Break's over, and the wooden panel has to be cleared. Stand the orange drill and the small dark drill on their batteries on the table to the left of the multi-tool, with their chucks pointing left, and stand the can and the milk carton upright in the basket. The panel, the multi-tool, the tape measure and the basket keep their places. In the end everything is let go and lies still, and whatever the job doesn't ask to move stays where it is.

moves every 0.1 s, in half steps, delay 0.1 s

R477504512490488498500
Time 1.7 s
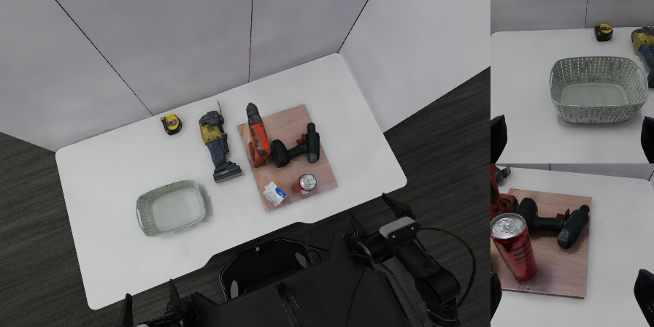C577 R579672263465549580590495543100 L439668212474549583595500530100

R452508525480478497500
R431508536478472496493
R421504538480472501493
R424498537486474503500
R423500538489478501495
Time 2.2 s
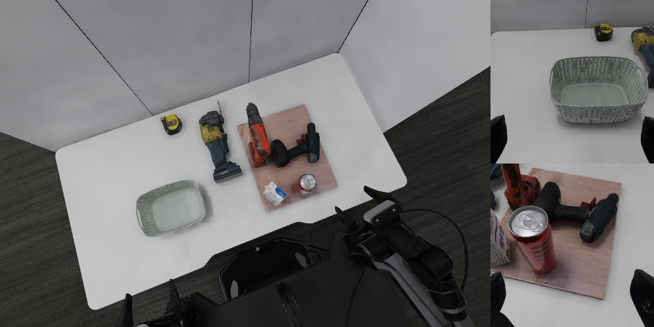C577 R569676267456561565583500556094 L439668212474549583595500530100

R423504538493480499495
R426506536496484500500
R446502530498490501500
R460508527498494496495
R467512524499494494495
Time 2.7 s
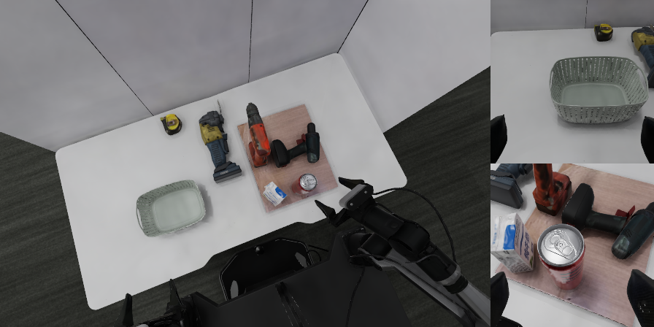C577 R556679273449567554575504566088 L439668212474549583595500530100

R470514520499496494500
R474512520499496494500
R480508517
R481506516500496496500
R482504514
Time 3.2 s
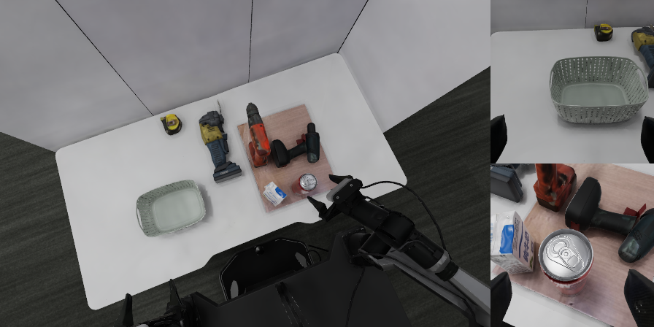C577 R551683275451571550573503568085 L439668212474549583595500530100

R483506515502496495500
R482506514
R484502513
R489498510
R493496508
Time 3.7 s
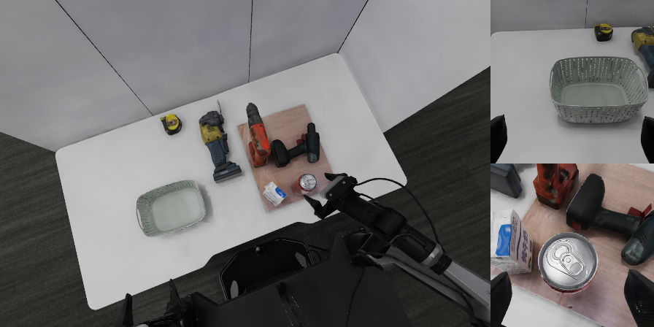C577 R549685277452573549572501569085 L439668212474549583595500530100

R493494508
R495496507
R495496507
R496494506
R497496504
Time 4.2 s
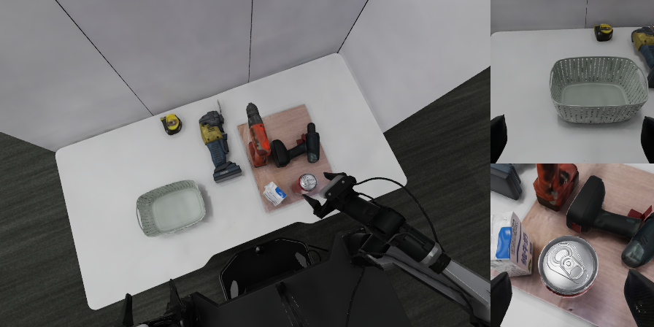C577 R549685277452572549572501569085 L439668212474549583595500530100

R497498504
R498498501
hold
hold
hold
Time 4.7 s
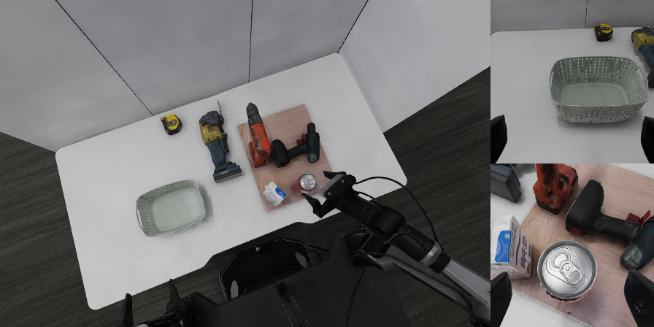C577 R548685278452572550572500569085 L439668212474549583595500530100

hold
R495524503497500499500
R492544506
R490554507498500496500
R496544502
R497536504
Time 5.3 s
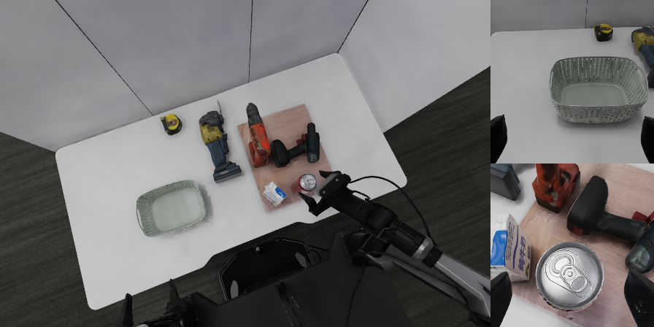C577 R546690279452572550572500569085 L439668212474549583595500530100

R496534505
R496536505
R497532504
R499528503
R501526502
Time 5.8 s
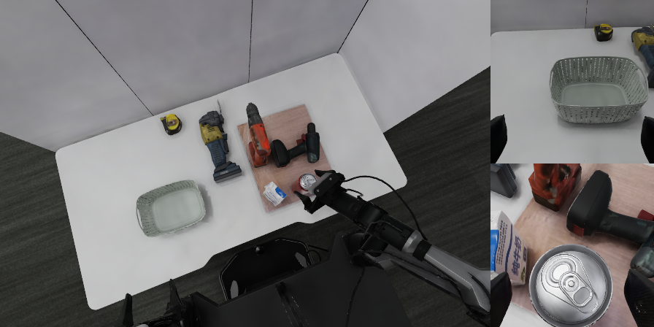C577 R544695281452572550572500570085 L439668212474549583595500530100

R503526501
R503528501498502501500
R504524500
R506518499
R508514498
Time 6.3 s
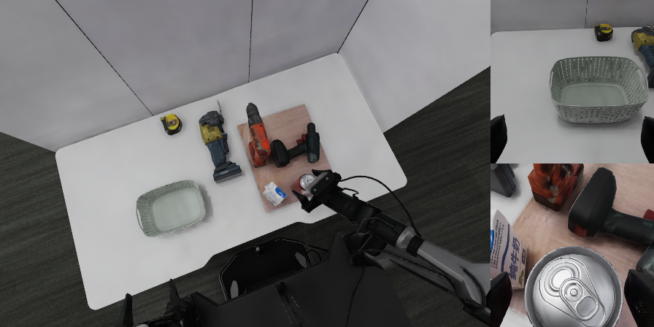C577 R543698282451572550571500570085 L439668212474549583595500530100

R508512498
R510512497
R507508496
R504506498
hold
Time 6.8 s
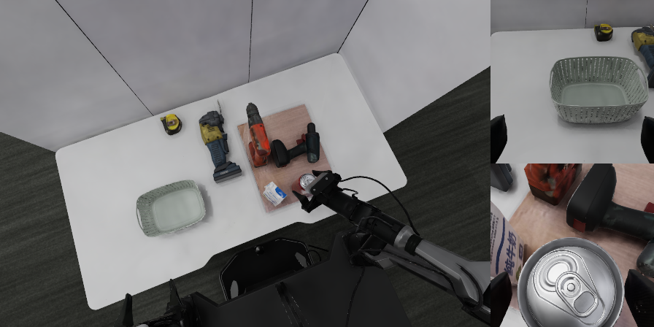C577 R544700281453573549572500569085 L439668212474549583595500530100

hold
hold
R500500500500500500460
R500500500500500500460
R500500500500500500460
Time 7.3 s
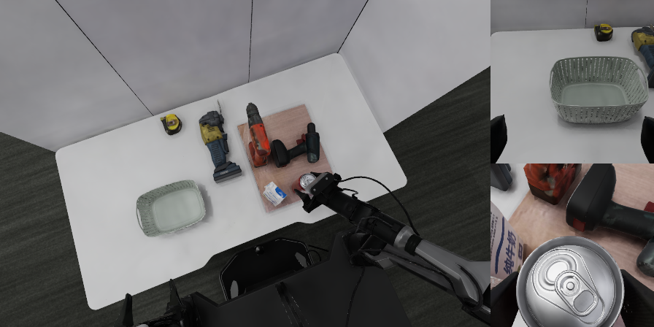C577 R544700281453573549572500569063 L439668212474549583595500530100

R500500500500500500460
R500500500500500500460
R500500500500500500460
R497468504500504500490
R495436507499508498490
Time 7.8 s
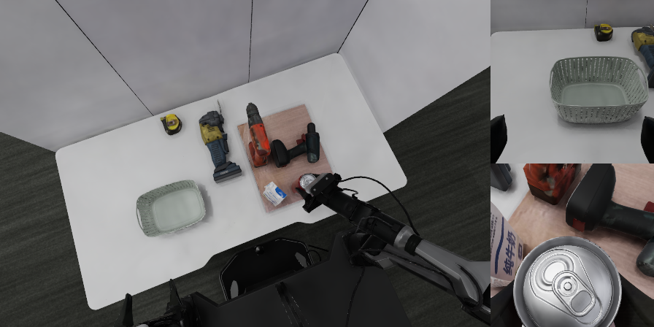C577 R544700281453574549572500569056 L439668212474549583595500530100

R487396509499508498490
R471356513503508505490
R444340513508498512490
R429340510513490511490
R446386505510492511490
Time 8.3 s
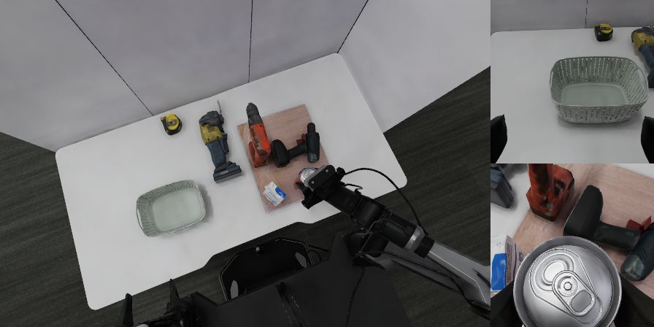C577 R541682283458576550574497567056 L439668212474549583595500530100

R469434500506496508490
R487468500503498505490
R492476502
R490470503505498506490
R488468504506498508490
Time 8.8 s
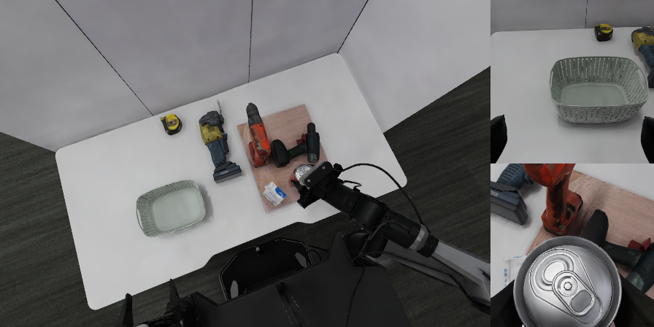C577 R536675283457575550573497568056 L439668212474549583595500530100

R490472503504498507490
R494480501503498505490
R497488499
R499494498
R500494500
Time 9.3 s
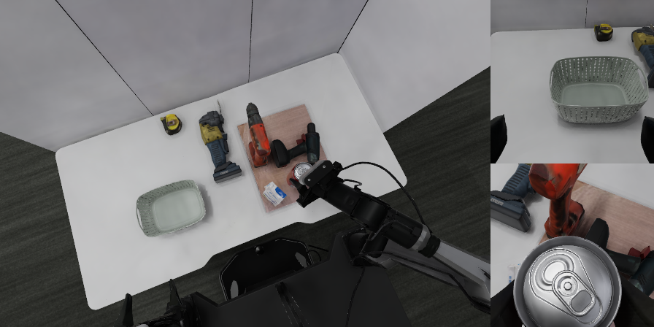C577 R535672284455574550573497569056 L439668212474549583595500530100

R500496500
hold
hold
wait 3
R473486496501494502490
R445472490501486502490
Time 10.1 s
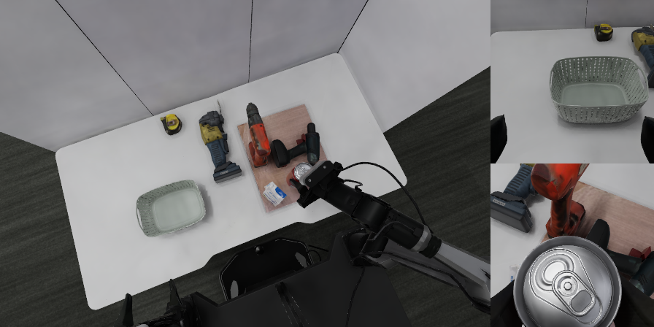C577 R534671284454573550572498569056 L439668212474549583595500530100

R426464486499482503490
R445482490497486499490
R444500484495486496490
R435512479495484494490
R419512474495480494490
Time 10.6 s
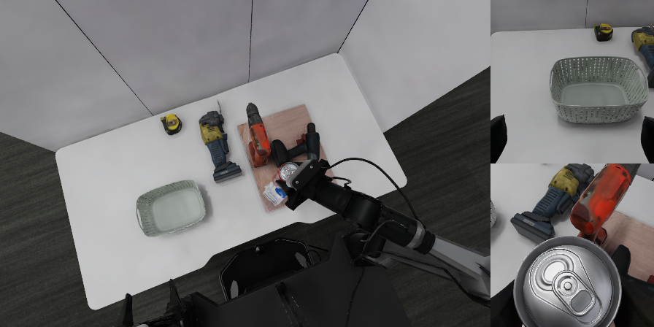C577 R523664282446571546565500576056 L439668212474549583595500530100

R438512480495484494490
R436512481495484496490
R428512478497484495490
R416514476498482496490
R436514481498486496490
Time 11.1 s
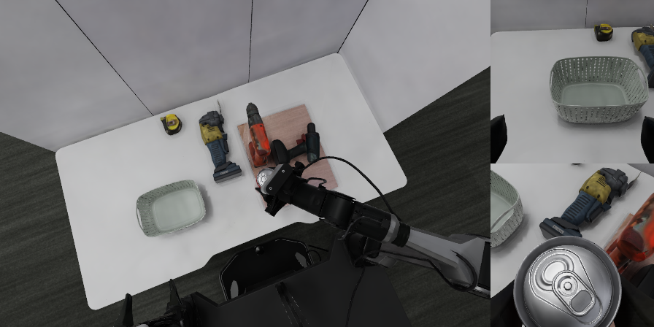C577 R506665277443573537554500584056 L439668212474549583595500530100

R436514481499486498490
R427514481499484498490
R412514478499482498490
R432512481499488498490
R432512481500488500490
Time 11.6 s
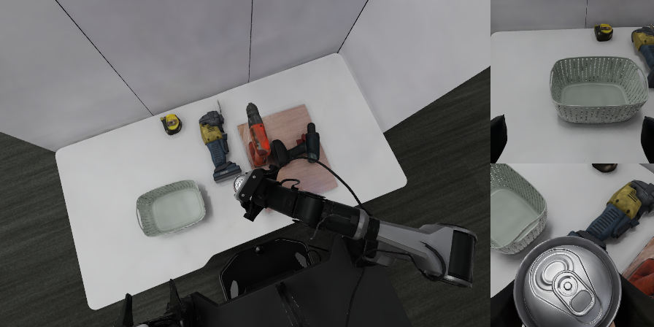C577 R494667274441575531546500589056 L439668212474549583595500530100

R425510480500488500490
R415510479500486500490
R435510482500490500490
R436508481500490500490
R429508480501490502490
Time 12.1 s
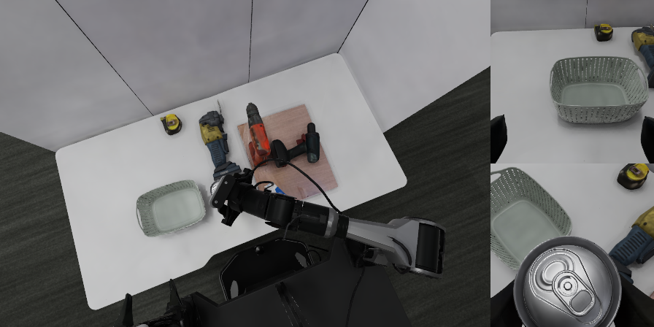C577 R479668271438574526539500592056 L439668212474549583595500530100

R417506478501488502490
R438508480500490500490
R439508477498490501490
R433508478500490500490
R420506476500488500490
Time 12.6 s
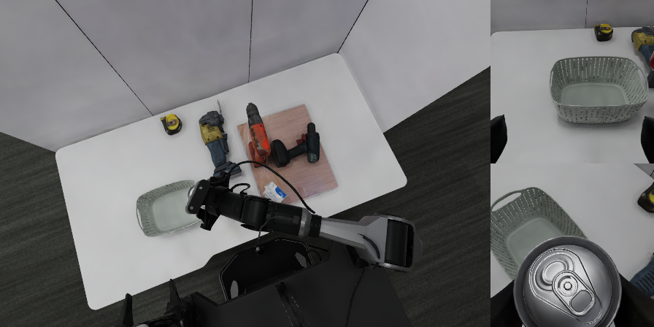C577 R465668268434572523533500595056 L439668212474549583595500530100

R442508478500490500490
R443516477500490500490
R435524475499490498490
R423528472500490500490
R443524477499492498490
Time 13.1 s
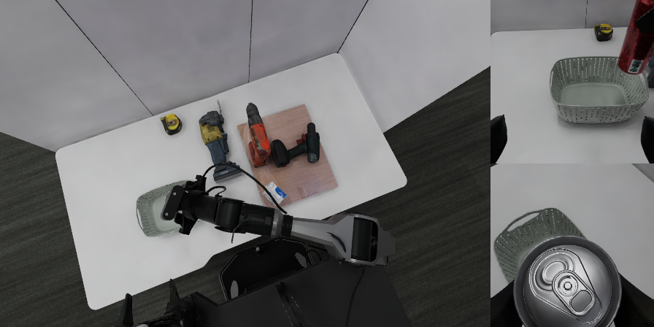C577 R450670265432571519526499597056 L439668212474549583595500530100

R448534477499492498490
R444540479499490498490
R434546477500490500490
R451538480500492500490
R460548483499492498490
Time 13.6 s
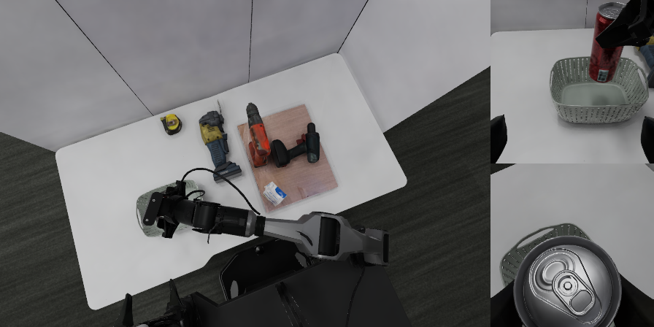C577 R437678262431570515520499598056 L439668212474549583595500530100

R460556487499492498490
R454560490498492501490
R466552491
R477548494499496498490
R483540497
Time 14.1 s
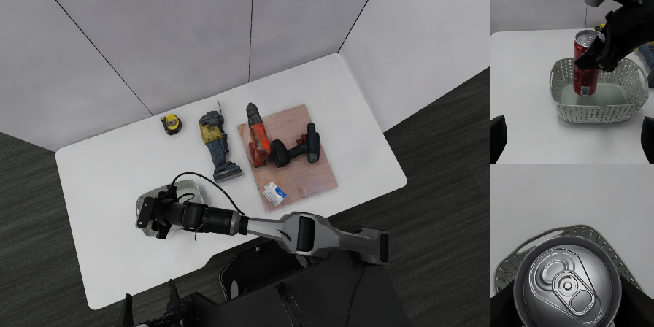C577 R429692260431572511515500599056 L439668212474549583595500530100

R485530497499498498490
R486526498
R490522498
R495518498
R495516498
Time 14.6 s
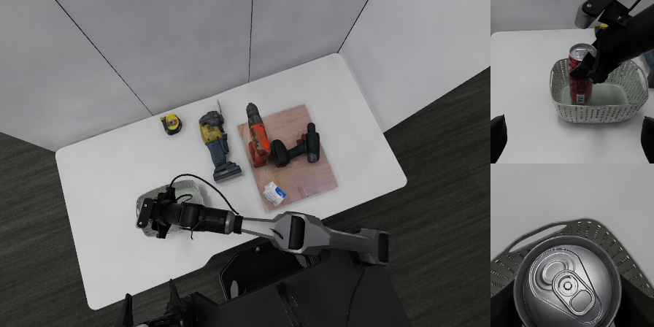C577 R427698260432573511515499599056 L439668212474549583595500530100

R496514500498498501490
R496512500
R494510501498498501490
R495510503
R496508502
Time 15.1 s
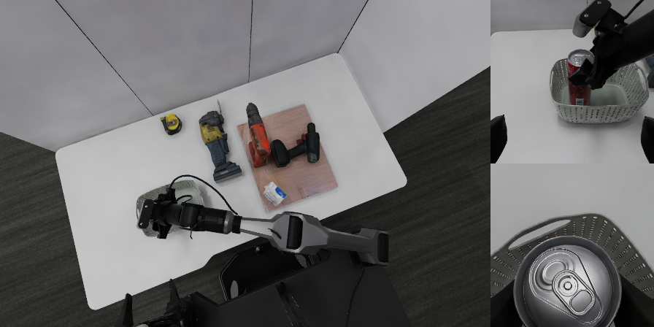C577 R426701259432573509513500599056 L439668212474549583595500530100

R501504502
hold
hold
hold
R503500501499502498531
R503500501499502498531
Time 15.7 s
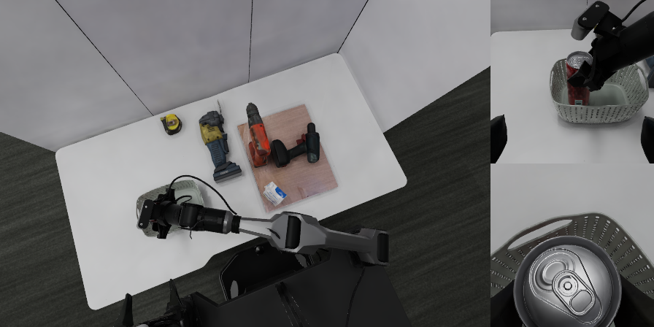C577 R426702259432573509513500599059 L439668212474549583595500530100

R503500501499502498524
R505514502500500496505
R506524499499500494500
R506524499499500494500
R506522499
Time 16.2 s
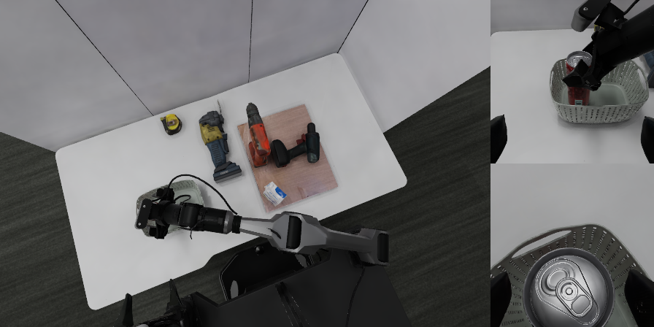C577 R425699259430571509513500599085 L439668212474549583595500530100

R517494503501500497500
R527468504
R552434505501504502500
R570408505500510504500
R581424508497514504500
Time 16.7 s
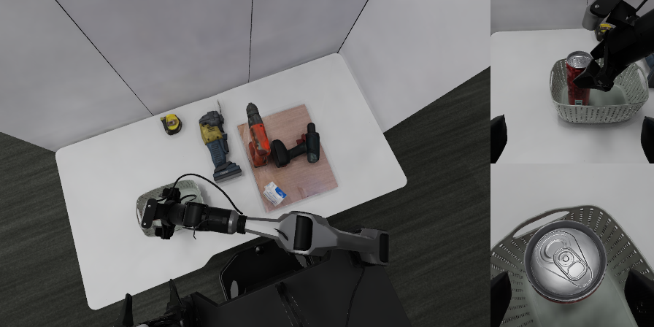C577 R432696259434574509514500599085 L439668212474549583595500530100

R581450513497516499500
R582476514496514493500
R583492518497516490496
R586496519496516488500
R585496517496516488500
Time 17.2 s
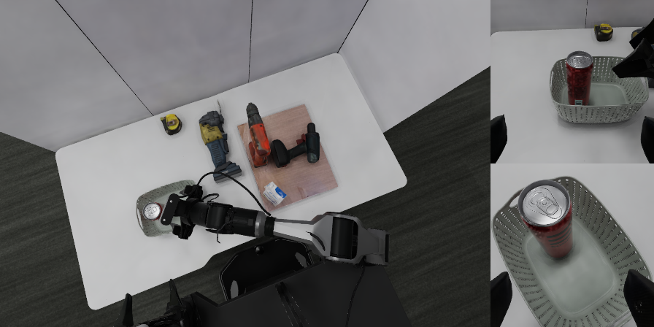C577 R452687261439578514526503597082 L439668212474549583595500530100

R556496512499510494500
R558500513499510494500
R570504514499512489500
R584506515498514487500
R558502513498510492500
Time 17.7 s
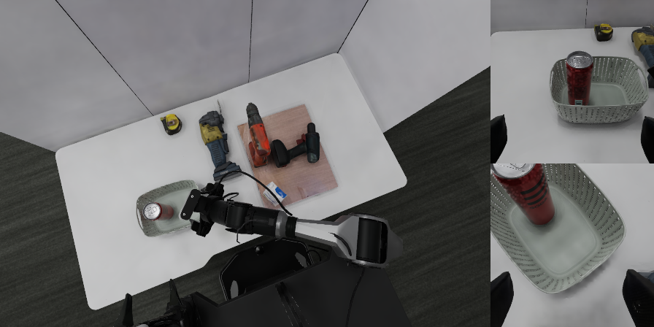C577 R464686263445582517534504594082 L439668212474549583595500530100

R560504512498510492496
R572506513499512489500
R588508513498516487500
R562504511500512491500
R563504513500512491500
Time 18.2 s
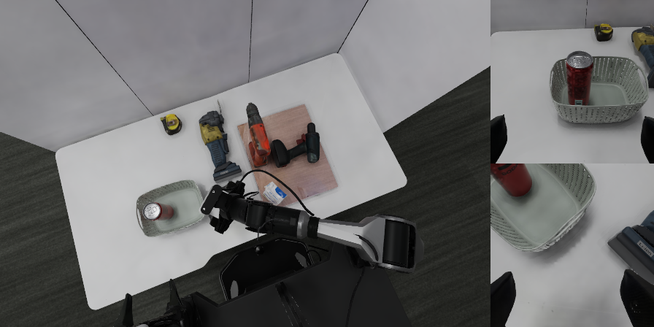C577 R478686265451585519542504591079 L439668212474549583595500530100

R572506513499512489500
R588508513498514487500
R565506512500510491500
R565508512501512493495
R573508512503514492495
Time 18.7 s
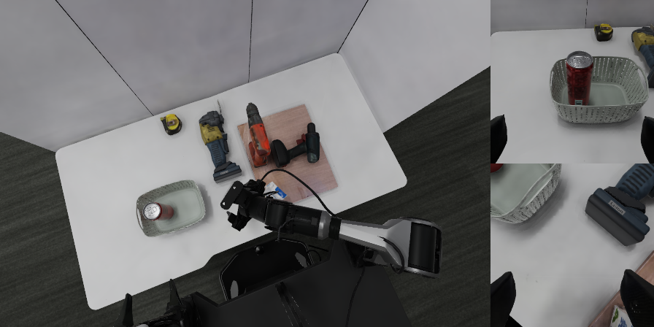C577 R492686266457588522550503587078 L439668212474549583595500530100

R586510514502516490500
R563506513501512493500
R564510515501512493500
R573514514504514494500
R580516515504516494500
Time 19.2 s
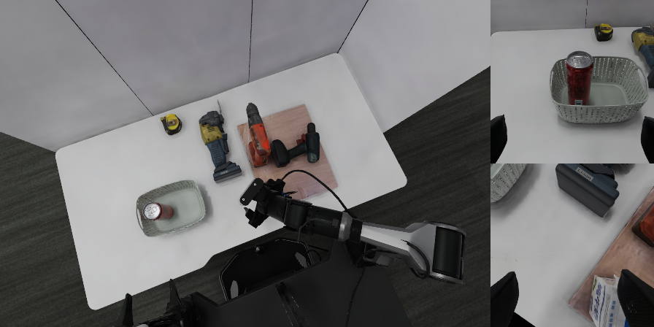C577 R507687268463589526559501581074 L439668212474549583595500530100

R561512514502512495500
R545518513504510498500
R537522510502508499500
R532526510503508501500
R525520510504506503500
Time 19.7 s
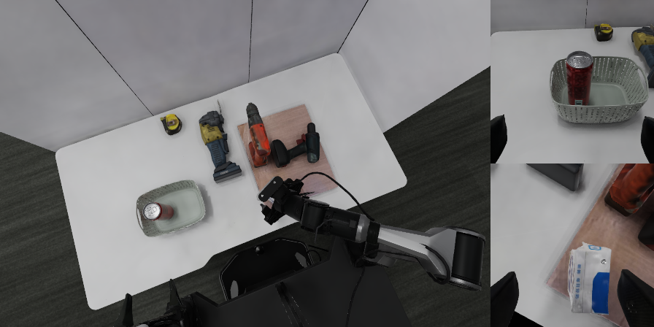C577 R518691270467590529565499576074 L439668212474549583595500530100

R518516509504504503500
R515512508504502503500
R513510507502502504500
R513510507
R513510507504502503500
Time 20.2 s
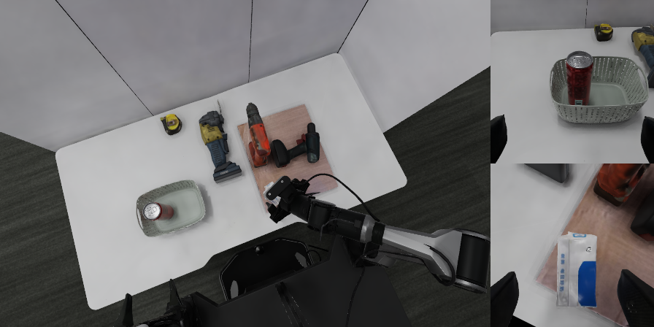C577 R522694271467589531568500573074 L439668212474549583595500530100

R510510506
R506506504
R502504504
R500502504
hold
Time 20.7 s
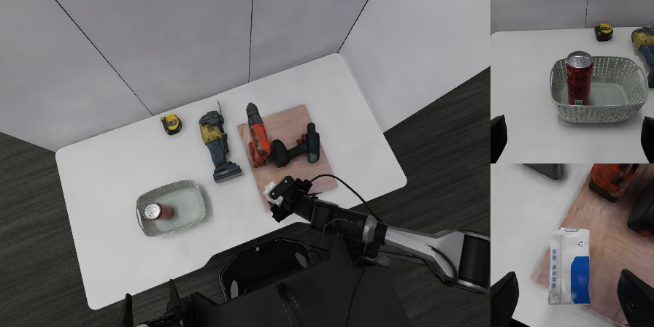C577 R523695272467589532569500572074 L439668212474549583595500530100

hold
hold
hold
hold
hold
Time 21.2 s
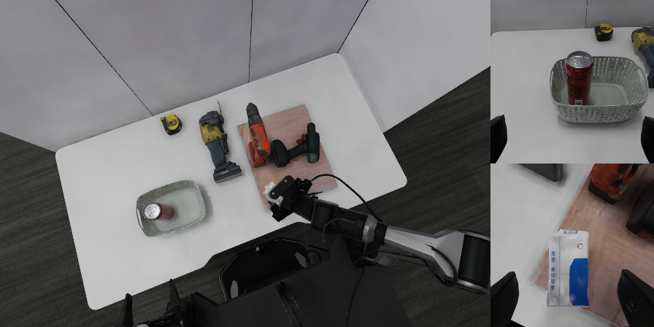C577 R523695272466588532569500573074 L439668212474549583595500530100

hold
hold
R495520503498504501500
R490536507498508501500
R489544510499508498500
R493544508499506498500
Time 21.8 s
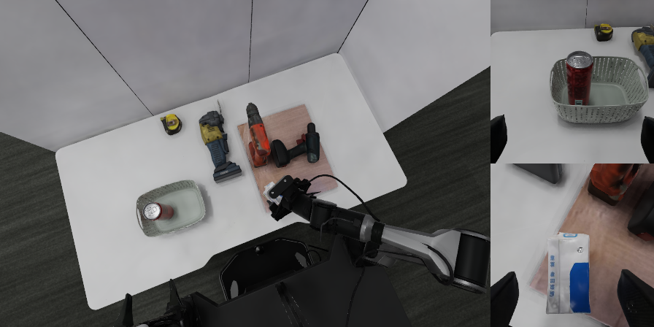C577 R522699273466588534571500571074 L439668212474549583595500530100

R494538505
R495532503
R495528503
R496526502
R499526503
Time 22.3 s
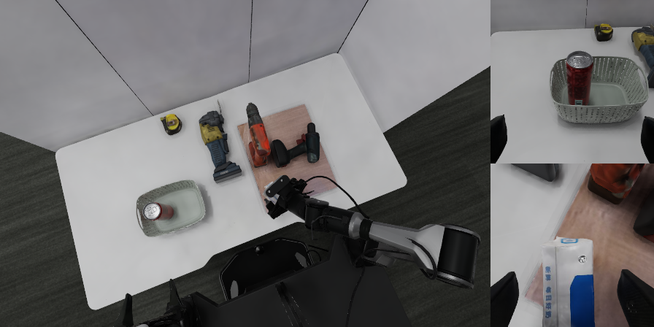C577 R521704274466588534571500570074 L439668212474549583595500530100

R499526503
R499524503
R500518500
R500514500
R502510499
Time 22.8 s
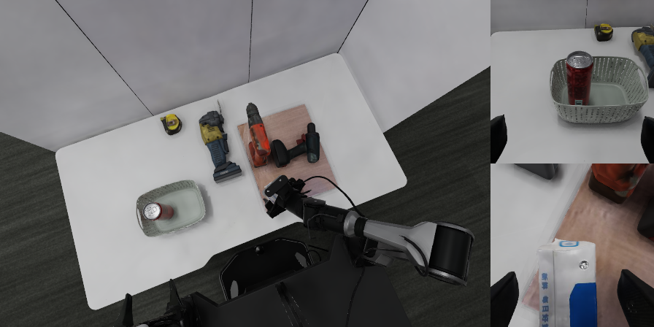C577 R521706275466587534571500570074 L439668212474549583595500530100

R502510499
R502510499
R502510499
R502508499
R502504499
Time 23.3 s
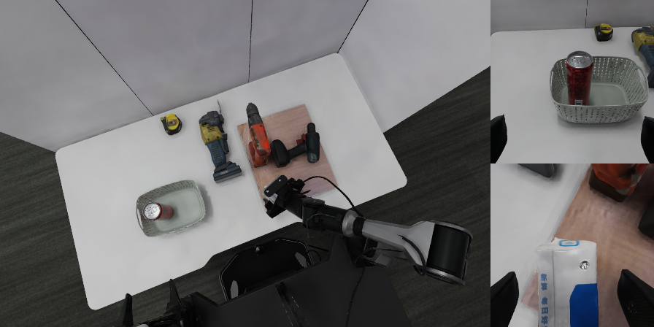C577 R521707275467588534572500570074 L439668212474549583595500530100

hold
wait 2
R500500500500500500494
R500500500500500500494
R500500500500500500489
R500500500500500500489
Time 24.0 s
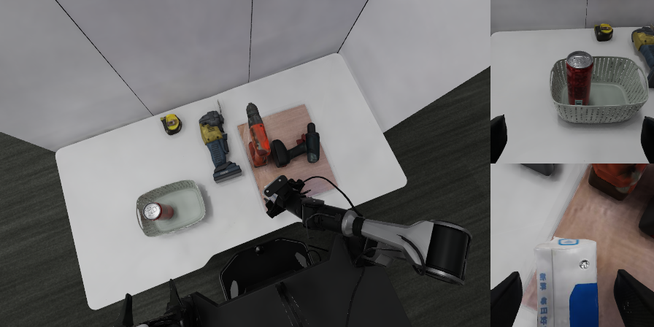C577 R521708275467588534572500570067 L439668212474549583595500530100

R500500500500500500489
R500500500500500500489
R500500500500500500489
R500500500500500500489
R500500500500500500489
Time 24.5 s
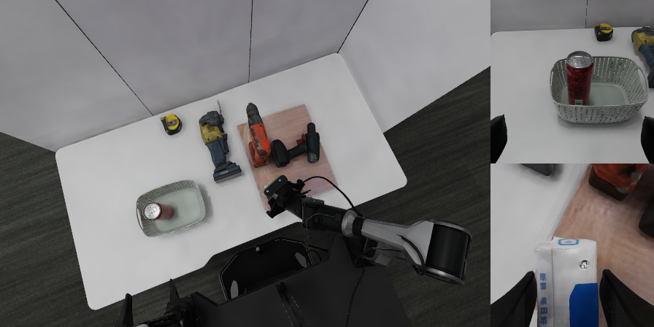C577 R521708275467588534572500570045 L439668212474549583595500530100

R500500500500500500489
R500500500500500500489
R500500500500500500489
R500500500500500500489
R500500500500500500489
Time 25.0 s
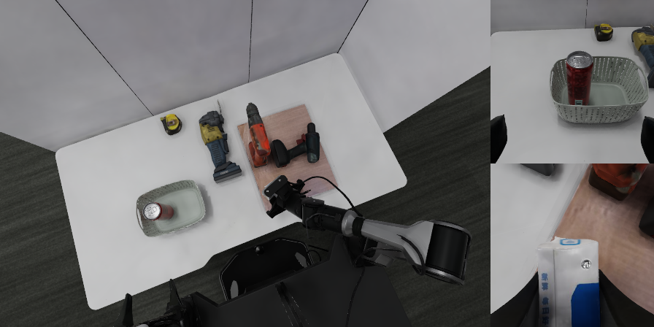C577 R521708275467588534572500570033 L439668212474549583595500530100

R500500500500500500494
R500500500500500500494
R499470503500500500494
R499440507500500500505
R485402506502494499500
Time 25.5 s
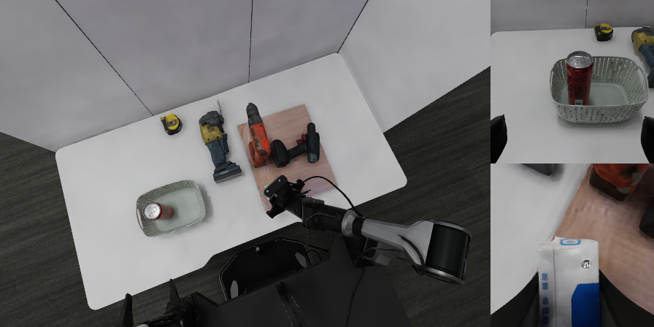C577 R521707275468589533571499570033 L439668212474549583595500530100

R464368505502486504500
R429364498502474508500
R406372492502464508500
R429412489502474508500
R459452490501484506500
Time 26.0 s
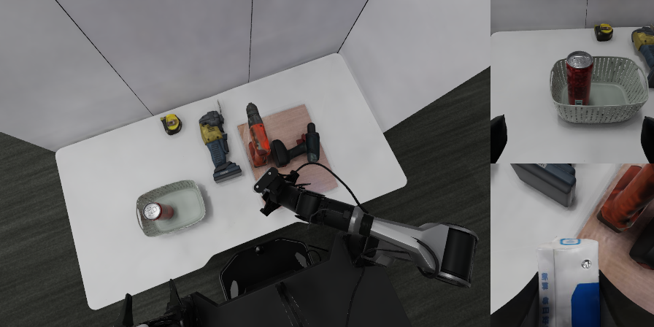C577 R512687276466589530562498578034 L439668212474549583595500530100

R484478490500494504500
R488482495
R487478496501498506500
R487478496501496506500
R489480497501498506500
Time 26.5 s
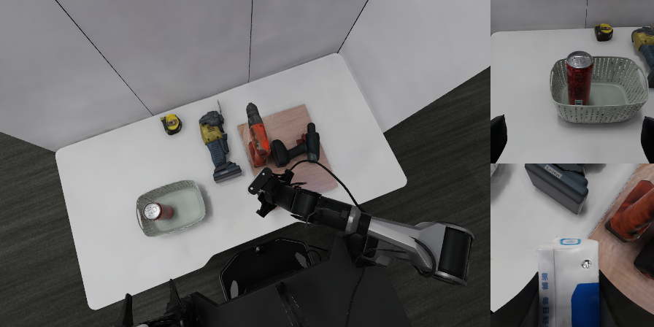C577 R510686275465589528559498581034 L439668212474549583595500530100

R492484497
R495490498
R497492499
R500494500
R500496500
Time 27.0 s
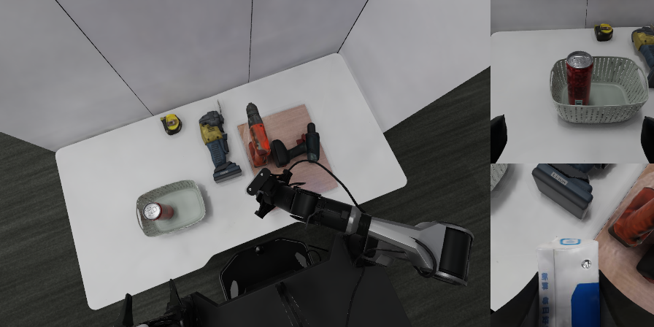C577 R509684275463589528558499581034 L439668212474549583595500530100

R500496500
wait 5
R473490496498490501500
R444480493498480501500
R422476488499472498500
R443494489500478496500
R444504488499478494500
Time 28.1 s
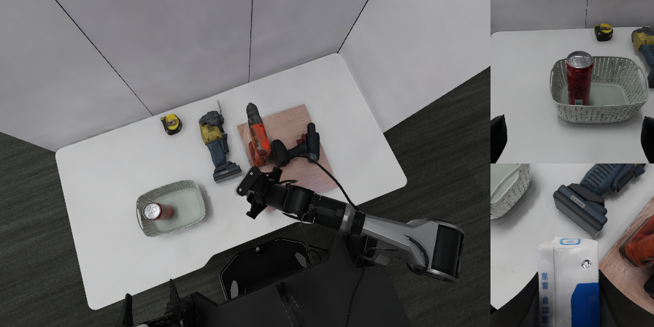C577 R500678274458587524551501586034 L439668212474549583595500530100

R435506488499476494500
R419504487500472496500
R440506488498480496500
R442508487501478497500
R435508486500476496500
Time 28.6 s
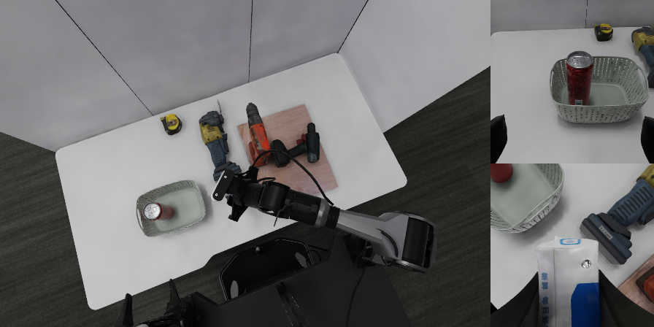C577 R487677272456588518538500592034 L439668212474549583595500530100

R419506483501472497500
R441510485499480498500
R443510485499478498500
R433510483500474500500
R417508479503470501500
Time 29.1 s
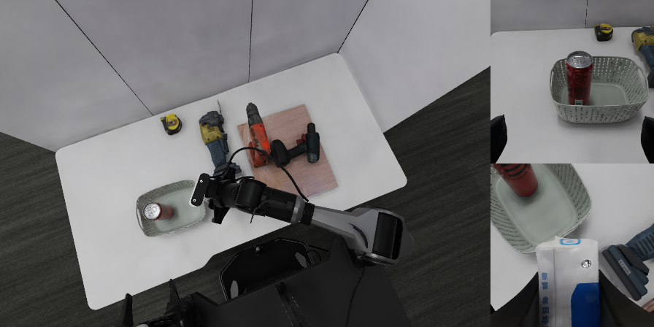C577 R472677270453588511522500598034 L439668212474549583595500530100

R442508483500478500500
R444514479501476502500
R436516477502472504500
R429518476503470505500
R434540473501470502500
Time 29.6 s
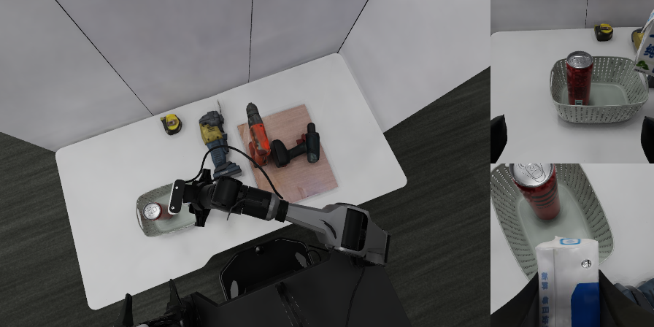C577 R459677266450586504507499600034 L439668212474549583595500530100

R444562475499468498500
R451572478500470496500
R463584490499474494500
R474588502501478493500
R481584507501482493500
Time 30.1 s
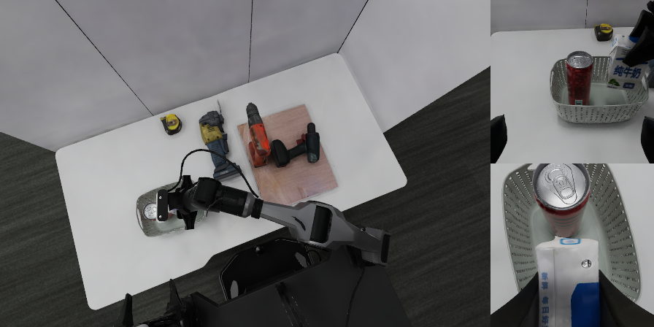C577 R448691262452587493486500599034 L439668212474549583595500530100

R488564511500488496500
R489552514499492498500
R490544516
R489540517
R488536515
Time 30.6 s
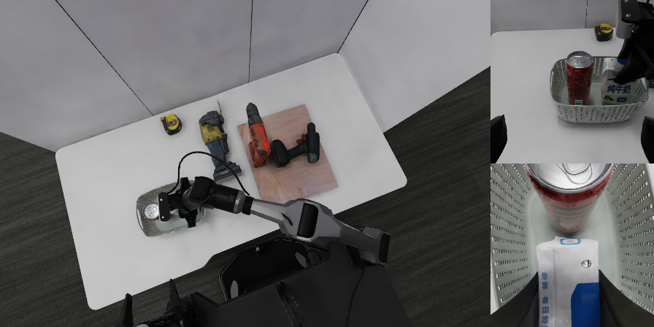C577 R446702263455589490479500598034 L439668212474549583595500530100

R489534513
R492530511
R496528509
R497528508498498501500
R497530508
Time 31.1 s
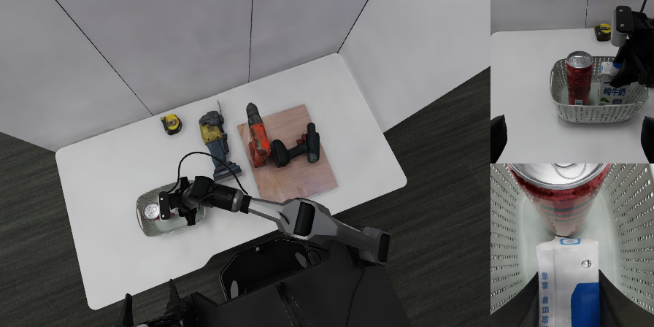C577 R445706264454588490479500598034 L439668212474549583595500530100

R496532506
R498530505
R499524507
R501518506
R501514506
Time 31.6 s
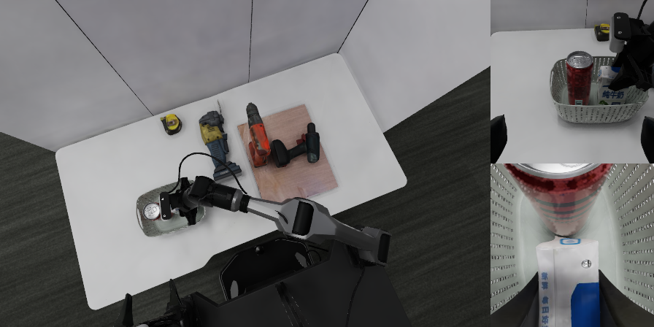C577 R445709264454588490478500598034 L439668212474549583595500530100

R499514507
R499512507
R501510506
R500508504
R500506500
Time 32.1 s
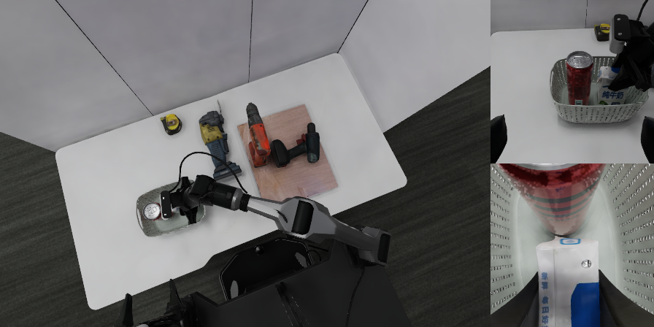C577 R445710265454588489478500598034 L439668212474549583595500530100

hold
hold
R500502500501500497537
R500502500501500497537
R502504499499500498523
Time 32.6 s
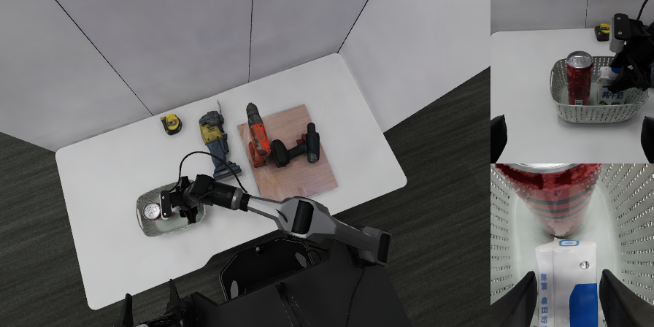C577 R444709265453587490479500598056 L439668212474549583595500530100

R508514498500500496505
R508516498
R506512499
R503506501
R512478510502504504500
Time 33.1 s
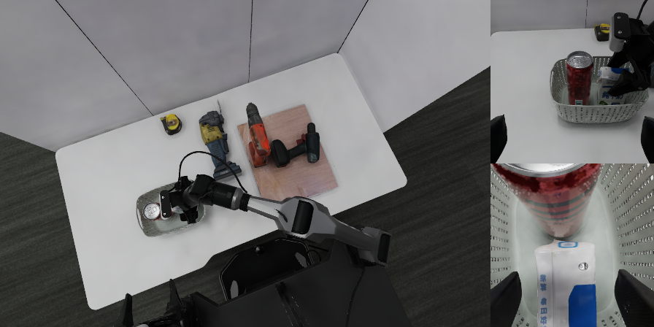C577 R444709265453588490479500598070 L439668212474549583595500530100

R522448516505508509500
R535428520500522513500
R543412523496534518500
R550428528489542514500
R556448530486546512500
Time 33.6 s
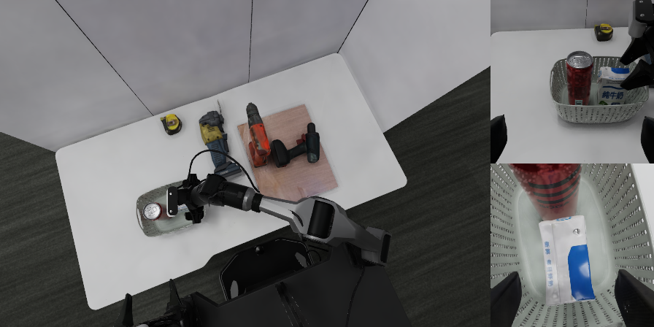C577 R451701266449586494490501600070 L439668212474549583595500530100

R558468529483546506500
R559476528482546505500
R562480524482544505500
R564482523482544505500
R564482523482544505500
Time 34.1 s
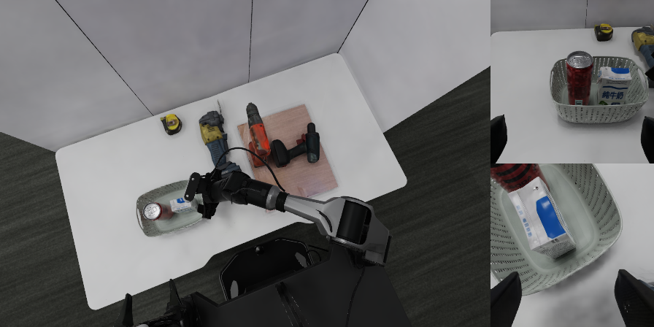C577 R464697271447585500522514597070 L439668212474549583595500530100

R565484521482546505500
R565484518482544505500
R567484517480544506500
R567482517481544507496
R568480519481544507500
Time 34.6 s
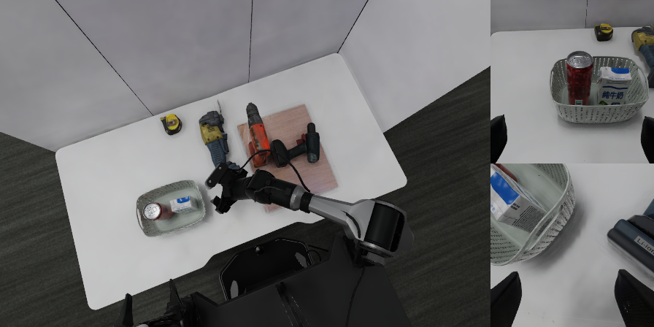C577 R479696274448585505551526582069 L439668212474549583595500530100

R568478523482546509500
R570476527485546510500
R568476532486546512500
R569476539487546514500
R570484540488546511500
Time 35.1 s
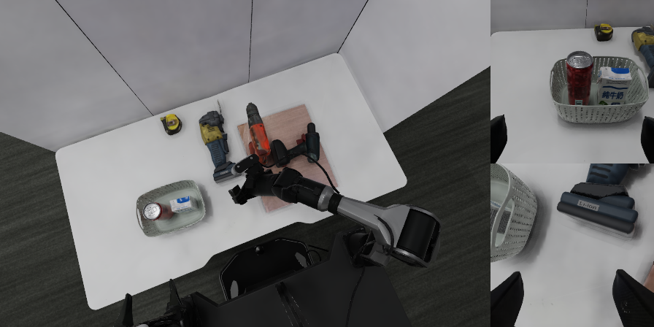C577 R496692279448584513574538555067 L439668212474549583595500530100

R571490538485546510500
R568498532482546509500
R569504530481546507500
R566506527481546507500
R566506527482546509500
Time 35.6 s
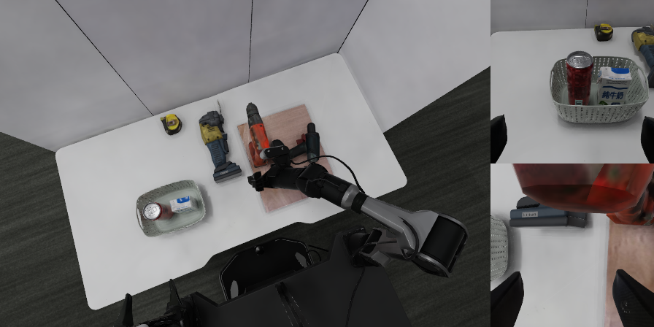C577 R511693286451585519586545524067 L439668212474549583595500530100

R563504526482546509495
R560504525483544511495
R558502526484544513500
R557500527486546512500
R557500527486546512500
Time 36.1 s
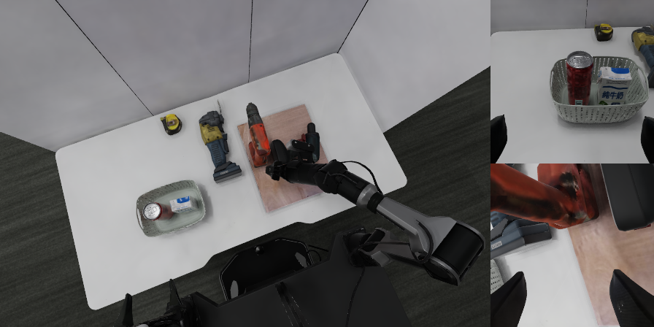C577 R524695291453585524586550491062 L439668212474549583595500530100

R555500528487546514500
R555500528487546514500
R555500528487546514500
R555502528487546514500
R555504528489546513500
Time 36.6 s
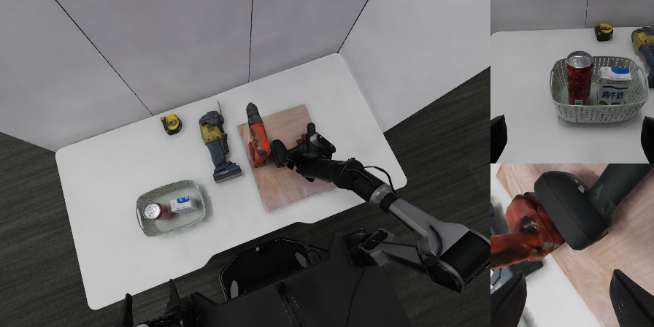C577 R536697297456585530574553458062 L439668212474549583595500530100

R553508529489546514500
R548510527489542514500
R531506520492530511500
R523508518492526511500
R518512518489526510500
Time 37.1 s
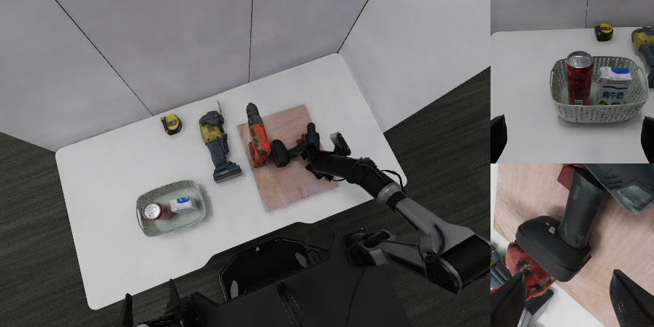C577 R544699302458584535557554438062 L439668212474549583595500530100

R517516516489526510500
R513516511490520507500
R509518509492516506500
R506520508492514506500
R505522506489516505500
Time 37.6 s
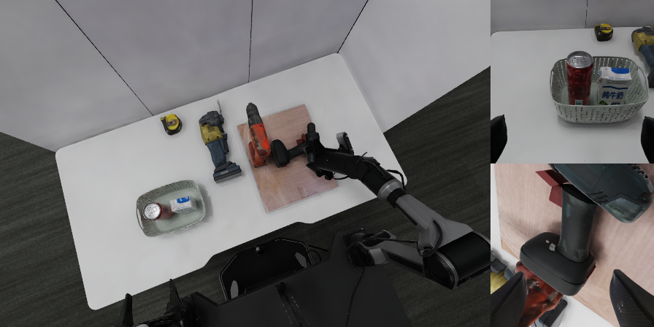C577 R546700304459584536544553428062 L439668212474549583595500530100

R505522506489516505500
R505522506489516505500
R505516506492512506500
R502512504495508503500
R501508502
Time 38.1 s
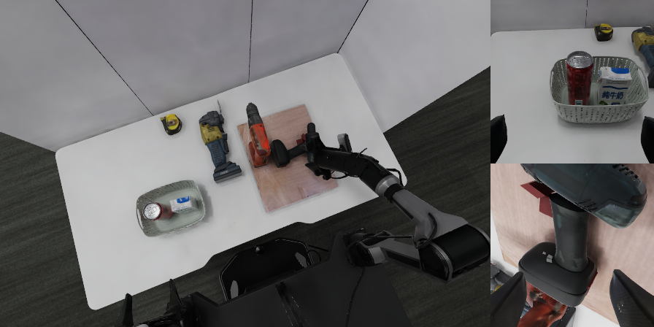C577 R547703306458584535535550421062 L439668212474549583595500530100

R502506499
R502506499
R502506499
R502506499
R502504499
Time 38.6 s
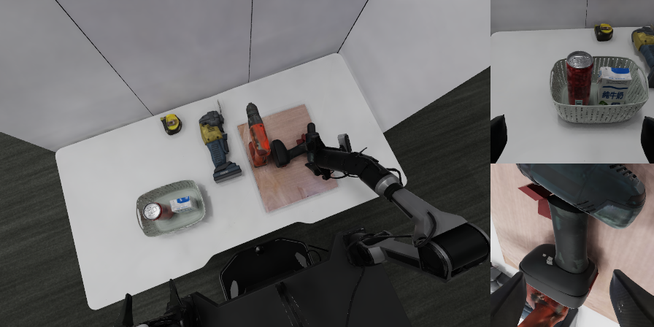C577 R547704306459584535533549420062 L439668212474549583595500530100

hold
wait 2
R486524507501498502500
R474544515
R470552520500500504500
R472538516
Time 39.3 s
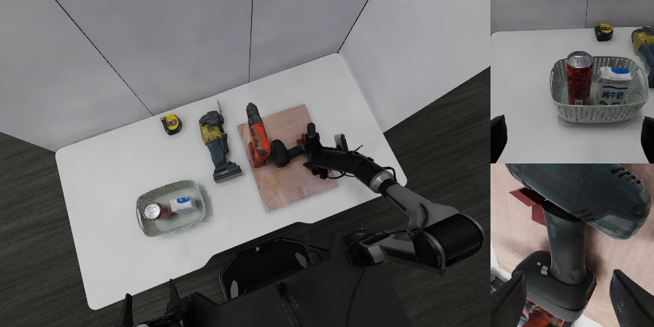C577 R546709307459585534535549420062 L439668212474549583595500530100

R479528515
R480524515
R482520514503500501500
R482514514
R483508515
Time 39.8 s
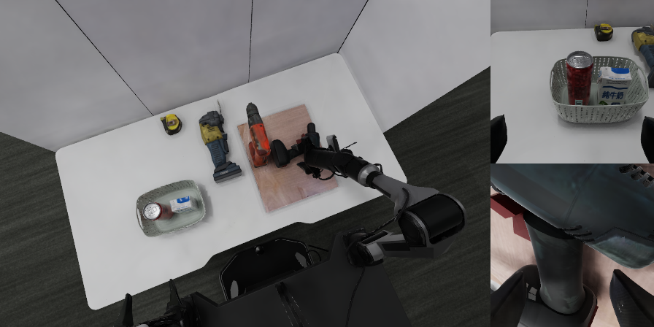C577 R543717309459585534534549419062 L439668212474549583595500530100

R483506515
R484506517
R484504517503500501500
R485502514
R486496512
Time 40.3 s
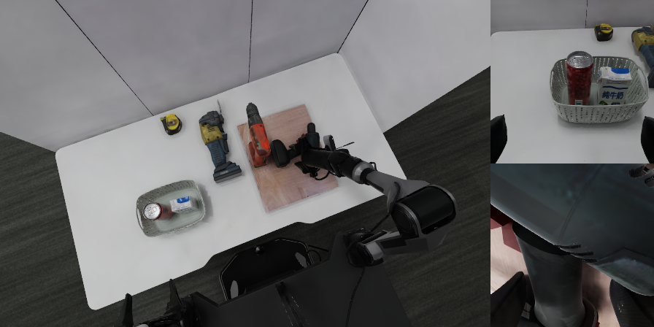C577 R541720311459585534534548419062 L439668212474549583595500530100

R488492511
R489492510
R491492509
R490492507
R490492507
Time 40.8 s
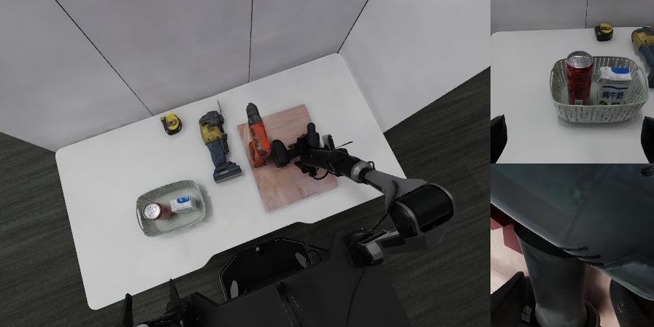C577 R541721311460585534535548420062 L439668212474549583595500530100

R492492506
R494494505
R496496502
hold
hold
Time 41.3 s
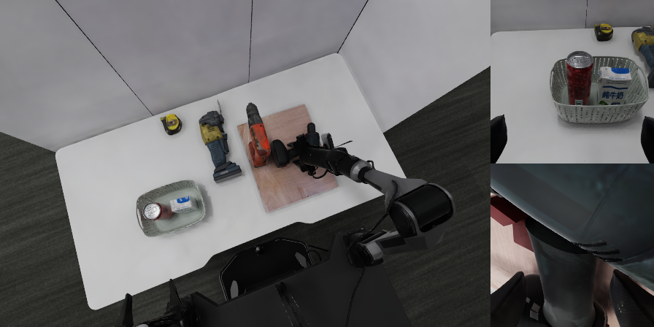C577 R540720312459584535534549420062 L439668212474549583595500530100

hold
R500500500500500500460
R500500500500500500460
R500500500500500500460
R500500500500500500462
R500500500500500500462
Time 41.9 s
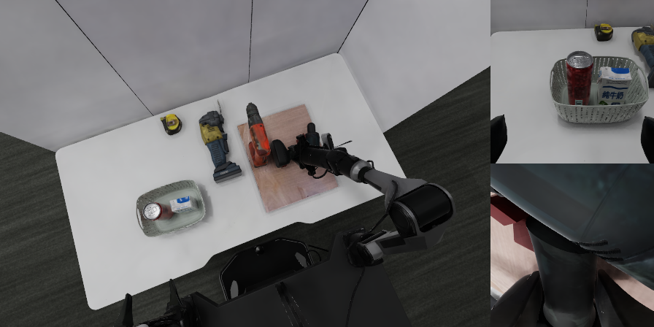C577 R540720312459584535534550420039 L439668212474549583595500530100

R500500500500500500462
R505468502513504500490
R511438503526506498490
R511404503538504496490
R510382506547502496490
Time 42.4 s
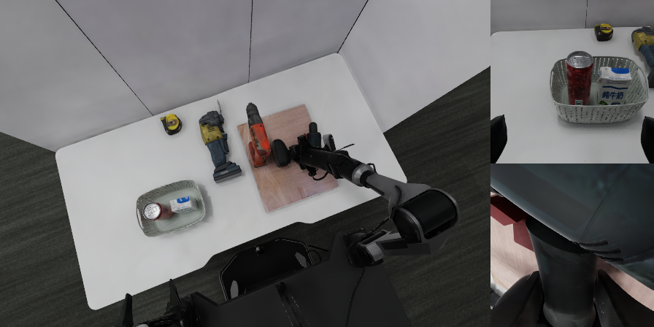C577 R541714312461581543533556424039 L439668212474549583595500530100

R508376507550498492490
R508378507553494489490
R506380512551492485490
R506378517550494483490
R499374521550492483490
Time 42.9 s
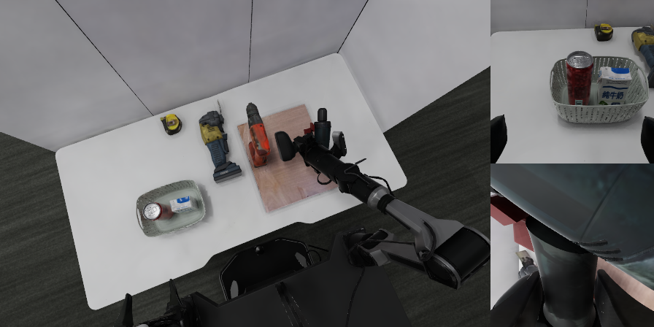C577 R541694313463567564539574445039 L439668212474549583595500530100

R492364524550490483490
R479352529551488485490
R469346527553486484490
R454348524550484488490
R440350519548480489490
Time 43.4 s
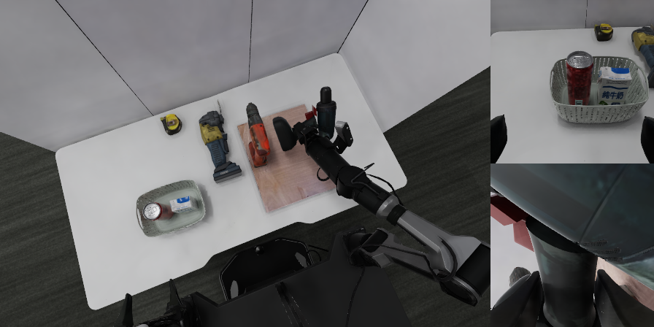C577 R536671318463549579551582473039 L439668212474549583595500530100

R458390510534486492490
R480432506521492494490
R497468504513498495490
R503480505508500498490
R502480504506500499490
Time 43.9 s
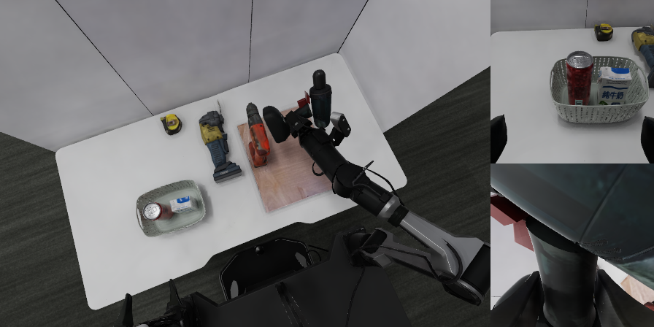C577 R529657319459538583555583489039 L439668212474549583595500530100

R502480504508498498490
R502482504506498499490
R501484502
R500486500
R500490500
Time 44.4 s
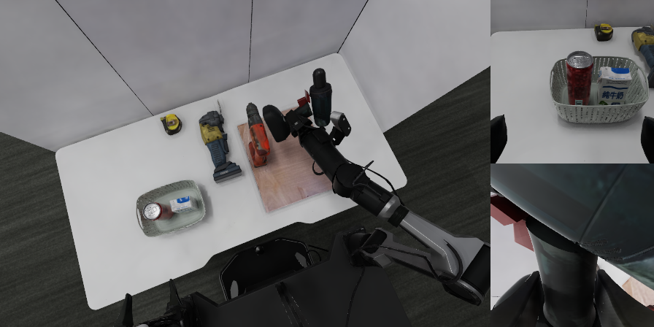C577 R529656320459537583556582491039 L439668212474549583595500530100

R500492500
R502494499
R502496499
hold
hold
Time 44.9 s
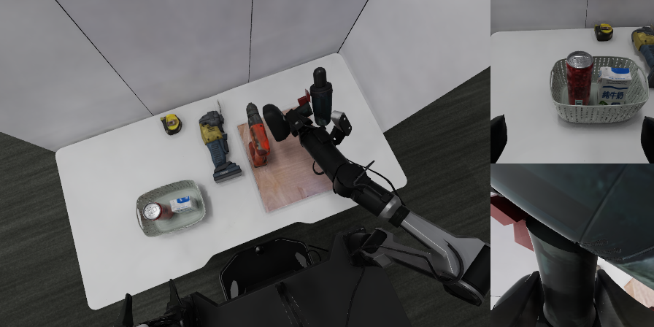C577 R529655320459536584556583492039 L439668212474549583595500530100

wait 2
R475486499505494497490
R448470500512486494490
R428460499516482492490
R440478497511484490490
R433498496507484487490
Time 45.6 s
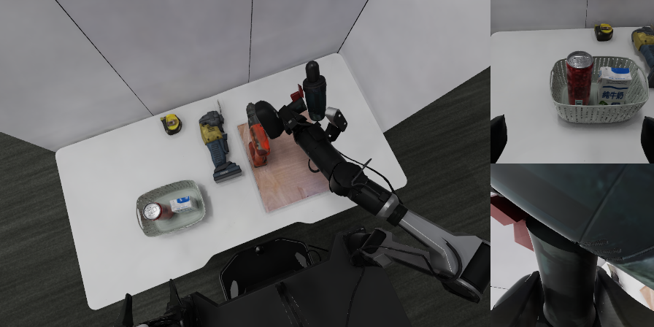C577 R522648320454531583557582501039 L439668212474549583595500530100

R423510495506482486490
R406514492506478486490
R429514494505484488490
R429514494507482487490
R421514495510482484490
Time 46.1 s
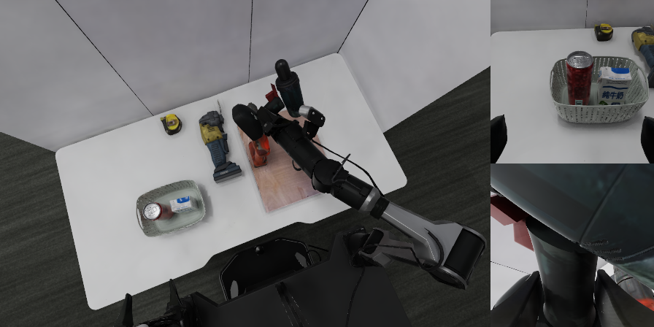C577 R508648319447530579562577513039 L439668212474549583595500530100

R406514492511478483490
R426514491509482486490
R426514491509482486490
R417514491513482486490
R402514489515478486490
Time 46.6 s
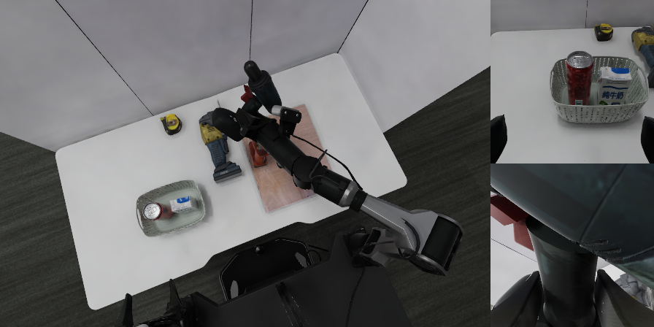C577 R495648319442529576567570525039 L439668212474549583595500530100

R425516489510482488490
R425514489511482487490
R418512490516482487490
R405512490520482485490
R428512487514484488490
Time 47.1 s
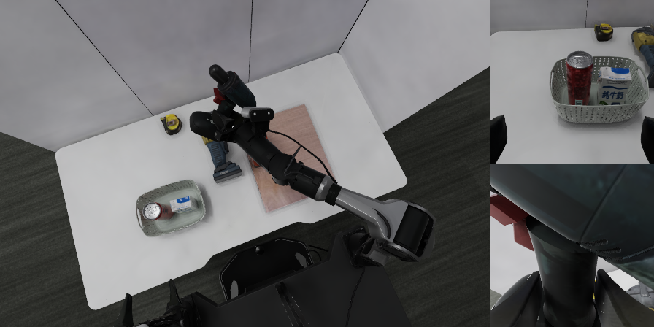C577 R480649319436526572569561539039 L439668212474549583595500530100

R428516487516484487490
R421516491519484488490
R412516491522484486490
R409530488525484483490
R409538488525484483490
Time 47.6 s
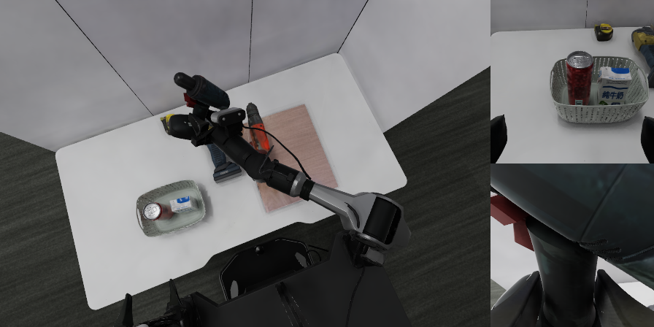C577 R463652319430521569569547555039 L439668212474549583595500530100

R416542489525484483490
R424554492522486482490
R431562493521488480490
R434570494520490478490
R453552492512494485490
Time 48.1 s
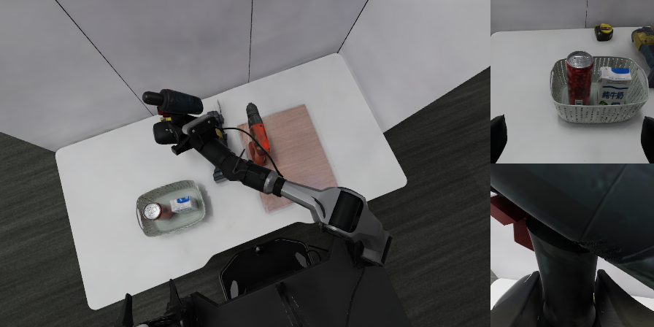C577 R449662319427520565568529567039 L439668212474549583595500530100

R463556494512496485490
R468564499512498485490
R466574504514498484490
R475560504511500487490
R481564503511502486490
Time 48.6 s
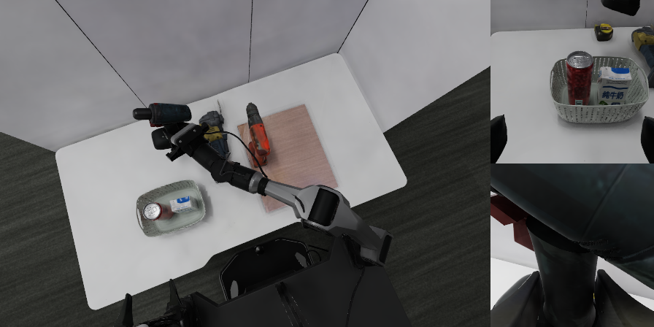C577 R442676319427523564567514573039 L439668212474549583595500530100

R482566505512502485490
R483574506514504484490
R487558505511504487490
R490562503511504487490
R493568504512504489490
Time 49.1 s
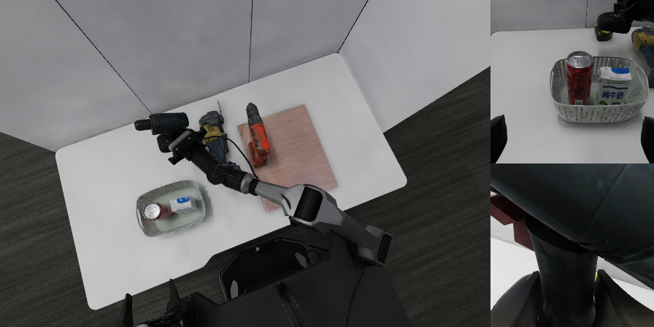C577 R439692321430527566568499573039 L439668212474549583595500530100

R493570504514504488490
R495558503509504491490
R495550498506504495490
R495540496505504497490
R497532495505504497490
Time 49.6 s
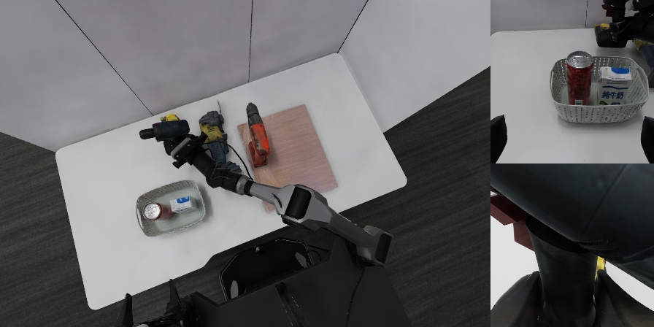C577 R439704321432529567567489573039 L439668212474549583595500530100

R496528493504504498490
R497524495
R497516495503504501490
R498512496504506500490
R499512498505506502490
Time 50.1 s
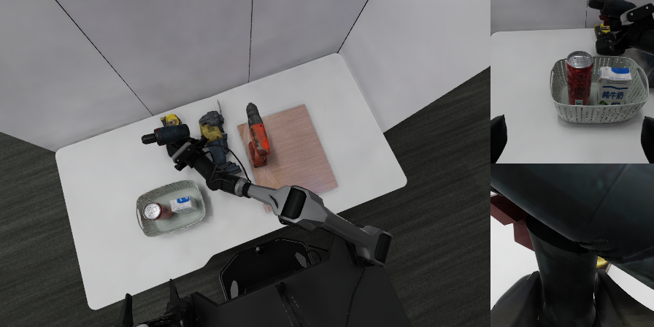C577 R438710321433530568567485573039 L439668212474549583595500530100

R502512499505506502490
R502516499504506503490
R502512499502506504490
R501506497500504504540
R501504497499504503540
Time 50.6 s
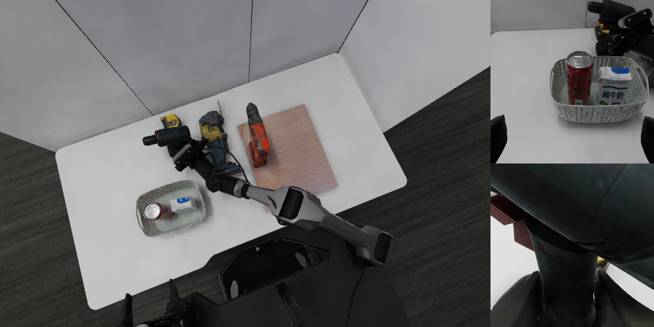C577 R438713321434528569567483572042 L439668212474549583595500530100

R501504497499504503540
R502512495498502501521
R503518492497502499505
R503518492
R502518495
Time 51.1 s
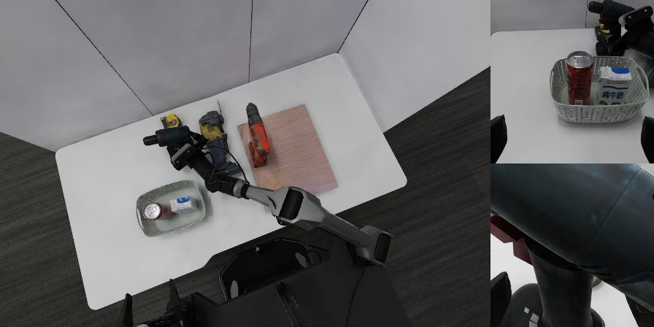C577 R438710321434525570569483571086 L439668212474549583595500530100

R503518496
R504518498
R504516500
R503512501
R502508499
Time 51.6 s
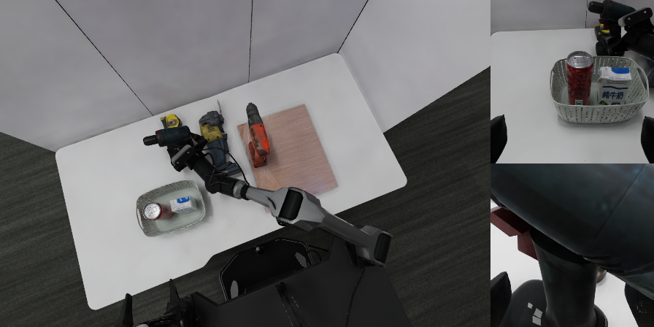C577 R438711321434526570569483571086 L439668212474549583595500530100

R500506500
R500504500
hold
hold
hold
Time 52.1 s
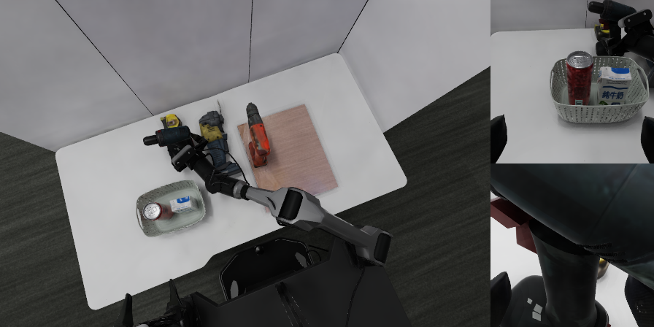C577 R438712321434527570569483571086 L439668212474549583595500530100

hold
R524492494495488498500
R549488486487478496500
R565474473480468492500
R570456475480464492500
R549460482487474493500
R540460468482478491500
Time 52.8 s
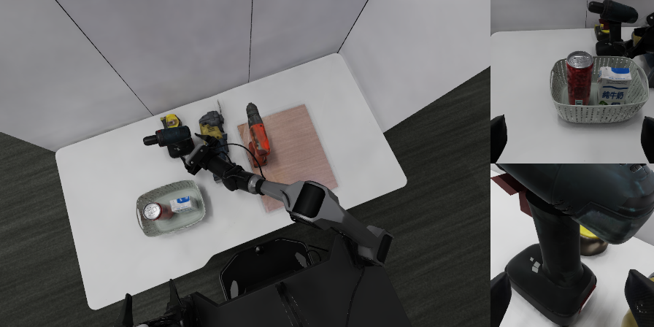C577 R449711316426537556556488582086 L439668212474549583595500530100

R541460452475480486500
R533470459477486490500
R544462459476494483500
R559456456473498478500
R560458456476502474500
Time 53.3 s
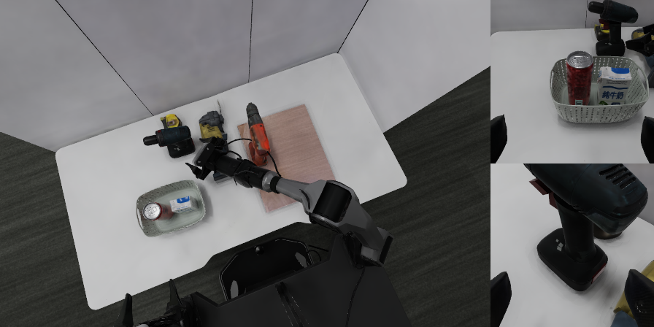C577 R457703306425553540546499589086 L439668212474549583595500530100

R558452473486510478500
R570444480491522473500
R585424481501532472500
R594402481509540473500
R597404488513544482500
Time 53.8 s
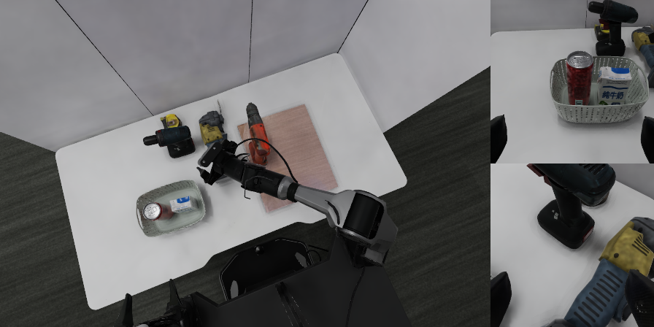C577 R469691301439566543556498583086 L439668212474549583595500530100

R601416495515546486500
R604428501512550494500
R604428505513550498500
R601434504512548505500
R598440506511546508500
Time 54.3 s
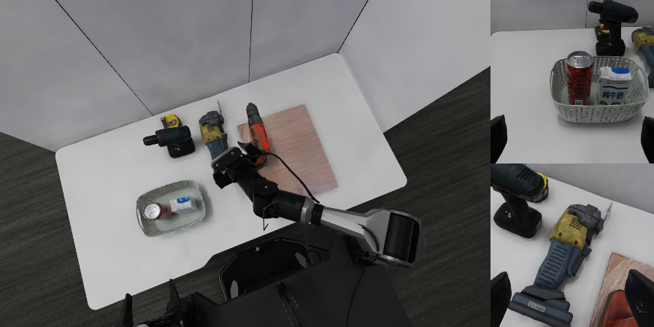C577 R486675298459565564578488561086 L439668212474549583595500530100

R575456506508536507500
R573468507506534508500
R571476506504532507500
R571480506505530509500
R553482507505522506500
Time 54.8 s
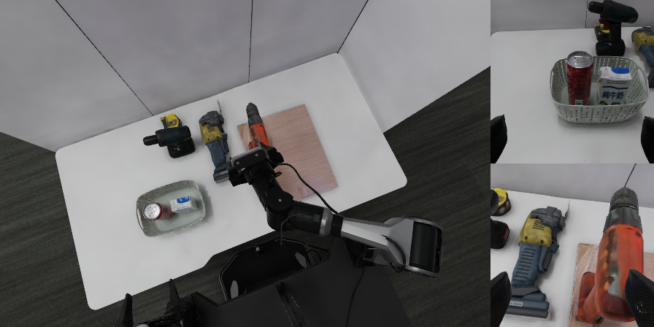C577 R499668298471561574591493542086 L439668212474549583595500530100

R545488513505518506500
R538494517505516506500
R537496519505516506500
R535494520506514504500
R533494521506512504500
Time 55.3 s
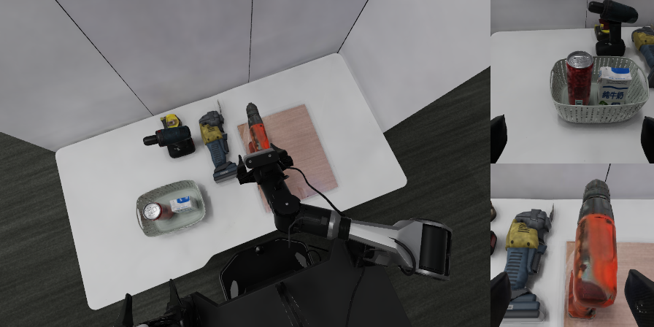C577 R505668298475559576594498533086 L439668212474549583595500530100

R533494521506512504500
R531494520507512505500
R528492519507512505500
R522490516506508504500
R518488513505506502500
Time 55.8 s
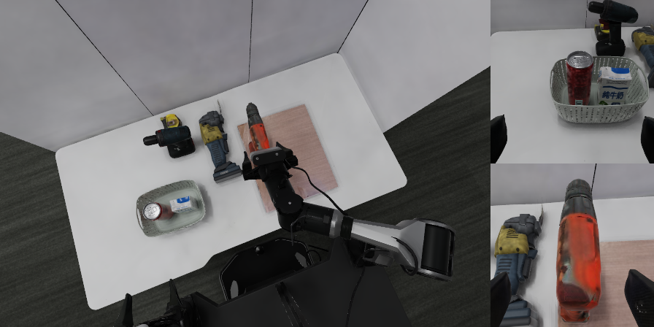C577 R509669301478558579596500527086 L439668212474549583595500530100

R514488511504504500500
R514488511
R514488511
R514488509
R511492508
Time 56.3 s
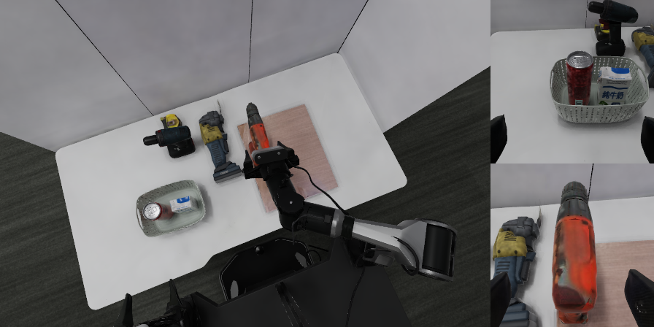C577 R510668301478557579597501526086 L439668212474549583595500530100

R507496505
R506498504
R505500502
R504500500
hold
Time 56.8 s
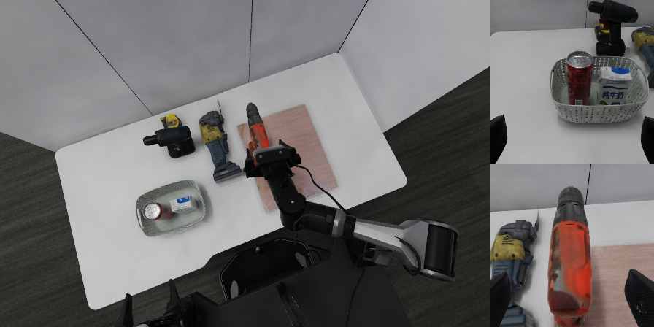C577 R510668302479556580597500526086 L439668212474549583595500530100

hold
hold
hold
R494520519
R491534534501502502500
R485544541
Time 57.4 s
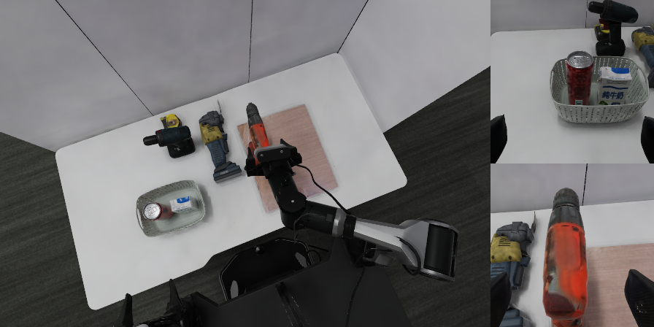C577 R511668304480555581597500524086 L439668212474549583595500530100

R481542525
R481540519
R483538515
R484538517
R485536514
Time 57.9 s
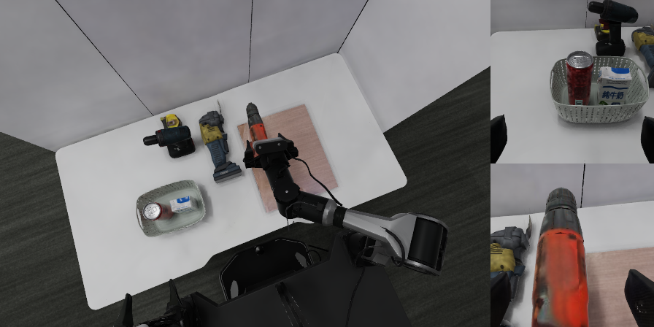C577 R510674310481555582597501523086 L439668212474549583595500530100

R485532510
R486530507
R486530507
R488530508
R488528508
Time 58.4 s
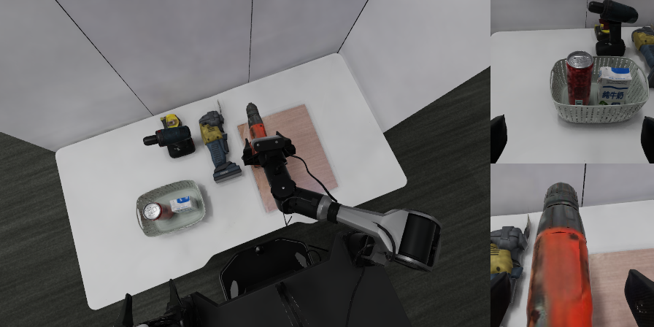C577 R509678312480554582597501523086 L439668212474549583595500530100

R488522504
R489518501
R490516498
R490516498
R490516498
R490516498
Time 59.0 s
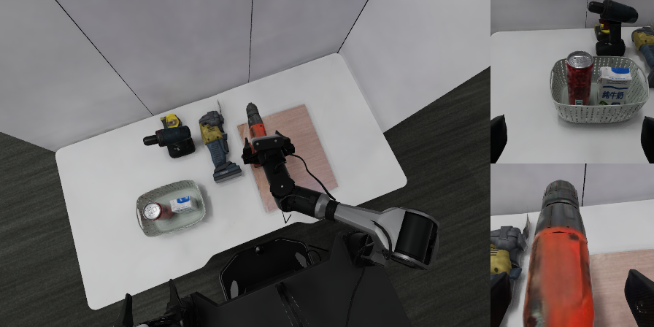C577 R509679313480555581597501523086 L439668212474549583595500530100

R493512499
R496508500
R497502499
R500500500
hold
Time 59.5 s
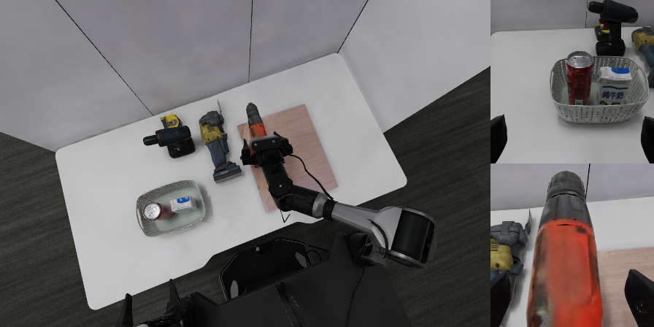C577 R508681313480556581597501524086 L439668212474549583595500530100

hold
R500500500499502498460
R500500500499502498460
R500498500500502500460
R500496500500502500460
R502498499500502500460
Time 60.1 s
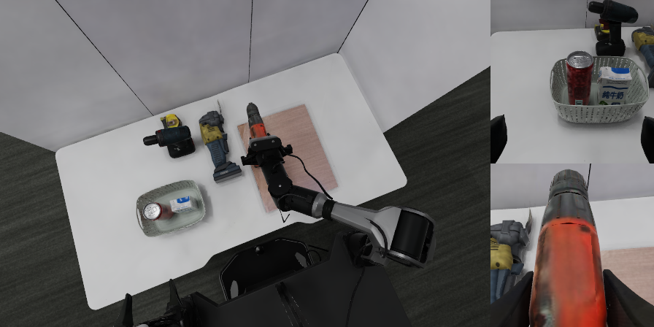C577 R508681313479556580597500525047 L439668212474549583595500530100

R503498501500502500460
R503496501500502500460
R507462505
R511430508
R507388510503498501490
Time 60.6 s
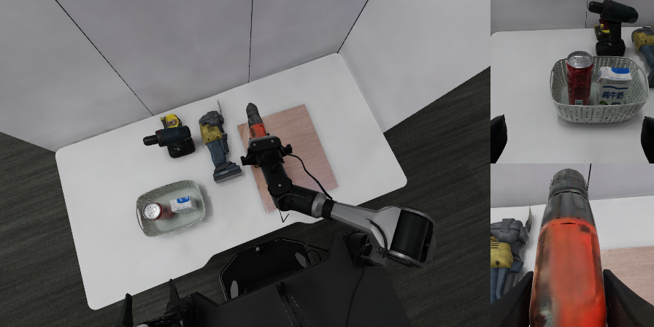C577 R508681313481559579597499524047 L439668212474549583595500530100

R503348510506492504490
R501356511510492506490
R494320514516488514490
R492340515518488518490
R489318514521484519490
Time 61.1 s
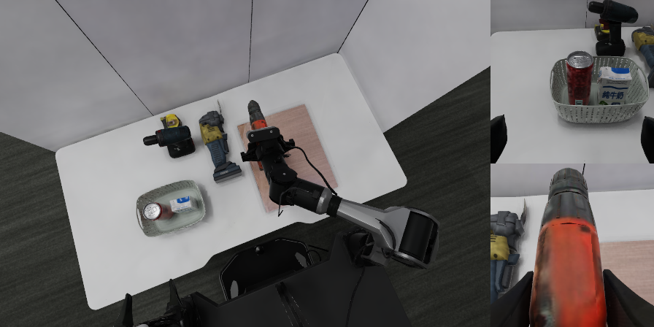C577 R509672312485566574597495525047 L439668212474549583595500530100

R493342513521486519490
R488318511521480519490
R489340510523482519490
R486316507523476519490
R488340508524480521490
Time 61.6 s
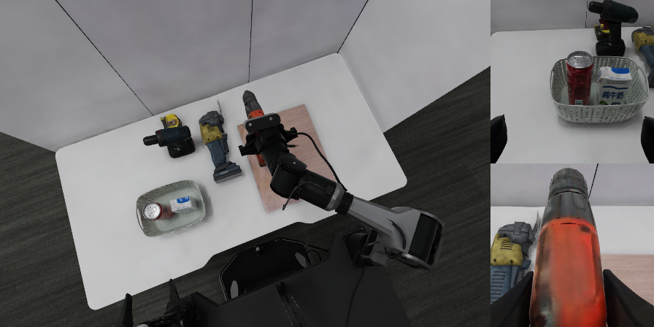C577 R507658313480567571595495532047 L439668212474549583595500530100

R475322499525470523490
R478346500525476523490
R466326495528466524490
R472346499526474525490
R482368500528480524490
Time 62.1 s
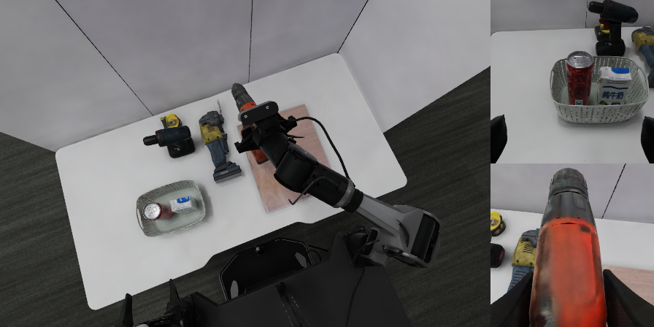C577 R502645312469568567589496545047 L439668212474549583595500530100

R496386505526490525490
R500396509526494525490
R500394509526494525490
R497392508527494527490
R497398508524494526490
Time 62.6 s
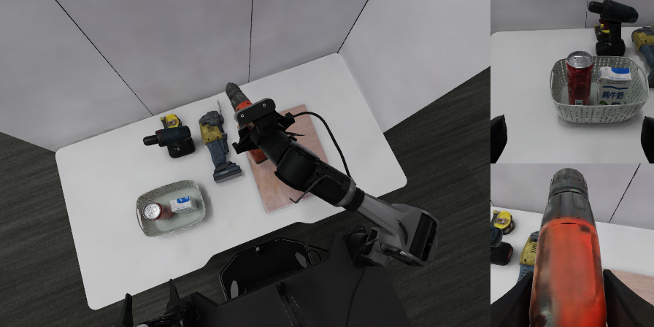C577 R500642311466567566587496549047 L439668212474549583595500530100

R496414506523494522490
R496440505517496516490
R495470503509496509490
R494494501
R493506499
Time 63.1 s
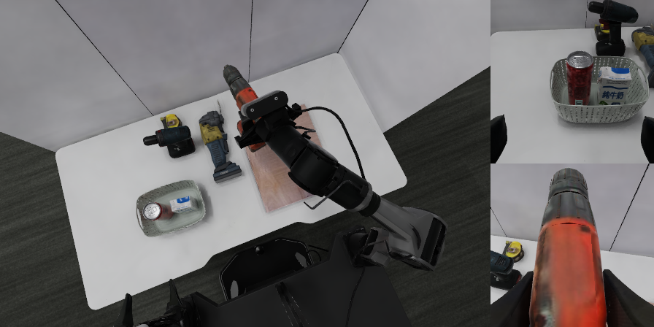C577 R501629312458556572586500550047 L439668212474549583595500530100

R496506500
R496506500
R495506498
R495506498
R496506500
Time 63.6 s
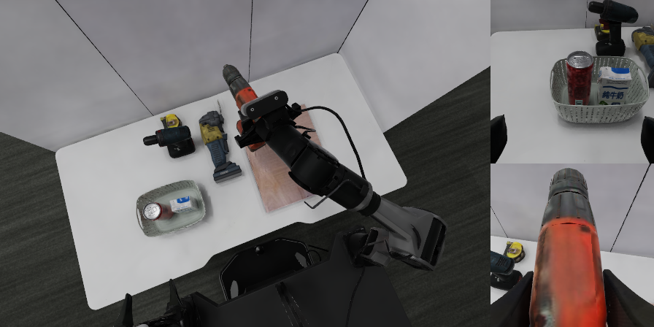C577 R500629313458556571586500551047 L439668212474549583595500530100

R497504499
R497504499
R498504501
R498504501
hold
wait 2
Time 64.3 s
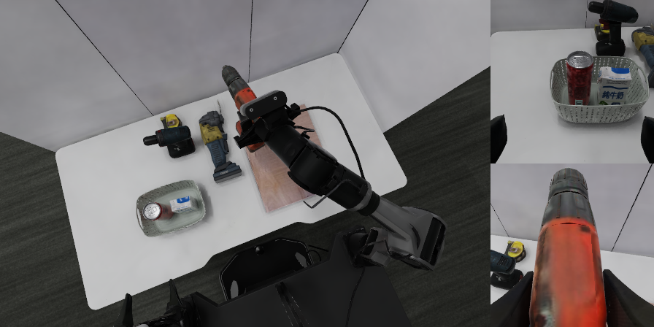C577 R500630312458556571586500551047 L439668212474549583595500530100

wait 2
R473478487502484499490
R445458476503468501490
R426456466504460503490
R418460459505456504490
R437476465502466504490
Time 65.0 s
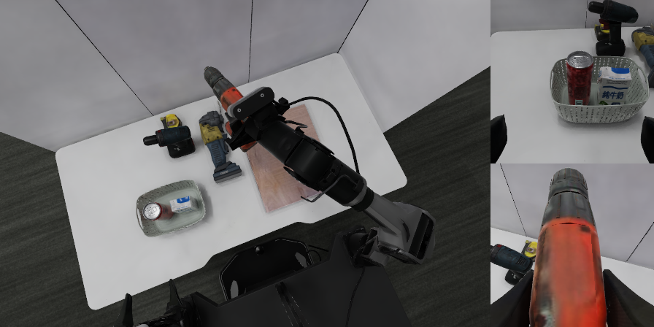C577 R492625310447555564577499564047 L439668212474549583595500530100

R433488462501464502490
R425494460501462502490
R432492460501466502490
R431496457500464504490
R425498451501462506490
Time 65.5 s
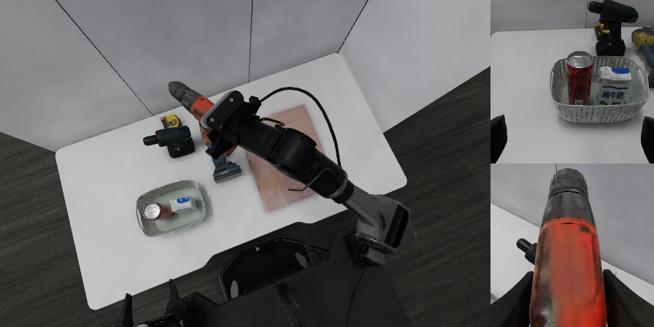C577 R478626306434556551560498580047 L439668212474549583595500530100

R433496453500466509490
R430502451500464509490
R424506449498460510490
R431500452501462511490
R435510452498462510490
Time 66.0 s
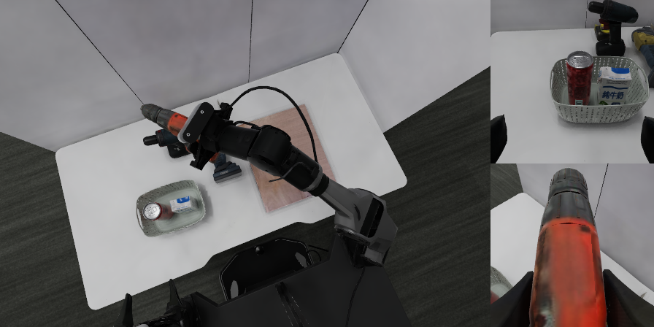C577 R464632300425557535540497591047 L439668212474549583595500530100

R440520454497460508490
R448516459497464508490
R458522461496460506490
R466528461496454505490
R481514463499450507490
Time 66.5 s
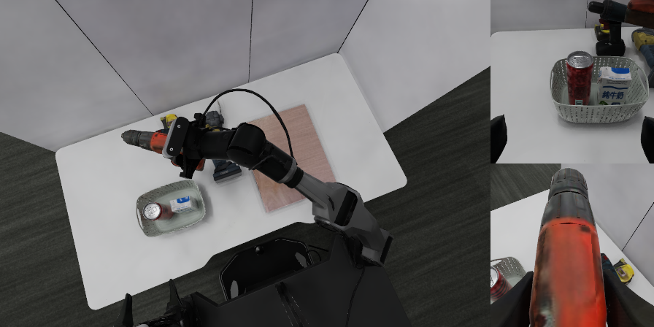C577 R452644295420558515517497599047 L439668212474549583595500530100

R490500463503448510490
R491510469505454511490
R487522475506462508490
R483528480505468506490
R481538485502476504490
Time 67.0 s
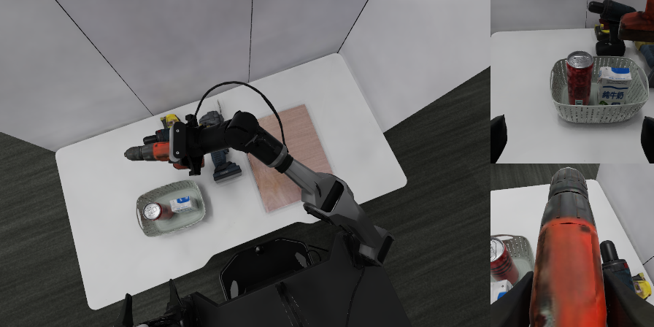C577 R450655295420559497490491599047 L439668212474549583595500530100

R479546486497478504490
R481548485496480502490
R484524481494484505490
R481524481484484513490
R481522481478484518490
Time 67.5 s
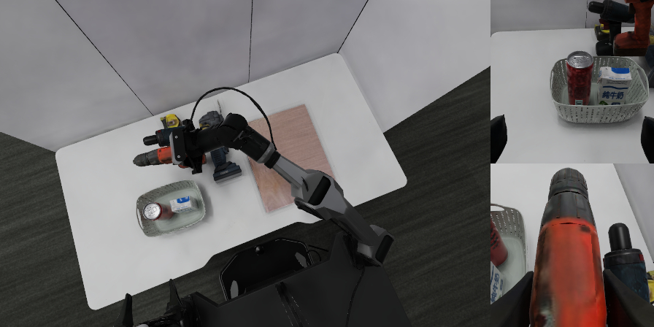C577 R447674298424564491479488597047 L439668212474549583595500530100

R478514480475484522490
R481512476477488516490
R488508472479490511490
R493500468481492507490
R493490465481492507490
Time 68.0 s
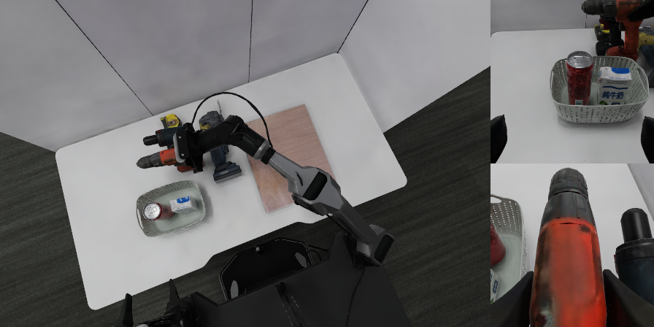C577 R445684299422560485476493597047 L439668212474549583595500530100

R495488464481492507490
R497492463482490505490
R497496463482490505490
R498500461481490503490
R498506461483490502490
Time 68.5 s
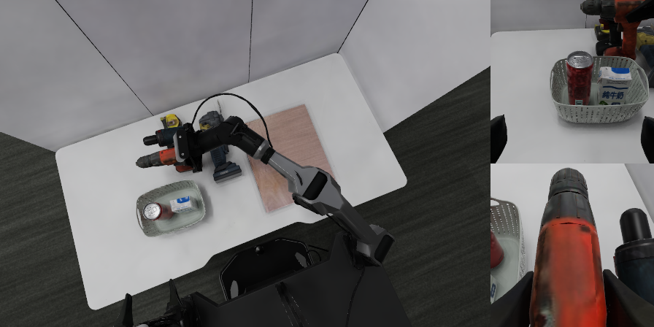C577 R444684299420559485477493597047 L439668212474549583595500530100

R497510459483488502490
R500508460484488499490
R500508460484488499490
R500508460484488499490
R500508460484488499490
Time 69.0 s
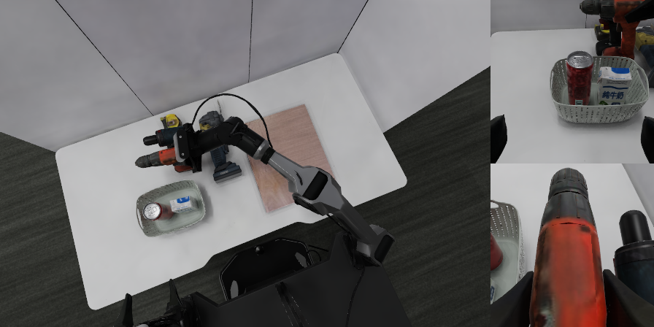C577 R443684299420558485477493597047 L439668212474549583595500530100

R500508460484488499490
R500508460484488499490
R500506462484490499490
R502506465483492497490
R501506472485494497490
R502506479488496495490
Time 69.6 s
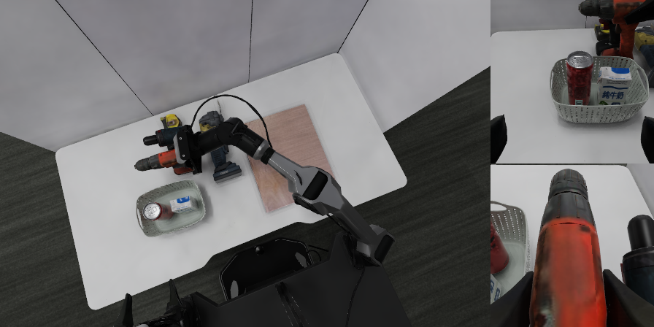C577 R443684297419556481474495596047 L439668212474549583595500530100

R502504486494498496490
R501502493
hold
hold
hold
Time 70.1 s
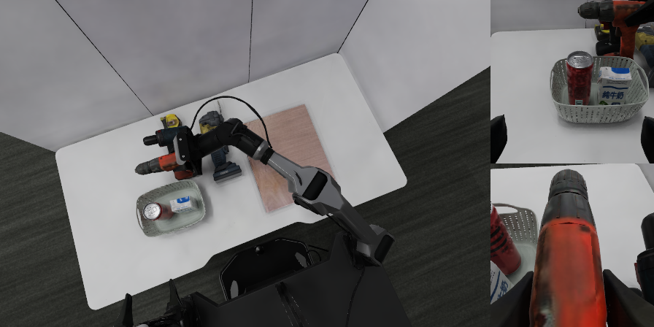C577 R443685295420556478473500596047 L439668212474549583595500530100

R500502500500500500540
R500502500500500500540
R500504500502500499540
R503530510502502495526
R505546518500502491511
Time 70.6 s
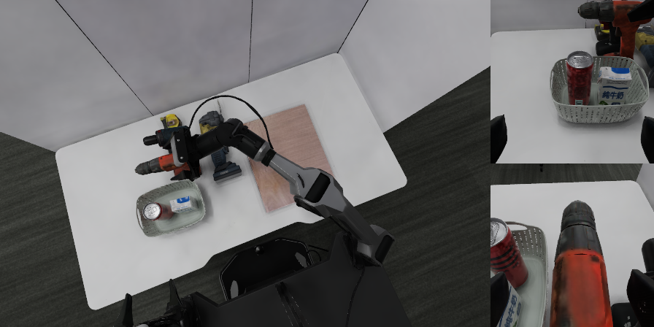C577 R442678292418552477472499596093 L439668212474549583595500530100

R505546518500502491500
R506540515500502491500
R505526511501500493500
R505512506
R518486509
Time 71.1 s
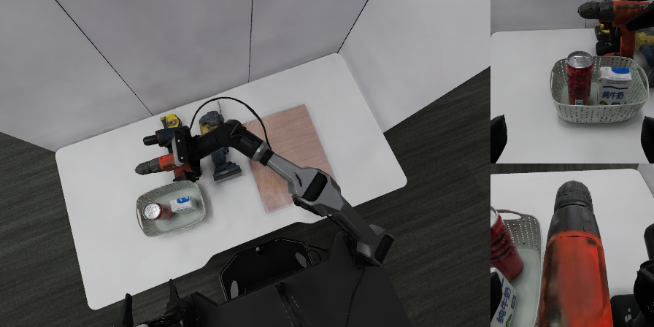C577 R443683294420555477473499596099 L439668212474549583595500530100

R529466512
R547440512
R559418510
R565406509
R569404507
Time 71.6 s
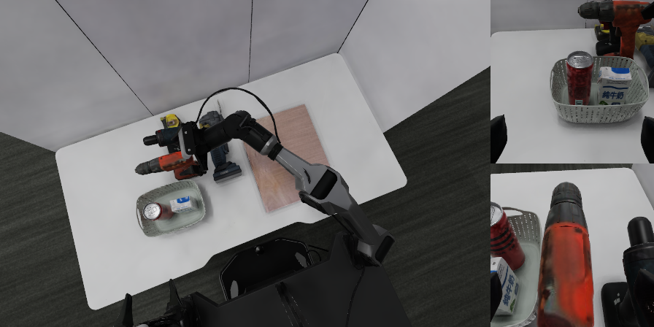C577 R450675297420556478473500596099 L439668212474549583595500530100

R547434500
R525466496
R510488493
R503496489
R502496490
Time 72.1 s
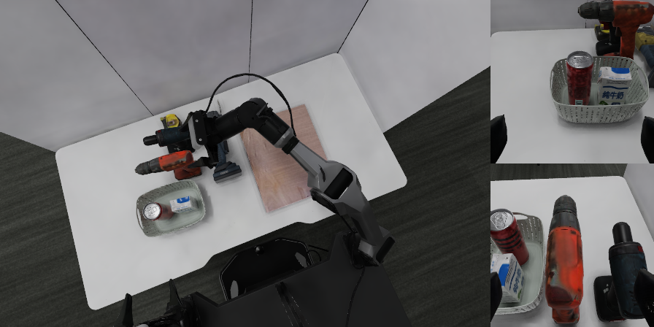C577 R457665300420555478473499596099 L439668212474549583595500530100

R502496490
R502494490
R501494493
R499494494
R498496496
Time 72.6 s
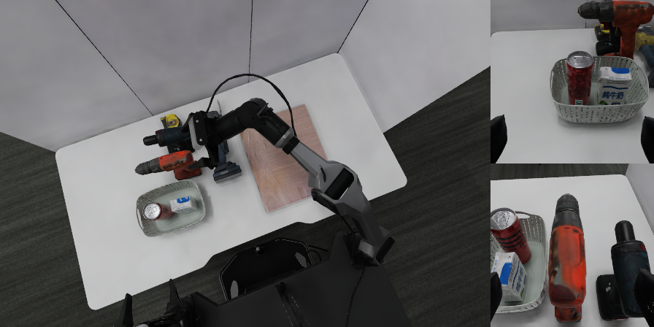C577 R457665299420556478473500596099 L439668212474549583595500530100

R498498496
R498496496
R498498496
hold
hold
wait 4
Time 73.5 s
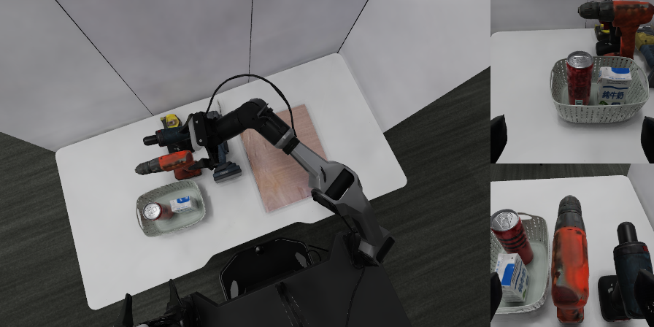C577 R457665298420556477473500596099 L439668212474549583595500530100

hold
hold
hold
hold
hold
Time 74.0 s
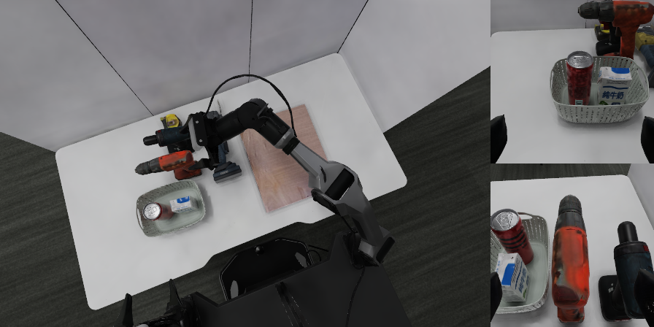C577 R457665298420556477473500596099 L439668212474549583595500530100

hold
hold
hold
hold
hold
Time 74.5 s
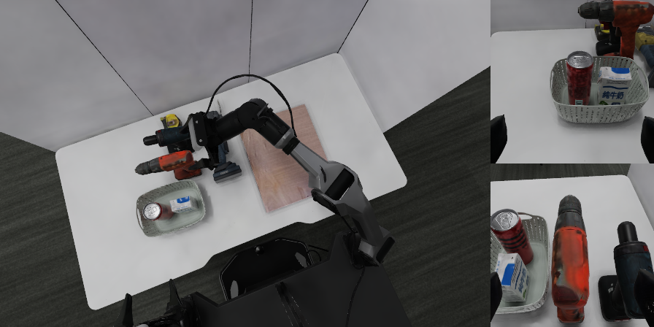C577 R457665298420556477473500596099 L439668212474549583595500530100

hold
hold
hold
hold
hold
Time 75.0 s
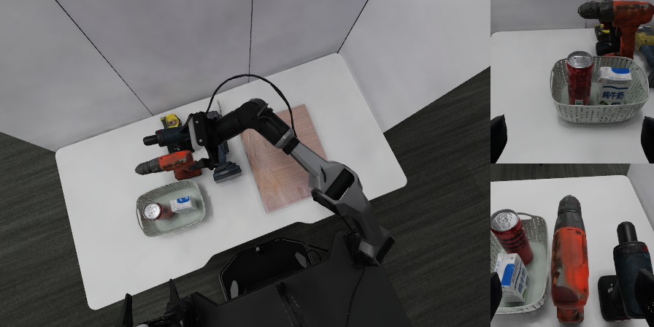C577 R457665299420556477473500596099 L439668212474549583595500530100

done
